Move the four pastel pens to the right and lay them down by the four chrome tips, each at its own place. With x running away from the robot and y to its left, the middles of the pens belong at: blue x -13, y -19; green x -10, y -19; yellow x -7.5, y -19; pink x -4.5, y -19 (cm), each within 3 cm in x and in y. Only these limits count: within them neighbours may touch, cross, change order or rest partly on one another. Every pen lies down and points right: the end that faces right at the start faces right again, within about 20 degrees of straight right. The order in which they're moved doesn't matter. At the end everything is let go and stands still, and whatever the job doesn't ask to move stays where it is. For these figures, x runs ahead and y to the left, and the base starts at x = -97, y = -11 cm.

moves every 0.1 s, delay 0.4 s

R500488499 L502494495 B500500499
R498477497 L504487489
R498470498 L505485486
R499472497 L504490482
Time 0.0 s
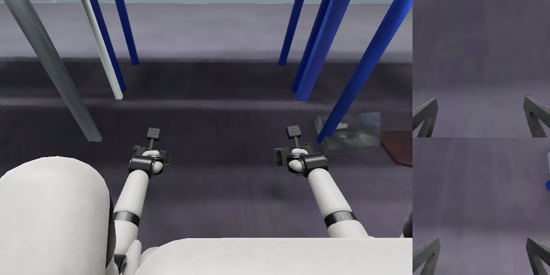C546 R582659377514566574598479501089e570606261 L445662379492567573598517495089e452606262

R500474496 L504491482
R500474496 L505488484
R500473496e499501499 L504488484e507507484
R499472496e498501500 L504489484e508507484
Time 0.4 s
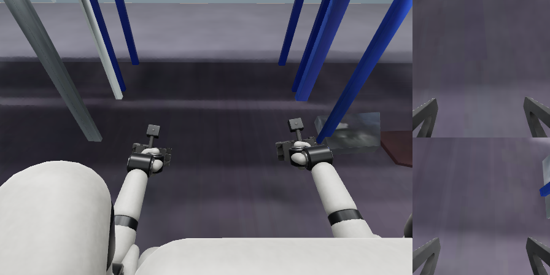C546 R581647377513566574598479501089e572606260 L447655376493567574598517494089e451607258

R497473497 L504490484
R495474497 L505488486
R495472498 L504487486
R494468499 L504488485
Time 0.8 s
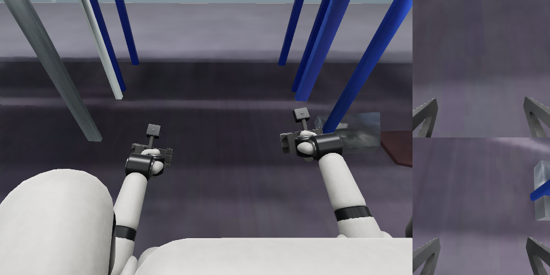C546 R582635376514566574598479500089e573605260 L449649370492567574598518494089e451609253

R493469499 L504490485
R493470498 L503490486
R493470498 L504489486e507503488
R492469499 L504489486e507504488
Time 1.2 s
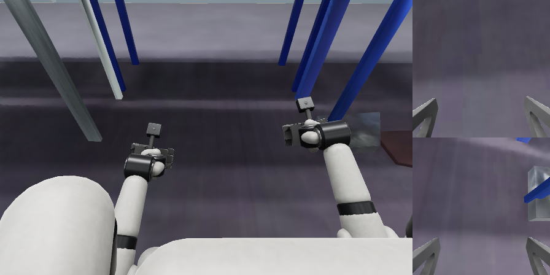C546 R580624375514567573598479501089e573604261 L452643365493567574598517494089e452610248

R491469499 L504490486
R489469499 L505488487
R489469499 L505489487
R489469499 L504489487
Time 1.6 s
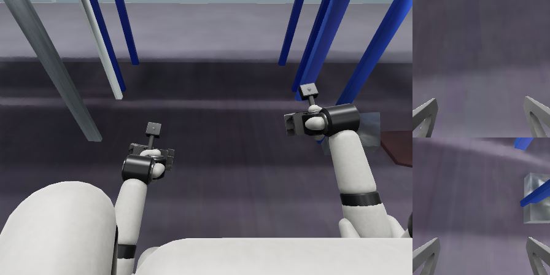C546 R578612374514567573598479501089e574602265 L452638360492567574598518494089e452611244

R487469499 L504490487
R486469499 L504489487
R491469498 L504490487
R493469497 L504487486
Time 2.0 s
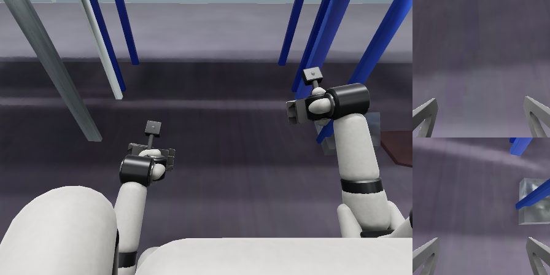C546 R575600373515567573598479500089e574599270 L454633355492567574598517495089e453611241

R489467498501499500500 L504482488
R492477497498500500500 L502486493
R491477496 L502487492
R490474497499498499500 L502487489e510471486
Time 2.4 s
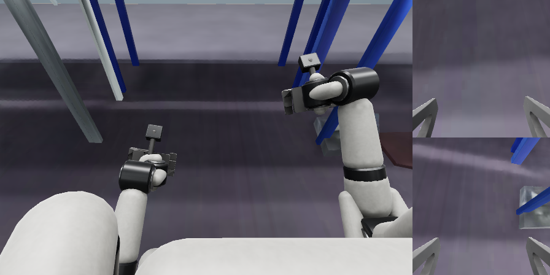C546 R570591373514565574598479500089e574595274 L456633351493568573598516494089e454609237

R491480497497499499500 L502490491e511471488
R492478497497497498500 L504490492
R495483497496499499500 L503492494
R493479497494497498500 L504489493
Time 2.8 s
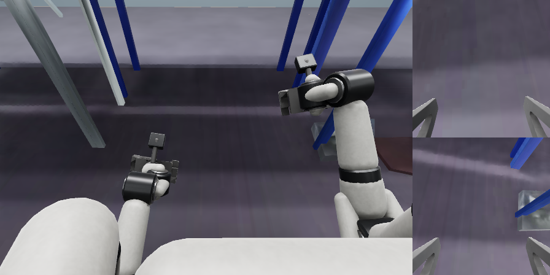C545 R569587378511565575598480504089e578591279 L460633351490567574598519497089e461605236

R490473498496492497500 L504487490
R492478496495496497500 L504489493
R495476498496495497500 L502490492
R493485497494498498500 L501492493
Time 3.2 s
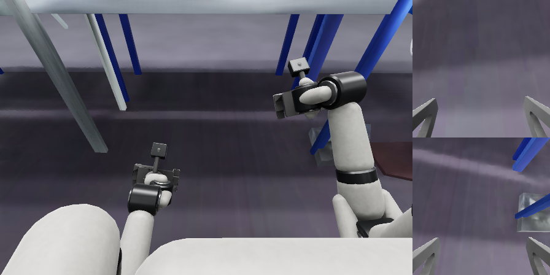C546 R566594377509568573597479507089e578594279 L461644349491567573598518496089e462608232

R494479498495495497500 L502488493e511470492
R494482497495497498500 L502491494e512470495
R494475497494496497500 L504489493
R491472498494491497500 L505488490
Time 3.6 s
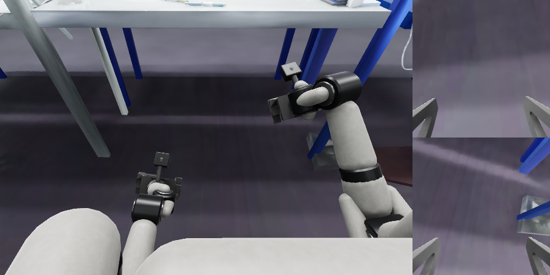C546 R565597374506571570596476516089e583593277 L464652344492567574598517495089e466609227

R493476498494495496500 L504489493
R496473498494496495500 L504490492
R490474496492490496500 L504487491
R495475498494495496500 L503489494
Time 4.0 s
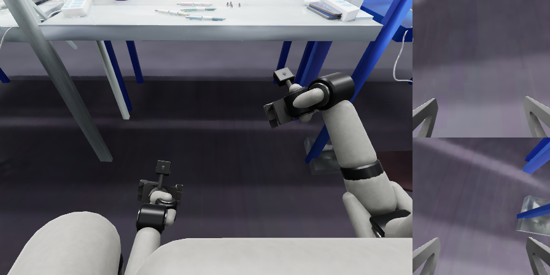C546 R554598374499576565593477529089e581587279 L458657341490567573598518498089e464607225

R497471500494496496500 L503490493
R491473496490491496500 L502487491e511470496
R490463497491488495500 L503484491e511479492
R493458500493489494500 L504487490
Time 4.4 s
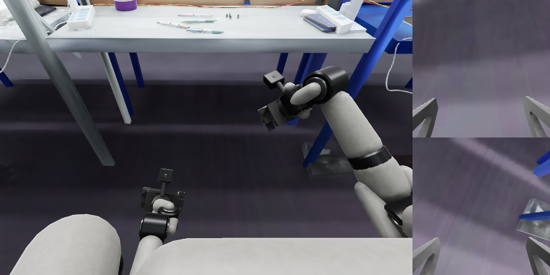C546 R557606373498580560589474538089e591587282 L465673339492567573598517496089e470614224

R494463499492489494500 L504490490
R494467498491489494500 L503490491
R495464500492488495500 L504492490
R494463502493488495500 L504493490
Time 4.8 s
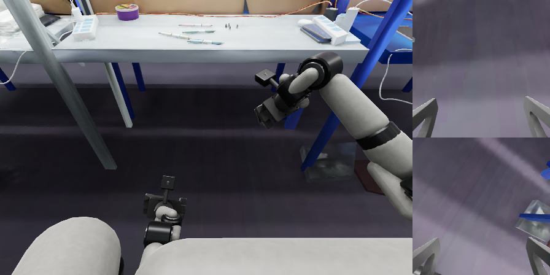C546 R552597375493588548581477554089e595567292 L466671340490567573598518497089e472609226

R497462502493489495500 L503493491
R496461503494489495500e482423497 L503492491
R495461502494489495500e477430494 L503493491
R496459503495490495500 L503493491
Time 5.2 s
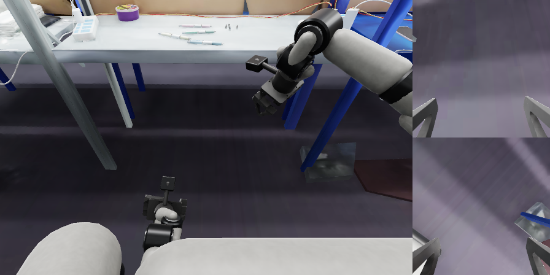C546 R547588373491594532568482571089e596540298 L467668338491567574599517497089e473609223

R491461501495489496500 L503493492
R492463500494489496500 L502493493
R495467499493490496500 L502494493
R495467499494491496500 L501495493
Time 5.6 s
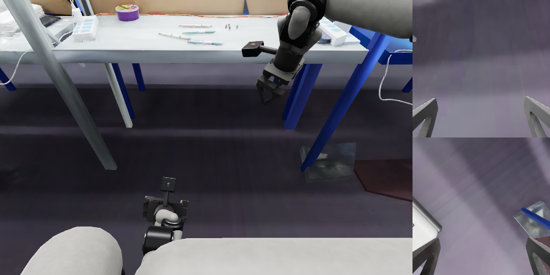C546 R546575372493598519555488582089e590514297 L468665335492567574599516496089e473608220

R496479500498494497500 L501497495
R498483500498495497500 L501497495
R501484499496495497500 L501496495
R500481499497496498500 L500496495
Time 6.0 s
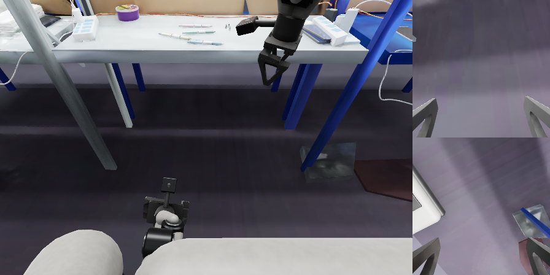C546 R543561372495600508542495591089e581501294 L469663334492567574599516496089e473607218

R499487500 L500497496
R500491500499498498500 L500498497
R501492500498498498500 L500498498
R501491500 L499498497
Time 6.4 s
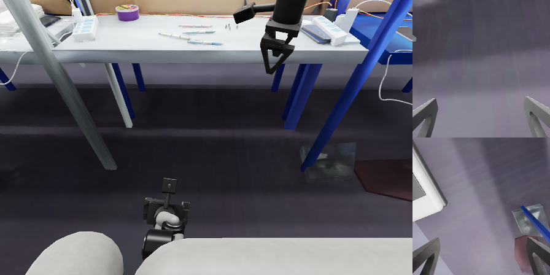C546 R543555371497600504536498593089e577497292 L469663333492567574599516496089e473607217

R501491499499498499500 L499498497
R502493499 L500498498
R502493500499499498500e490492496 L500498499
R502493500498499498500e488491496 L500498499
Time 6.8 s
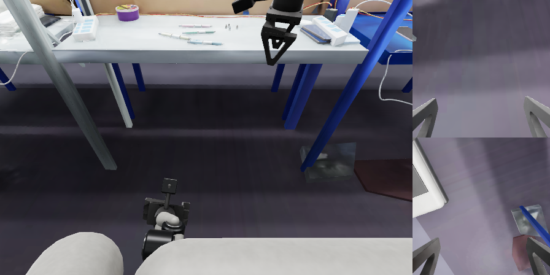C546 R542551371498600502534499594089e575494291 L470662332492567574599517496089e473607216

R499493499 L500498499
R499497499 L500498500
hold
hold
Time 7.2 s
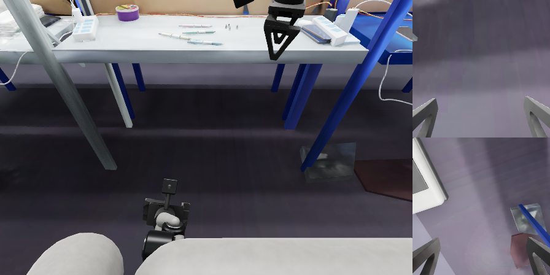C546 R543549371500600501532500595089e573493290 L470662332491567573598517496089e473607216

hold
B505502499
B509504500
B513506500
B516508500
B517508500
B517508500
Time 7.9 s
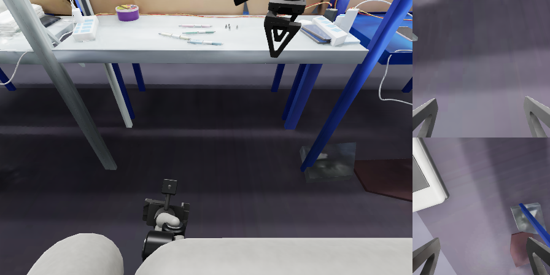C546 R542548372500600500532500595089e571492291 L469662332491567573598517496089e473607217

B517508500
B517508500
B517508500
B517508500
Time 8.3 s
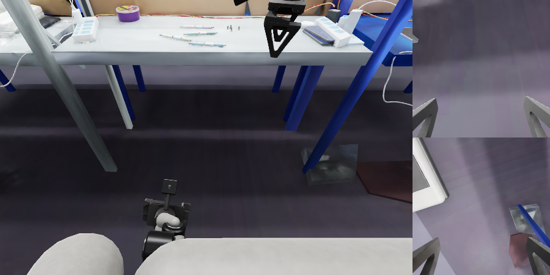C546 R535547371500600500531500595089e565491290 L462662331491567573598517497089e466606215

B517509500
B517509500
B517509500
B518508500
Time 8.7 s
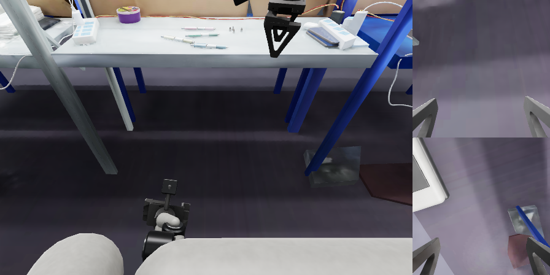C546 R540550370500600500531500595089e569494289 L467665331491567573598517496089e471609215

B518508500
B518508500
B517508500
B517508500
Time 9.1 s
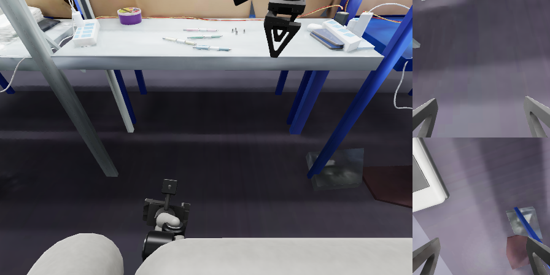C545 R539547375500600500532500595089e568491293 L466662336491567573598517496089e469606220

B517508500
B517508500
B517508500
B517508500
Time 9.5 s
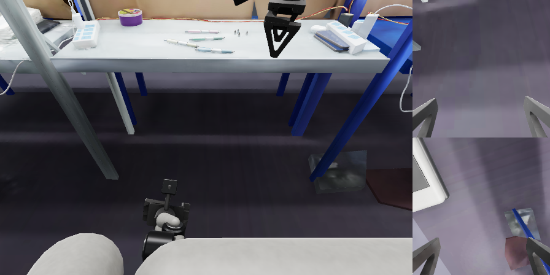C546 R540550375500600500532500595089e569494293 L467665336491567573598517496089e470609220

B517508500
B517508500
B517508500
B517508500
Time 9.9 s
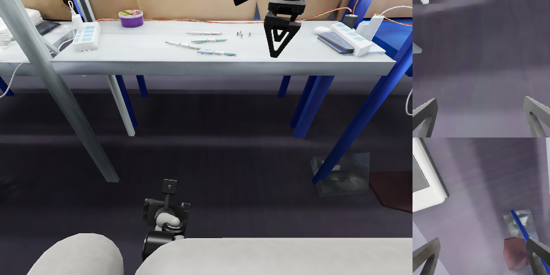C546 R542548373500600500532500595089e571492292 L469662334491567573598517496089e472607218

B517509500
B517509500
B517509500
B517508500
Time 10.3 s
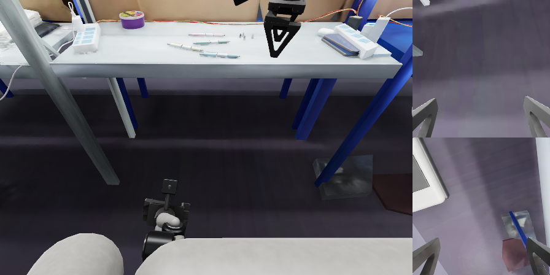C545 R542546371500600500532500595089e570491289 L468661332492567573598517495089e470605216

B517508500
B517508500
B517508500
B517508500
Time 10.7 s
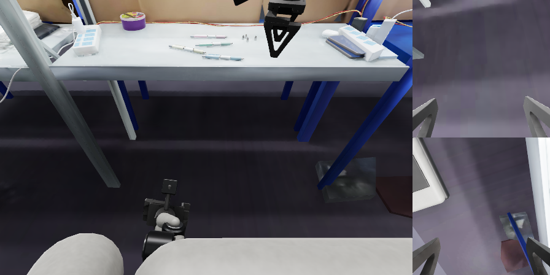C546 R543546374500600500531500595089e572491292 L470661334491567573598517496089e473606218

B517508500
B517508500
B517508500
B517508500
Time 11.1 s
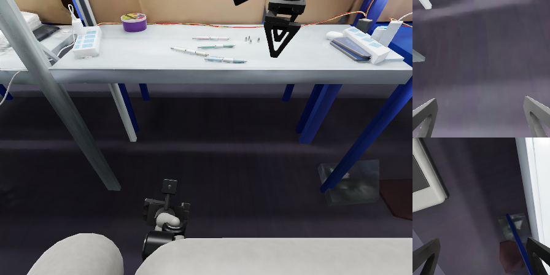C547 R537552369500600500532500595089e566496287 L464666329491567573598517496089e468611213

B517508500
B517508500
B517508500
B517508500
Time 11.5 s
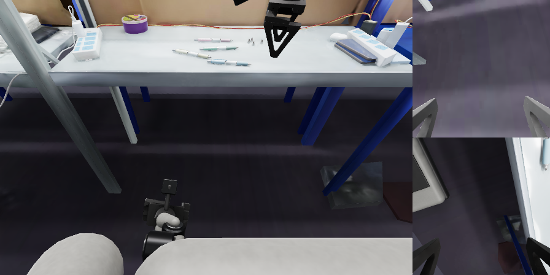C546 R540549371500600500532500595089e569493289 L467663331491567573598517496089e470608215

B518509500
B518509500
B518509500
B517508500
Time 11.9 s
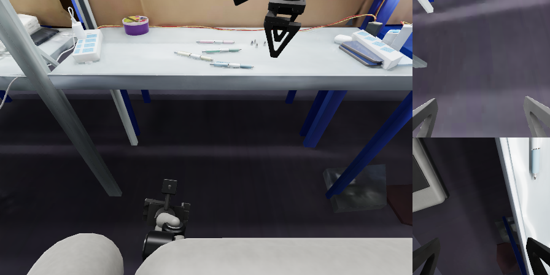C546 R540548371500600500531500595089e569492289 L467662331491567573598517496089e470607215

B517508500
B517508500
B517508500
B517508500
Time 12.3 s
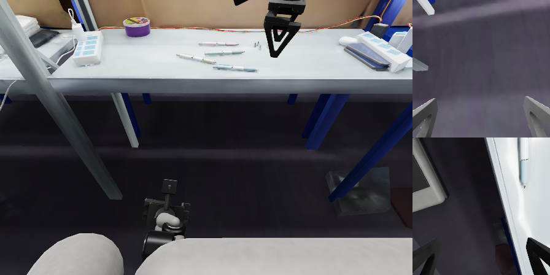C546 R545551370500600500531500595089e574496289 L472666331491567573598517496089e475611215

B517508500
B517508500
B517508500
B517508500
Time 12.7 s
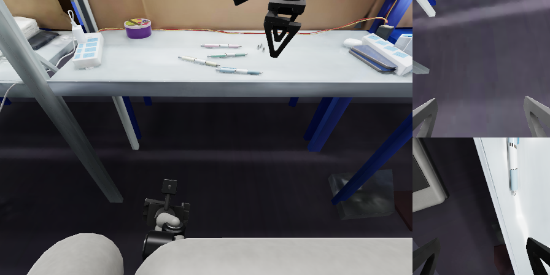C546 R541549370500600500532500595089e570493289 L468663331492567573598517496089e471608215

B517508500
B517508500
B517508500
B517509500
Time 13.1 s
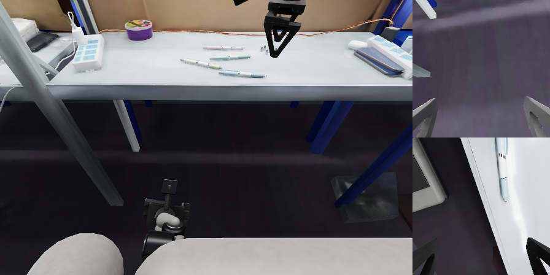C546 R540545371500600500531500595089e570490290 L468660331490567573598517497089e472605215

B517509500
B517509500
B517508500
B517508500
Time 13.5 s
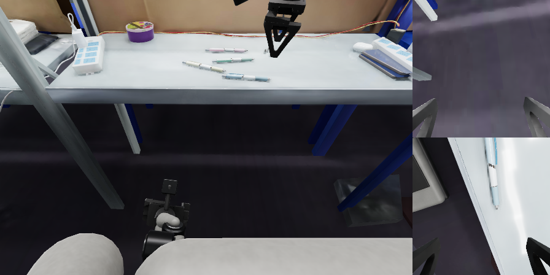C547 R542552367500600500532500595089e571496286 L469666328491567573598517496089e472611212

B517508500
B517508500
B517508500
B517508500
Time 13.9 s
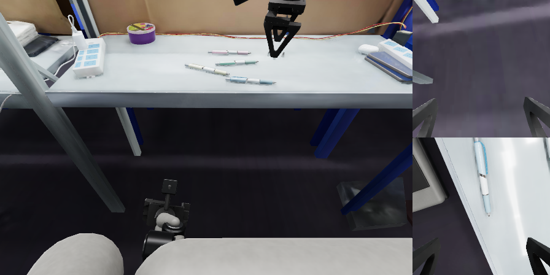C546 R539550371500600500531500595089e569494290 L467664331491567573598517497089e470609215

B517508500
B517508500
B518508500
B518508500
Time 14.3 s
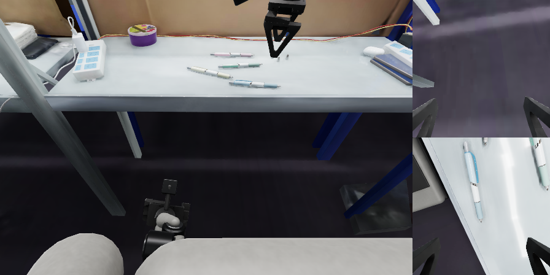C546 R537549370500600500532500595089e565493289 L463663331492567573598517496089e466608216

B518508500
B517508500
B517509500
B517509500
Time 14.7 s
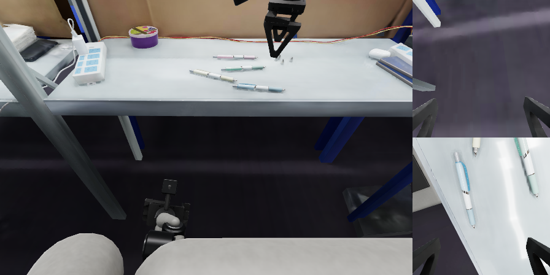C546 R540549370500600500531500595089e569494288 L467664330491567573598517496089e471608214

B517508499
B517508500
B517508500
B517508500
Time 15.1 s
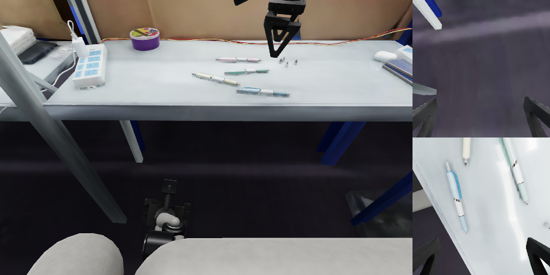C546 R537549370500600500532500595089e565493288 L463664331492567573598517496089e466608215

B517508500
B517508500
B517508500
B517508500
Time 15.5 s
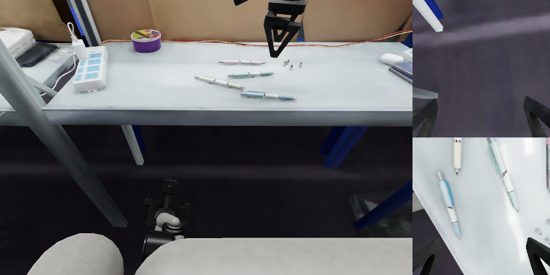C545 R537548373500600500532500595089e566493291 L464663334491567573598517496089e467608218

B517509500
B517509500
B517509500
B517508500
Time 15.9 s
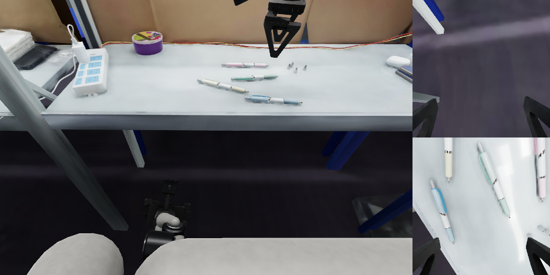C545 R543551371500600500532500595089e571495289 L470665332492567573598517496089e472610216

B517508500
B517508500
B517508500
B517508500
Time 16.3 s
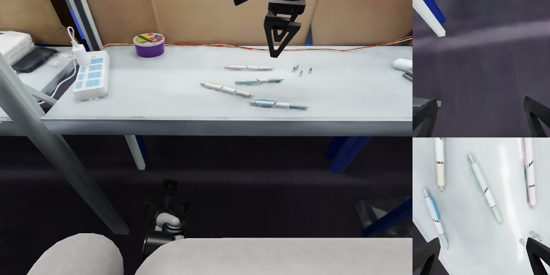C546 R541548371500600500532500595089e570493289 L468663332491567573598517496089e471607216

B517508500
B517508500
B517508500
B517508500
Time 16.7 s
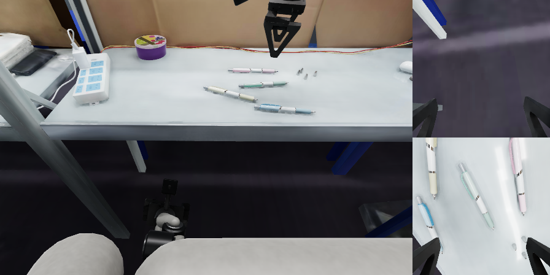C546 R545549369500600500531500595089e574493288 L472663329491567573598517497089e476608213

B517508500
B517508500
B518508500
B518508500
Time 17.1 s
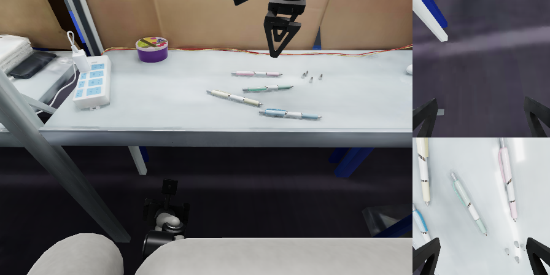C546 R541546377500600500531500595089e570490295 L468661337491567573598517496089e471605221

B518509500
B517509500
B512507500
B508504500
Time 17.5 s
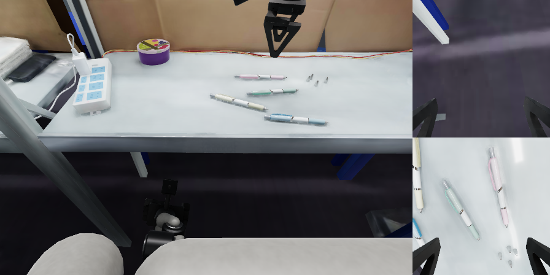C546 R539550370500600500532500595089e568494288 L466665330491567573598517496089e469609214

hold
hold
hold
hold
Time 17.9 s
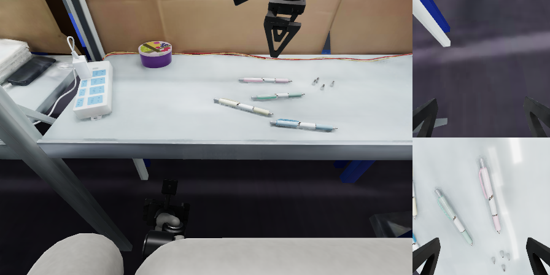C546 R541546372500600500531500595089e570491290 L468661333491567573598517496089e471606216

R502509503500495500460
R505518507500491500460
R507529508500489500460
R508534507501488499477
R506535504500488499492
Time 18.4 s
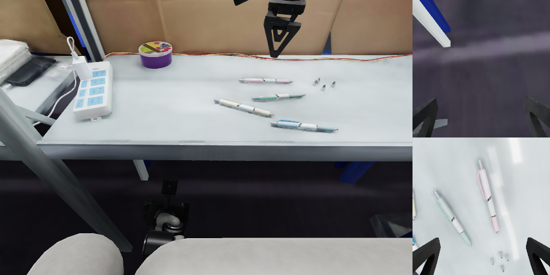C546 R541547372499600500529500596074e571492291 L468661332491567573598517496089e472606216

R504534502500489500500
R504528501500494500500
R503524500
R502517501
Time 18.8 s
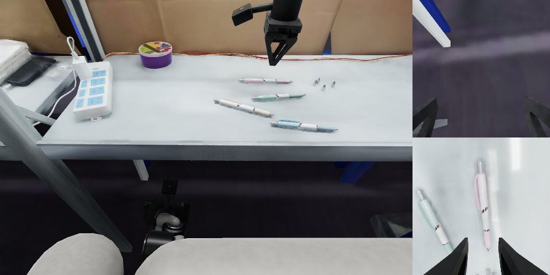C546 R542559374499600500511500599030e575496293 L468661332491567573598517496089e472606216

R501513500
R501506501501500499476
R500502500501500499476
R500500500500500499490
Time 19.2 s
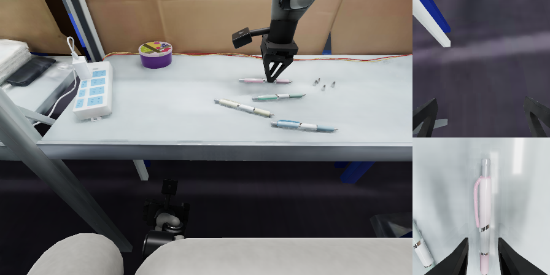C546 R543569375498600500506500600030e577500294 L468661332491567573598517496089e472606216

hold
hold
hold
R501492500
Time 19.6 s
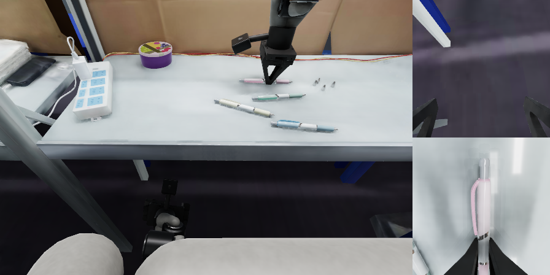C546 R543571375499600501506500600010e578501295 L468661332491567573598517496089e472606216

R502485500
R500475501501500500504
R500466502
R501477502501500500490
R500488502
R500496501500500500504
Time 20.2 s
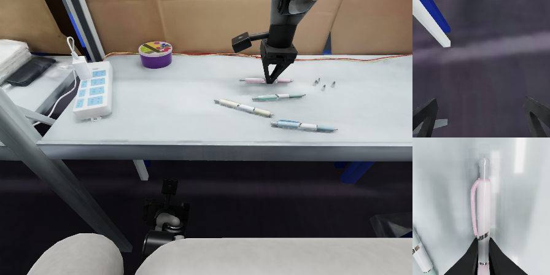C546 R543568374500600499506501600010e577499294 L468661332491567573598517496089e472606216

R499497501
R500497501
R501497500
R500498500
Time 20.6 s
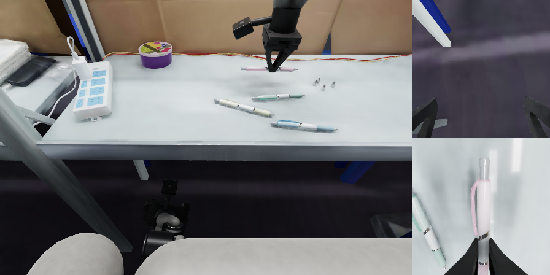C546 R543562374500600500506500600010e577497293 L468661332491567573598517496089e472606216

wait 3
R509498496
R518497492500499500500
R528495489500499501500
R532494487501499501500
R533495486501499500500
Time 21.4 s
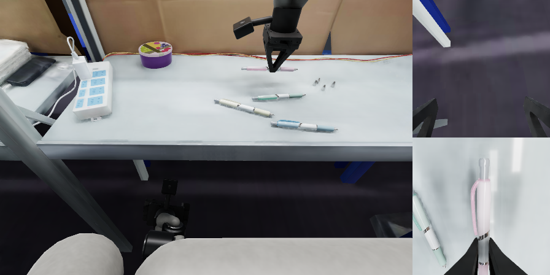C546 R544562374500600500506500600010e578497291 L468661332491567573598517496089e472606216

R532496486501498500500
R531497486
R532497487501499500500
R531499487501499500500
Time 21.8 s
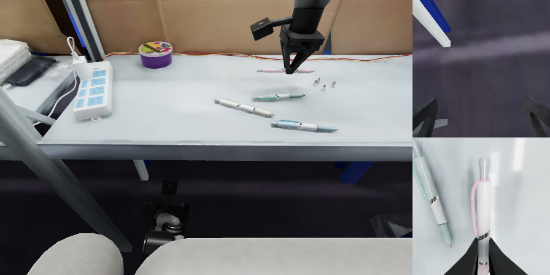C546 R556561369500600500503500600010e585495285 L468661332491567573598517496089e472606216

R531500487501498501500
R531503487
R530505488501499500500
R518503492
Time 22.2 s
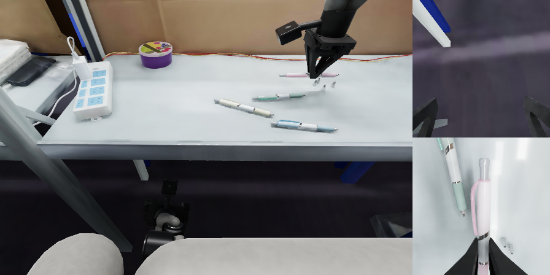C546 R568561363500600500500500600010e593494277 L468661332491567573598517496089e472606216

R512506495
R510509497
R510510495
R510509496
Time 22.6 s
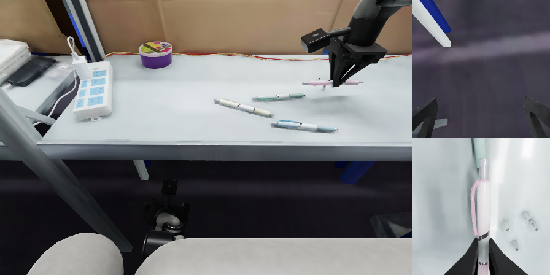C546 R579563358499600500499500600010e598494271 L468661332491567573598517496089e472606216

R506507497
R502506499
R501507500
R501508499
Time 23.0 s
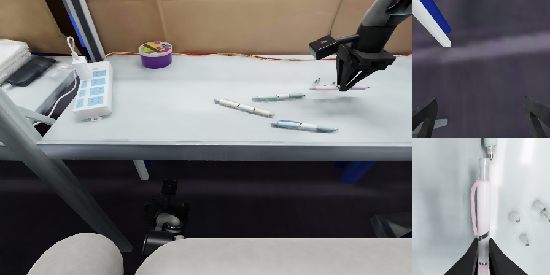C546 R583566357499600501498499600010e599495269 L468661332491567573598517496089e472606216

R501509499
R501508499
R500505500500500500514
R500502500500500500513
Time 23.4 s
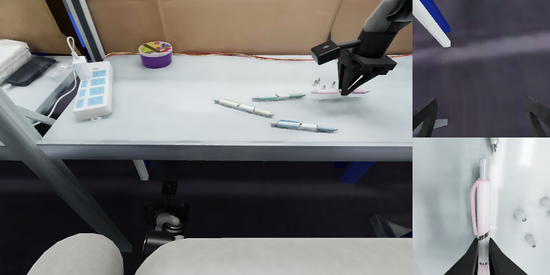C546 R584568357499600501498499600010e600495269 L468661332491567573598517496089e472606216

R500500500500500500508
hold
hold
hold
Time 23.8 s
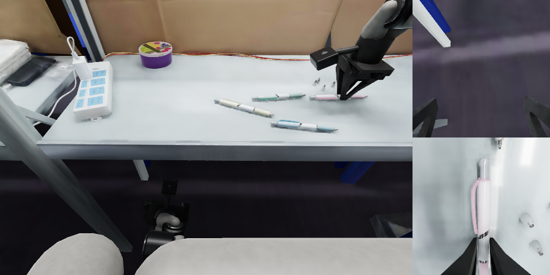C546 R584570357499600501498499600021e600496270 L468661332491567573598517496089e472606216

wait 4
R495491499500502500500
R491482498500504500500
R481478497500505500500
R473478496500506500500
R466484494500506500508
R465486494500506500508
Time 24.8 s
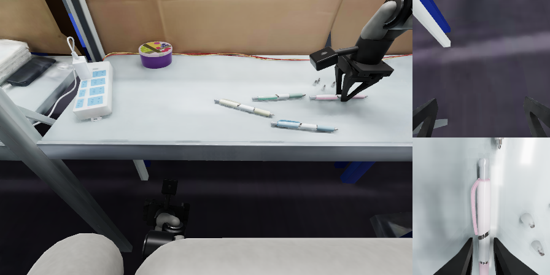C546 R584569356500600500501500600021e599495270 L468661332491567573598517496089e472606216

R465488494500506501505
R465489495501506501500
R465490494501506500500
R465491494500505500500
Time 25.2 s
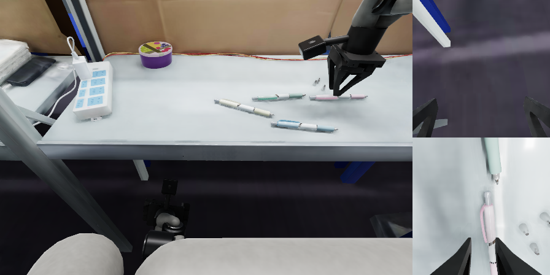C546 R573564353501600499511501599028e596492270 L468661332491567573598517496089e472606216

R464492494500505500500
R465493494501506500500e490499514
R464494493500506501500e490500515
R465497493499506501500
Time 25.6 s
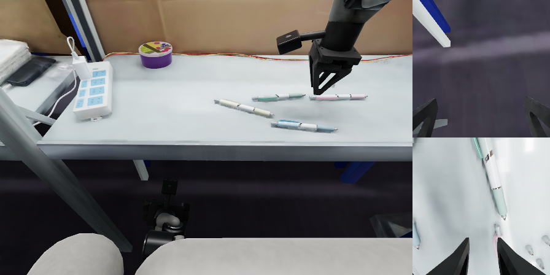C546 R559561351500600500520500598029e592490273 L468661332491567573598517496089e472606216

R467500492499506500500
R466499493499506500500
R478497496500503501500
R481499495499503501500
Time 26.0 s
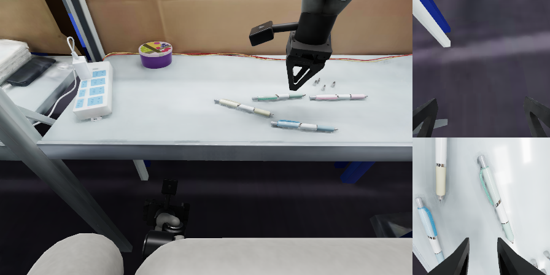C546 R546559349500600501529499596029e587489278 L468661332491567573598517496089e472606216

R483498496499505500500
R479498496499504500500
R484498496
R490499497499502501500e488492499
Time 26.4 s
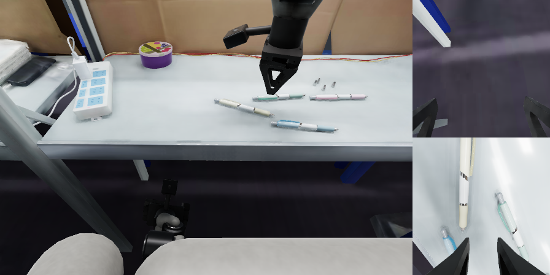C546 R536559347500600501535499594029e582490284 L468661332491567573598517496089e472606216

R491498498e487490497
R491494500501502500500
R489495499
R491496498500502500500
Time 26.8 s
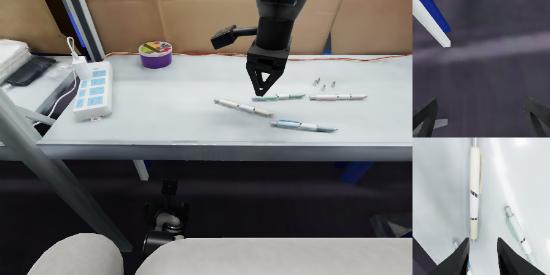C546 R530559345499600499539501592029e579491287 L468661332491567573598517496089e472606216

R492497498e486490496
R491498498500502501500e485488494
R494495500
R496494500
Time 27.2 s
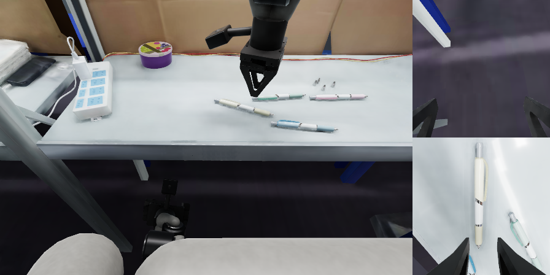C546 R527559345501600501541499591029e575489286 L468661332491567573598517496089e472606216

R498496500
R499496500
R499496500
R499496500
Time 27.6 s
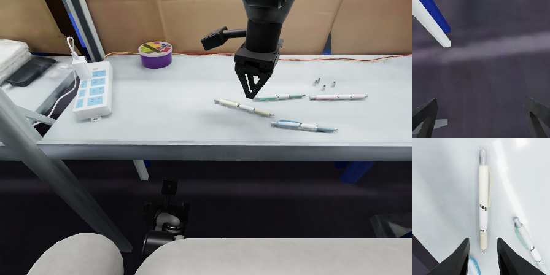C546 R525559344500600500542500591029e572487286 L468661332491567573598517496089e472606216

R499497500
R499498499
R499498500
R499498500
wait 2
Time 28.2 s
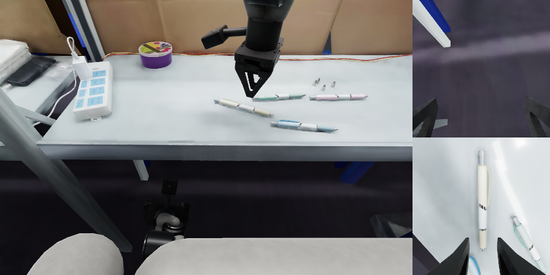C546 R525559344500600500543500590029e572487286 L468661332491567573598517496089e472606216

hold
R499507501
R499514502
R499521500
R500524499e496504505
R500522499e494501503
R502516500
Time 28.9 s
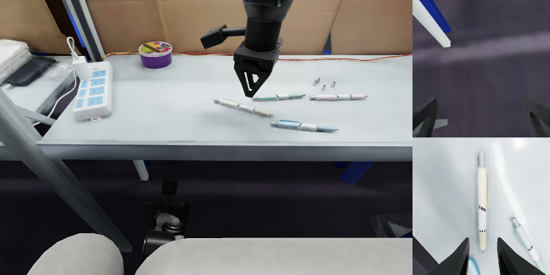C546 R524560345500600502542498591029e572488286 L468661332491567573598517496089e472606216

R499508501
R500508499
R501506499499500500477
R501503499499500500477
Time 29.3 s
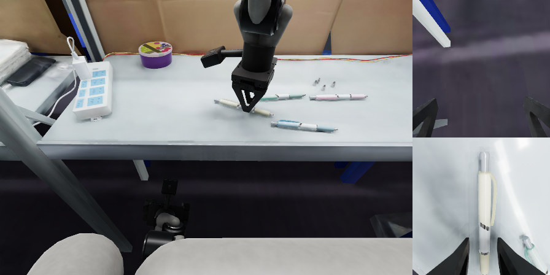C546 R524569345500600501542499591029e571490288 L468661332491567573598517496089e472606216

R501502499499500500490
R501502499
R500502498
R501502499
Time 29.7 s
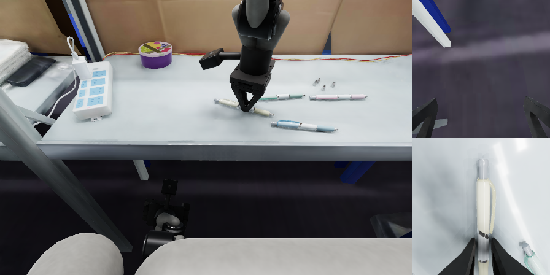C546 R524570345499600502542499591010e571491289 L468661332491567573598517496089e472606216

R501494499499500500504
R501486499
R501475500500500499490e492484487
R502467502e490480483
R500475503503500499504
R500490501
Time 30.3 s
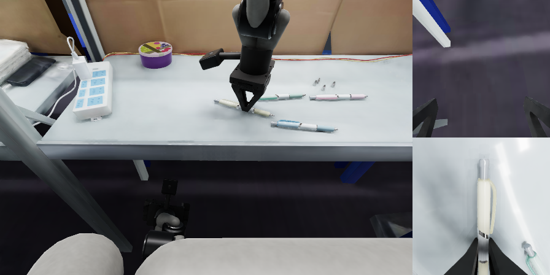C546 R523570344498600499542502591010e571489288 L468661332491567573598517496089e472606216

R502498501
R502498501
R502498500500500499490
R501498500
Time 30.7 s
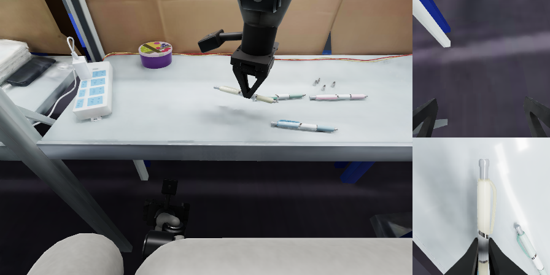C546 R523561345499600500542500591010e569486284 L468661332491567573598517496089e472606216

R501498500500500500504
hold
hold
hold
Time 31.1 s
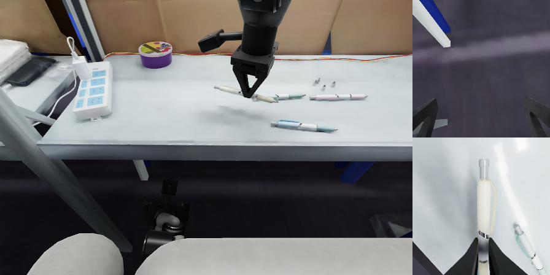C546 R523561345499600500542500591010e569486284 L468661332491567573598517496089e472606216

R510498501500498500490
R521497501500495500491
R531496502500494500504
R534494503501493500500
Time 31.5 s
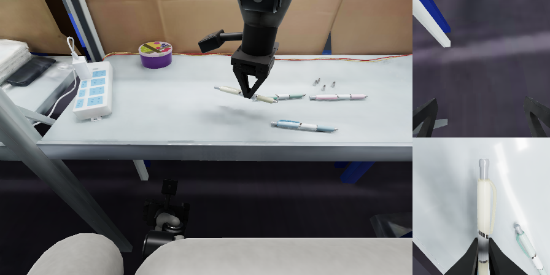C546 R524561345499600500542500591010e570485284 L468661332491567573598517496089e472606216

R535494502501492500500
R534495501500492500500
R534495502500493500500
R534496502501493501490
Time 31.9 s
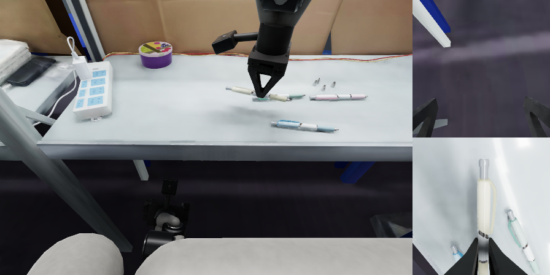C546 R534561346500600500533500594010e575484279 L468661332491567573598517496089e472606216

R535496502501492501491
R535497501500492500504
R535498501500493500500
R534499502500493500500e520507488
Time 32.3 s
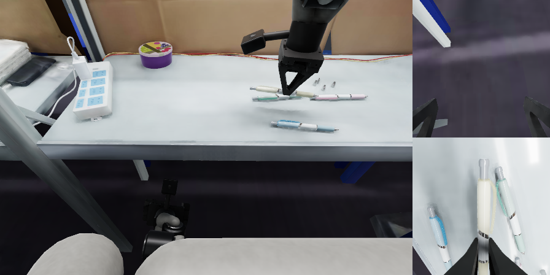C546 R548560347500600500521500598010e582484272 L468661332491567573598517496089e472606216

R536500503500493500500e521508489
R535504502500493501490
R534506501500494501491
R532506501500496501504
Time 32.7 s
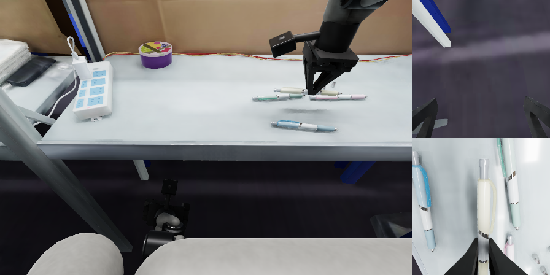C546 R562560348501600501509499600010e589485267 L468661332491567573598517496089e472606216

R523505500
R516507500
R514509500
R513510500499500500490
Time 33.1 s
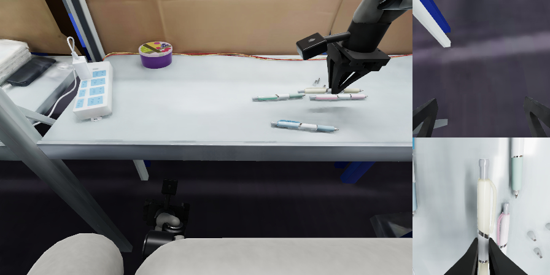C546 R575562349500600502499498600010e595488263 L468661332491567573598517496089e472606216

R513507501
R509504502501500500504
R505505501
R503506501
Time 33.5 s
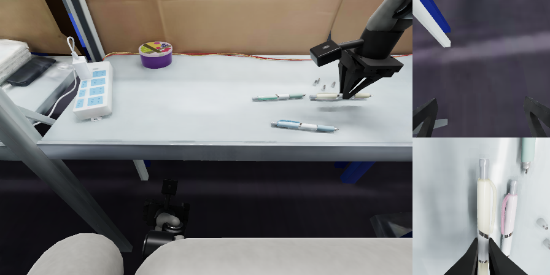C546 R580565349500600500498500600010e597489262 L468661332491567573598517496089e472606216

R502507501
R502507500500500500490
R502507500
R501504501500500500504
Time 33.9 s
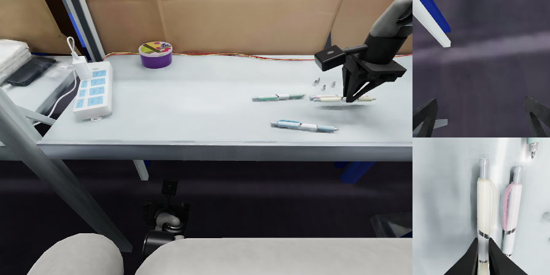C546 R583567349500600501498499600010e598490263 L468661332491567573598517496089e472606216

R500502501500500500514
R501500500500500500513
R501500500500500500508
hold
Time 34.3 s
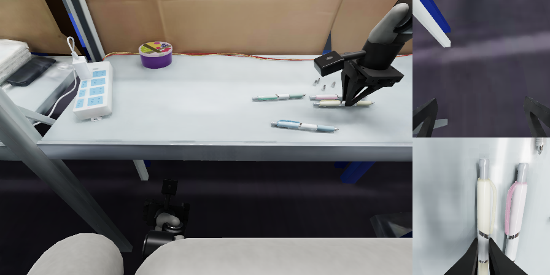C546 R583570349500600500498500600010e598491263 L468661332491567573598517496089e472606216

hold
hold
hold
hold
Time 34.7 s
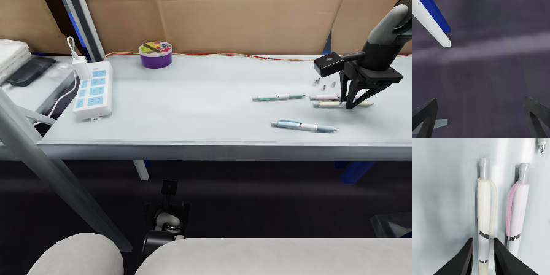C546 R584570349500600500498500600021e598491264 L468661332491567573598517496089e472606216

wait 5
R497490501
R495482502500499500500
R486477503500498500509
R476475506501497501509
R469479507501497501505
R468485505
R467489505499498500500
R465490505
R465492505499498500500
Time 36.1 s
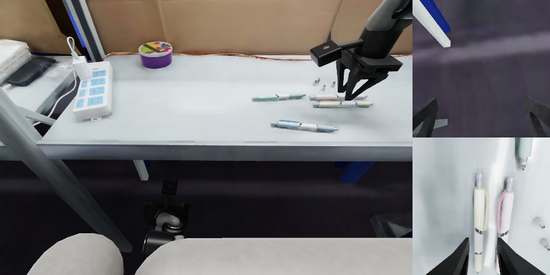C546 R577563351500600501495499600029e595489265 L468661332491567573598517496089e472606216

R467493505500498500500
R478495503
R481495502500499501500e497501508
R481495503499499501500e497501509
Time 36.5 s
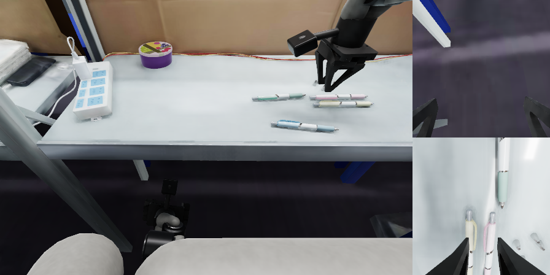C546 R565560354500600500493500600029e591488269 L468661332491567573598517496089e472606216

R480497502
R486500500
R489499500
R491497501
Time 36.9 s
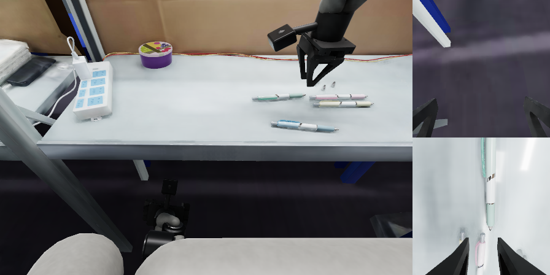C546 R556557356499600502491498600029e589488273 L468661332491567573598517496089e472606216

R490497501500499500500
R489497500
R490497500
R490497501
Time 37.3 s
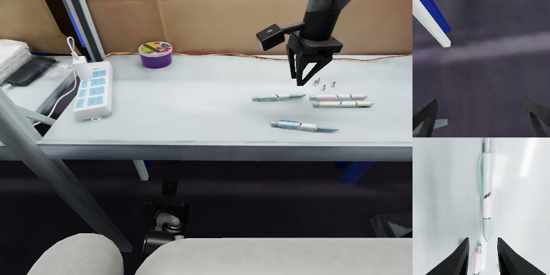C546 R552559356500600501491499600029e587488275 L468661332491567573598517496089e472606216

R491497501
R494498500
R496498499
R497498499
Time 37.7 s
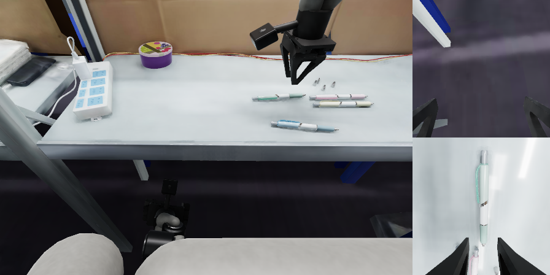C546 R549558357501600501489499599029e586488276 L468661332491567573598517496089e472606216

R498497499
R498498499
R499498499
hold
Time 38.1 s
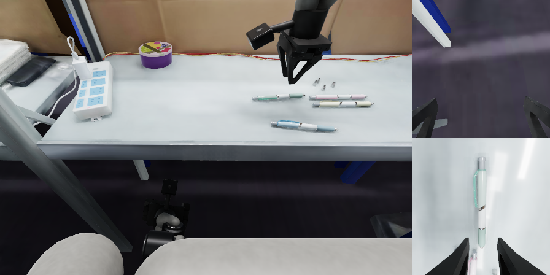C546 R548558357501600501489499599029e585488277 L468661332491567573598517496089e472606216

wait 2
R500507500
R500515500
R501521500
R500523499
R500522499
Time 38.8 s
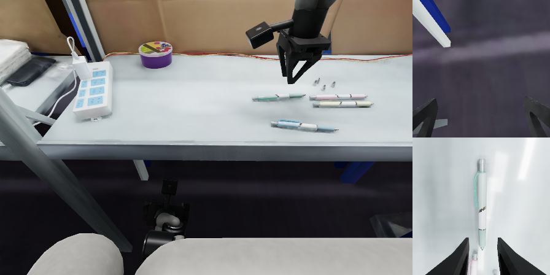C546 R548559357500600501490499599029e585488277 L468661332491567573598517496089e472606216

R500518499
R500513499
R500509499
R501505499500500500477
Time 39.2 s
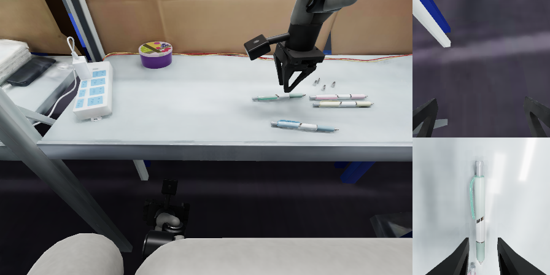C546 R548566358500600501490499599029e585490279 L468661332491567573598517496089e472606216

R501502499500500500477
R501501499500500500490
hold
hold
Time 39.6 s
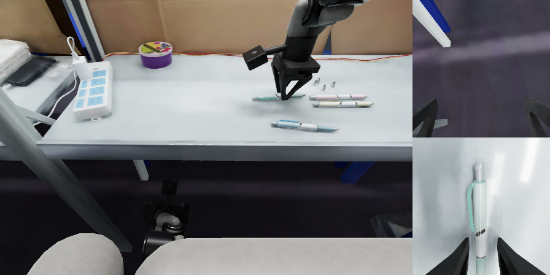C546 R547570358500600501490499599017e586491281 L468661332491567573598517496089e472606216

hold
R500494499
R500486499
R500476499
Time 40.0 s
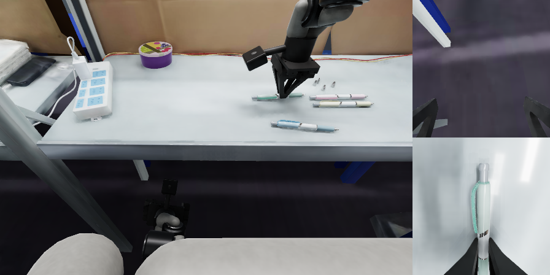C546 R547570358499600501490499599010e586491280 L468661332491567573598517496089e472606216

R500466502
R500475502
R500487503
R501496501
R500496501
R500496501
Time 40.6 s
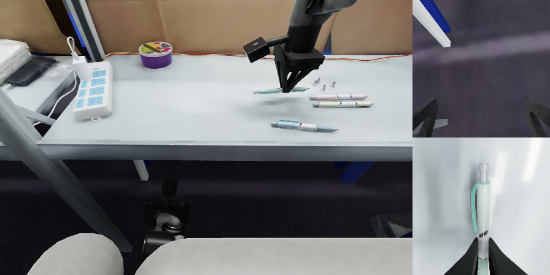C546 R547562357500600500489500599010e585489279 L468661332491567573598517496089e472606216

R501497501
R501497501
R501497501
R501498500
hold
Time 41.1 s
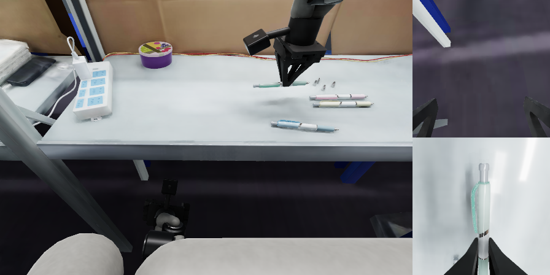C546 R547561357500600501489499599010e585489278 L468661332491567573598517496089e472606216

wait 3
R509498496
R519496492500501500500
R530496488
R533495487500503500500
R534495487500503500500
R534496487501503499500
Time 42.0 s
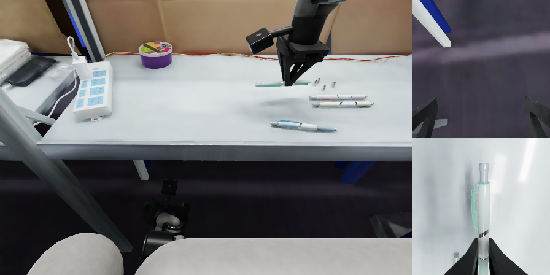C546 R551561356499600500490500600010e587488275 L468661332491567573598517496089e472606216

R533498487
R532499487501502500500
R533502487
R530505488500502500500
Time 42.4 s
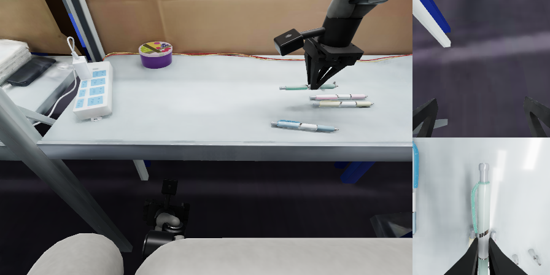C546 R564560350499600500494500600010e593488267 L468661332491567573598517496089e472606216

R519503492
R513506495
R511509495
R510511495500501499500
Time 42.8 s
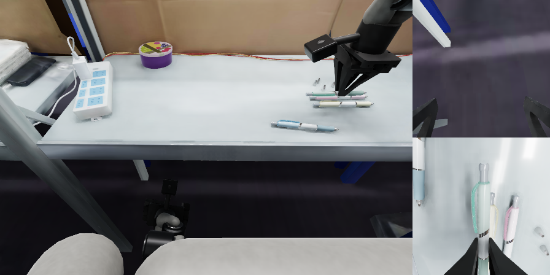C546 R577562345499600500497500600010e597489260 L468661332491567573598517496089e472606216

R510508497
R506506498e507504498
R504506499e506504499
R502508499
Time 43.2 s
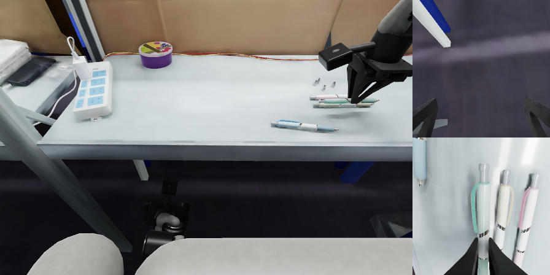C546 R582565343499600500497500600010e600490257 L468661332491567573598517496089e472606216

R501507500
R501507500
R501507500
R501506500
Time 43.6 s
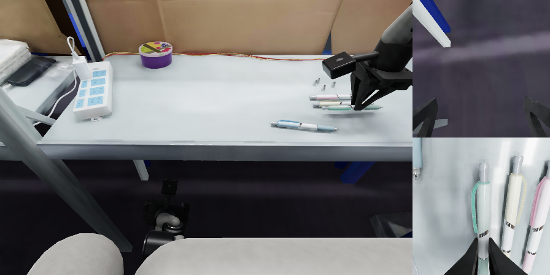C546 R584568342500600500498500600010e601491257 L468661332491567573598517496089e472606216

R501503500500500500513
R501501500501500500513
R501500500501500500508
hold
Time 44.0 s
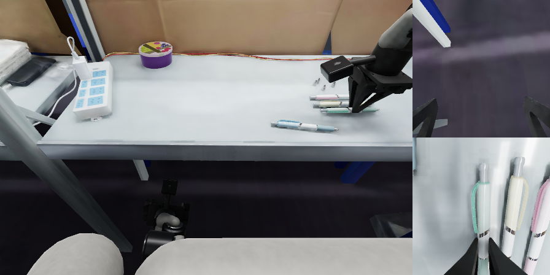C546 R584570343499600500497500600010e601492257 L468661332491567573598517496089e472606216

hold
hold
hold
hold
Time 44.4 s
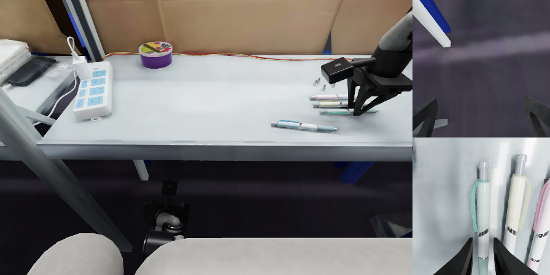C546 R584570343499600501498499600021e602492257 L468661332491567573598517496089e472606216

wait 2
R497490499500502500500
R495481498500503500500
R485475495500504500509
R477475491500504500509
R470479490500503500505
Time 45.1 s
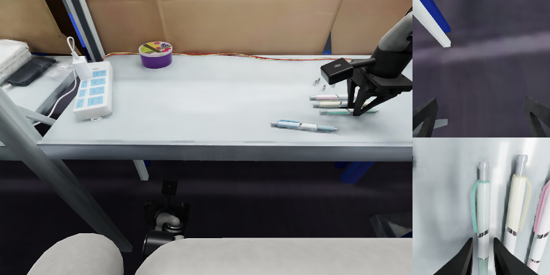C546 R584570342500600501498499600021e601492256 L468661332491567573598517496089e472606216

R468483489500504500500
R467488488500504501500
R467489489501503501500
R480492494
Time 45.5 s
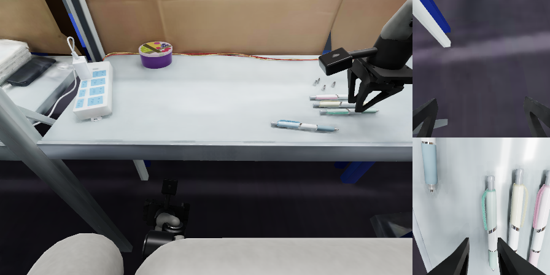C546 R578563339500600500505500600029e600489254 L468661332491567573598517496089e472606216

R482493495500502500500
R481494494500503500500
R479494494501502500500
R485495495
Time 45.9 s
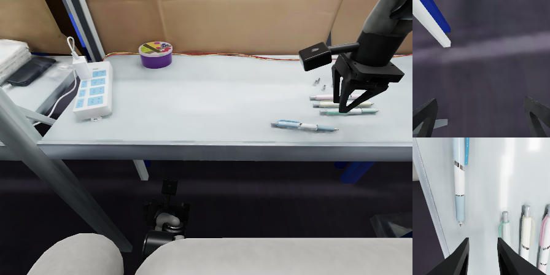C546 R566561334500600500509500600029e597487254 L468661332491567573598517496089e472606216

R489495497
R489494497500501500500
R488495497
R490496498501501500500e501500504
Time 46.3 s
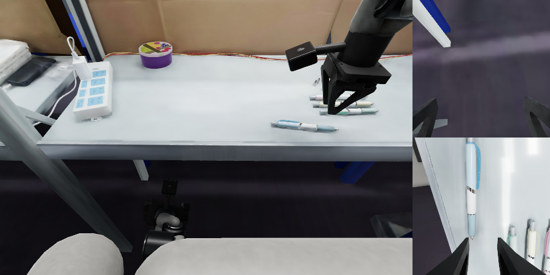C546 R561560332500600500513500599029e596486255 L468661332491567573598517496089e472606216

R491496498e502500503
R491498496499501501500
R494498497
R495498498
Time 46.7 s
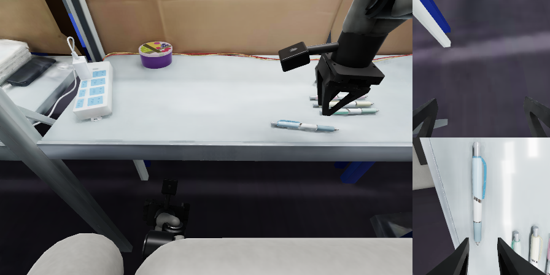C546 R557559331501600500515500599029e595485256 L468661332491567573598517496089e472606216

R496498499
R497498499
R497498499
R498498499
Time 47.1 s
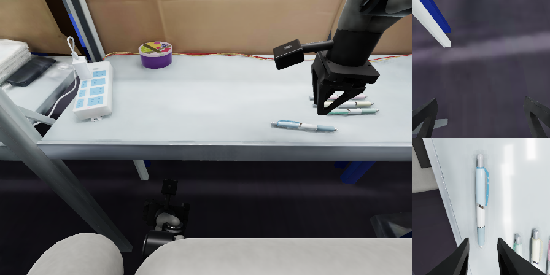C546 R555558330500600500516500599029e595485257 L468661332491567573598517496089e472606216

R498498500
R498498500
R499498500
hold
hold
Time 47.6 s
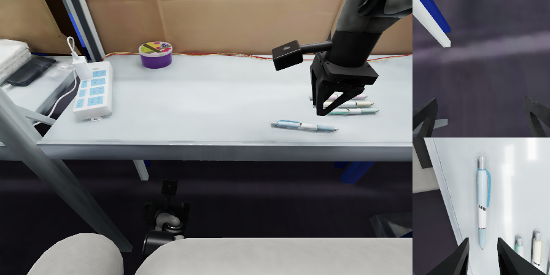C546 R555558330500600500516500599029e595485257 L468661332491567573598517496089e472606216

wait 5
R500506500
R500514500
R500521499
R499523498500499500500
R500522497
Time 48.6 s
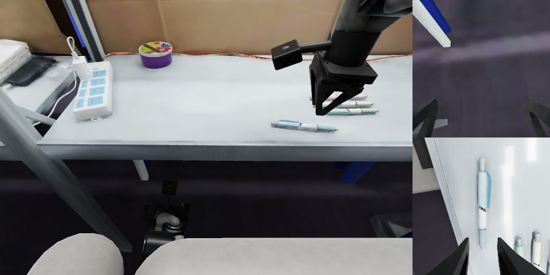C546 R554559330500600501516500599029e595486258 L468661332491567573598517496089e472606216

R500518497
R500512499
R501510498
R501506498499499500477
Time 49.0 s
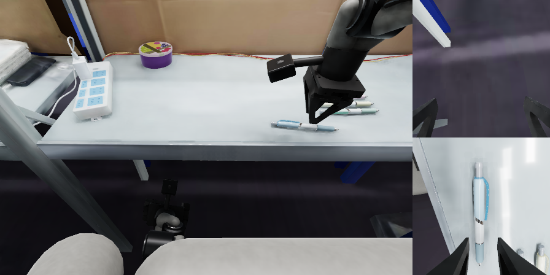C546 R554567330499600502515498599029e596487260 L468661332491567573598517496089e472606216

R501503498499499500477
R500500499500500500490
hold
hold
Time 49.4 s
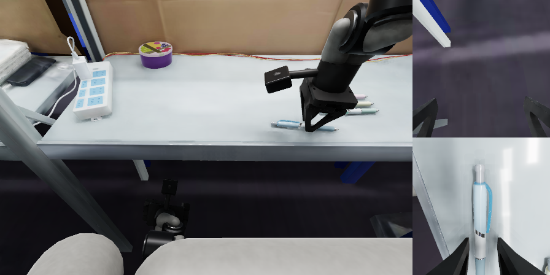C546 R554570330499600501515499599017e596488262 L468661332491567573598517496089e472606216

hold
R500492500
R500485500
R500475500
R501468501
R502475504
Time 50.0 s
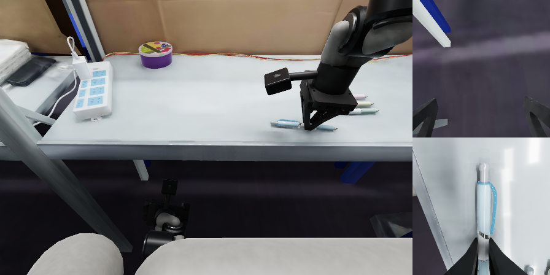C546 R554570330499600501515499599010e596488261 L468661332491567573598517496089e472606216

R502488504
R501496502
R501497502
R501497502
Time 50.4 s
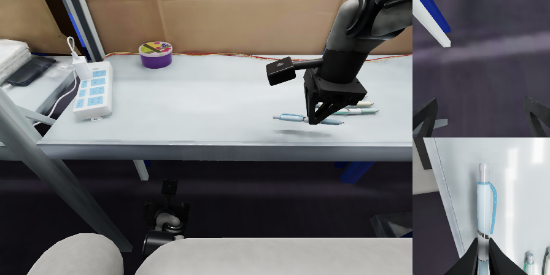C546 R553562329499600500514500599010e596486259 L468661332491567573598517496089e472606216

R501497502
R501497501
R500498501
hold
hold
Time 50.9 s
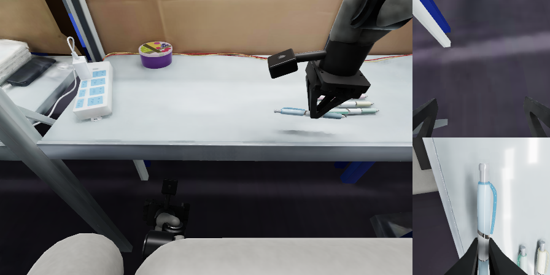C546 R554562329499600500515500599010e595486258 L468661332491567573598517496089e472606216

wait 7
R511497501500498499490
R521496503500496499490
R530495504499497500504
R533495505500496501500
R535497505500495501500
R536499504500496500490
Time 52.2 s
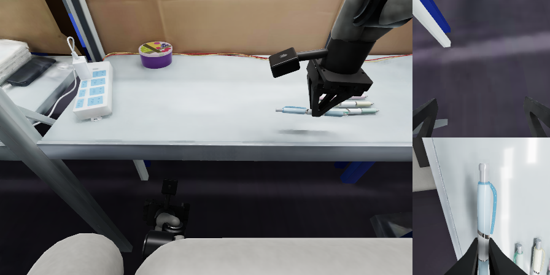C546 R557561330500600501511499599010e597486256 L468661332491567573598517496089e472606216

R534503505500496500490
R530507504499496500504
R520507500
R513509499499499501500
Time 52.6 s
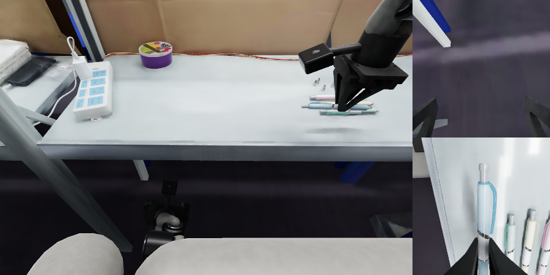C546 R571559333500600502503498600010e600489251 L468661332491567573598517496089e472606216

R511511500499498501490
R512513501
R510511501500500500504
R505507500
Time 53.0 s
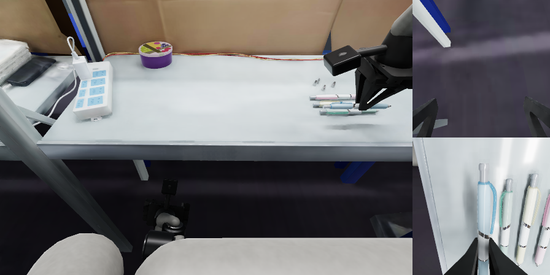C546 R580562335500600501498499600010e602491249 L468661332491567573598517496089e472606216

R503507500
R502507500500500500490
R501508499
R500508499499499500504
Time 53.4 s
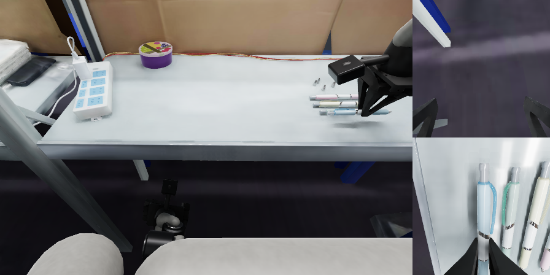C546 R583566335500600501498499600010e603492249 L468661332491567573598517496089e472606216

R500508500
R500506500
R500502499500500500514
R499500500500500500512e504502500
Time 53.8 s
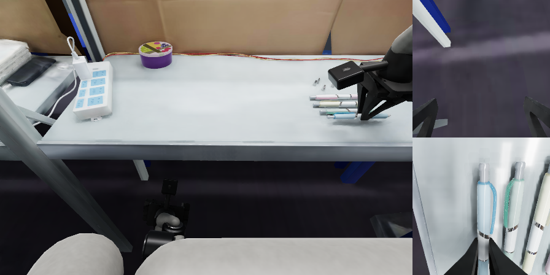C546 R584569335500600501498499600010e604492250 L468661332491567573598517496089e472606216

R499500500500500500508
R499501498
R500500498
hold
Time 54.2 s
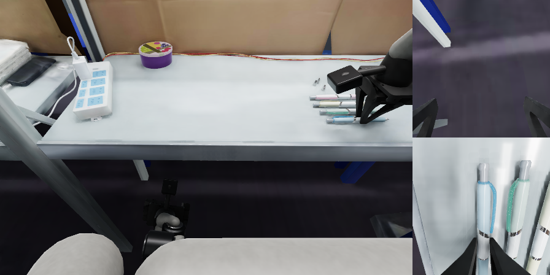C546 R585571335501600501497499600021e604493250 L468661332491567573598517496089e472606216

hold
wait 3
R500489500
R500479501
R501469507501500500529
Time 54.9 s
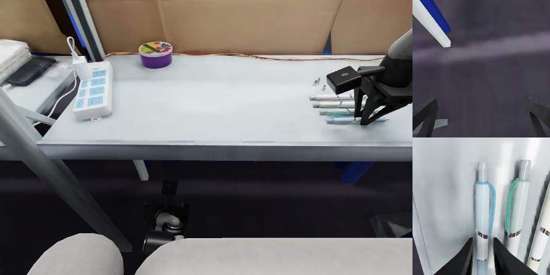C546 R585571335500600500497500600021e605493250 L468661332491567573598517496089e472606216

R501463511502500500529
R501464514502500500516
R499466515
R499466516
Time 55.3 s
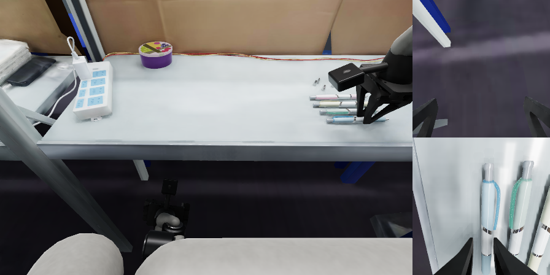C546 R585565335501600499497501600034e604493250 L468661332491567573598517496089e472606216

R499466517
R499470515
R499474512
R499485506
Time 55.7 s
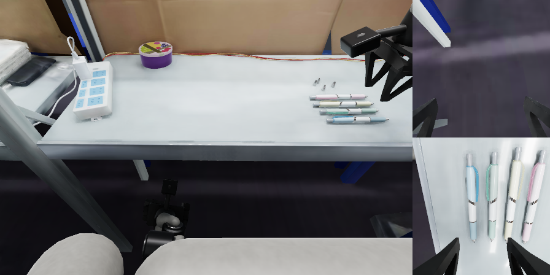C546 R586552340501600500498500600049e603491251 L468661332491567573598517496089e472606216

R498492503
R498496501
R498497501
R499497501
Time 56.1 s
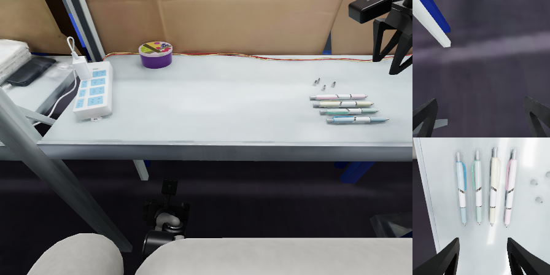C546 R586543345500600500499500600049e601489254 L468661332491567573598517496089e472606216

R499496501
R499497501
R500498501
R500498500
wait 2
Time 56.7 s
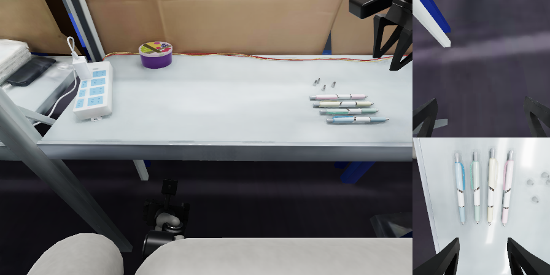C546 R586542345500600500498500600049e601489254 L468661332491567573598517496089e472606216

hold
hold
hold
hold
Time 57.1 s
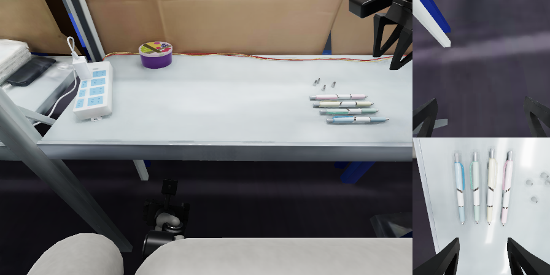C546 R586542345501600501498499600049e601489254 L468661332491567573598517496089e472606216

hold
hold
hold
hold
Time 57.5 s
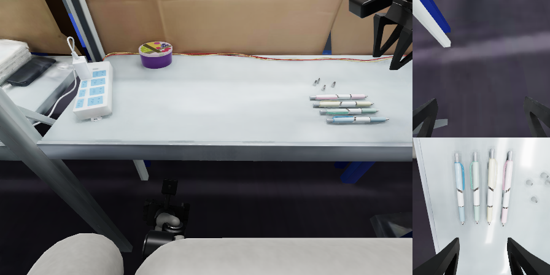C546 R586542345500600501498499600049e601489254 L468661332491567573598517496089e472606216

hold
hold
hold
hold
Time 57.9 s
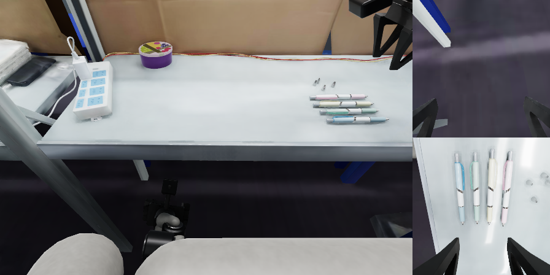C546 R586542345500600501498499600049e601489254 L468661332491567573598517496089e472606216

done
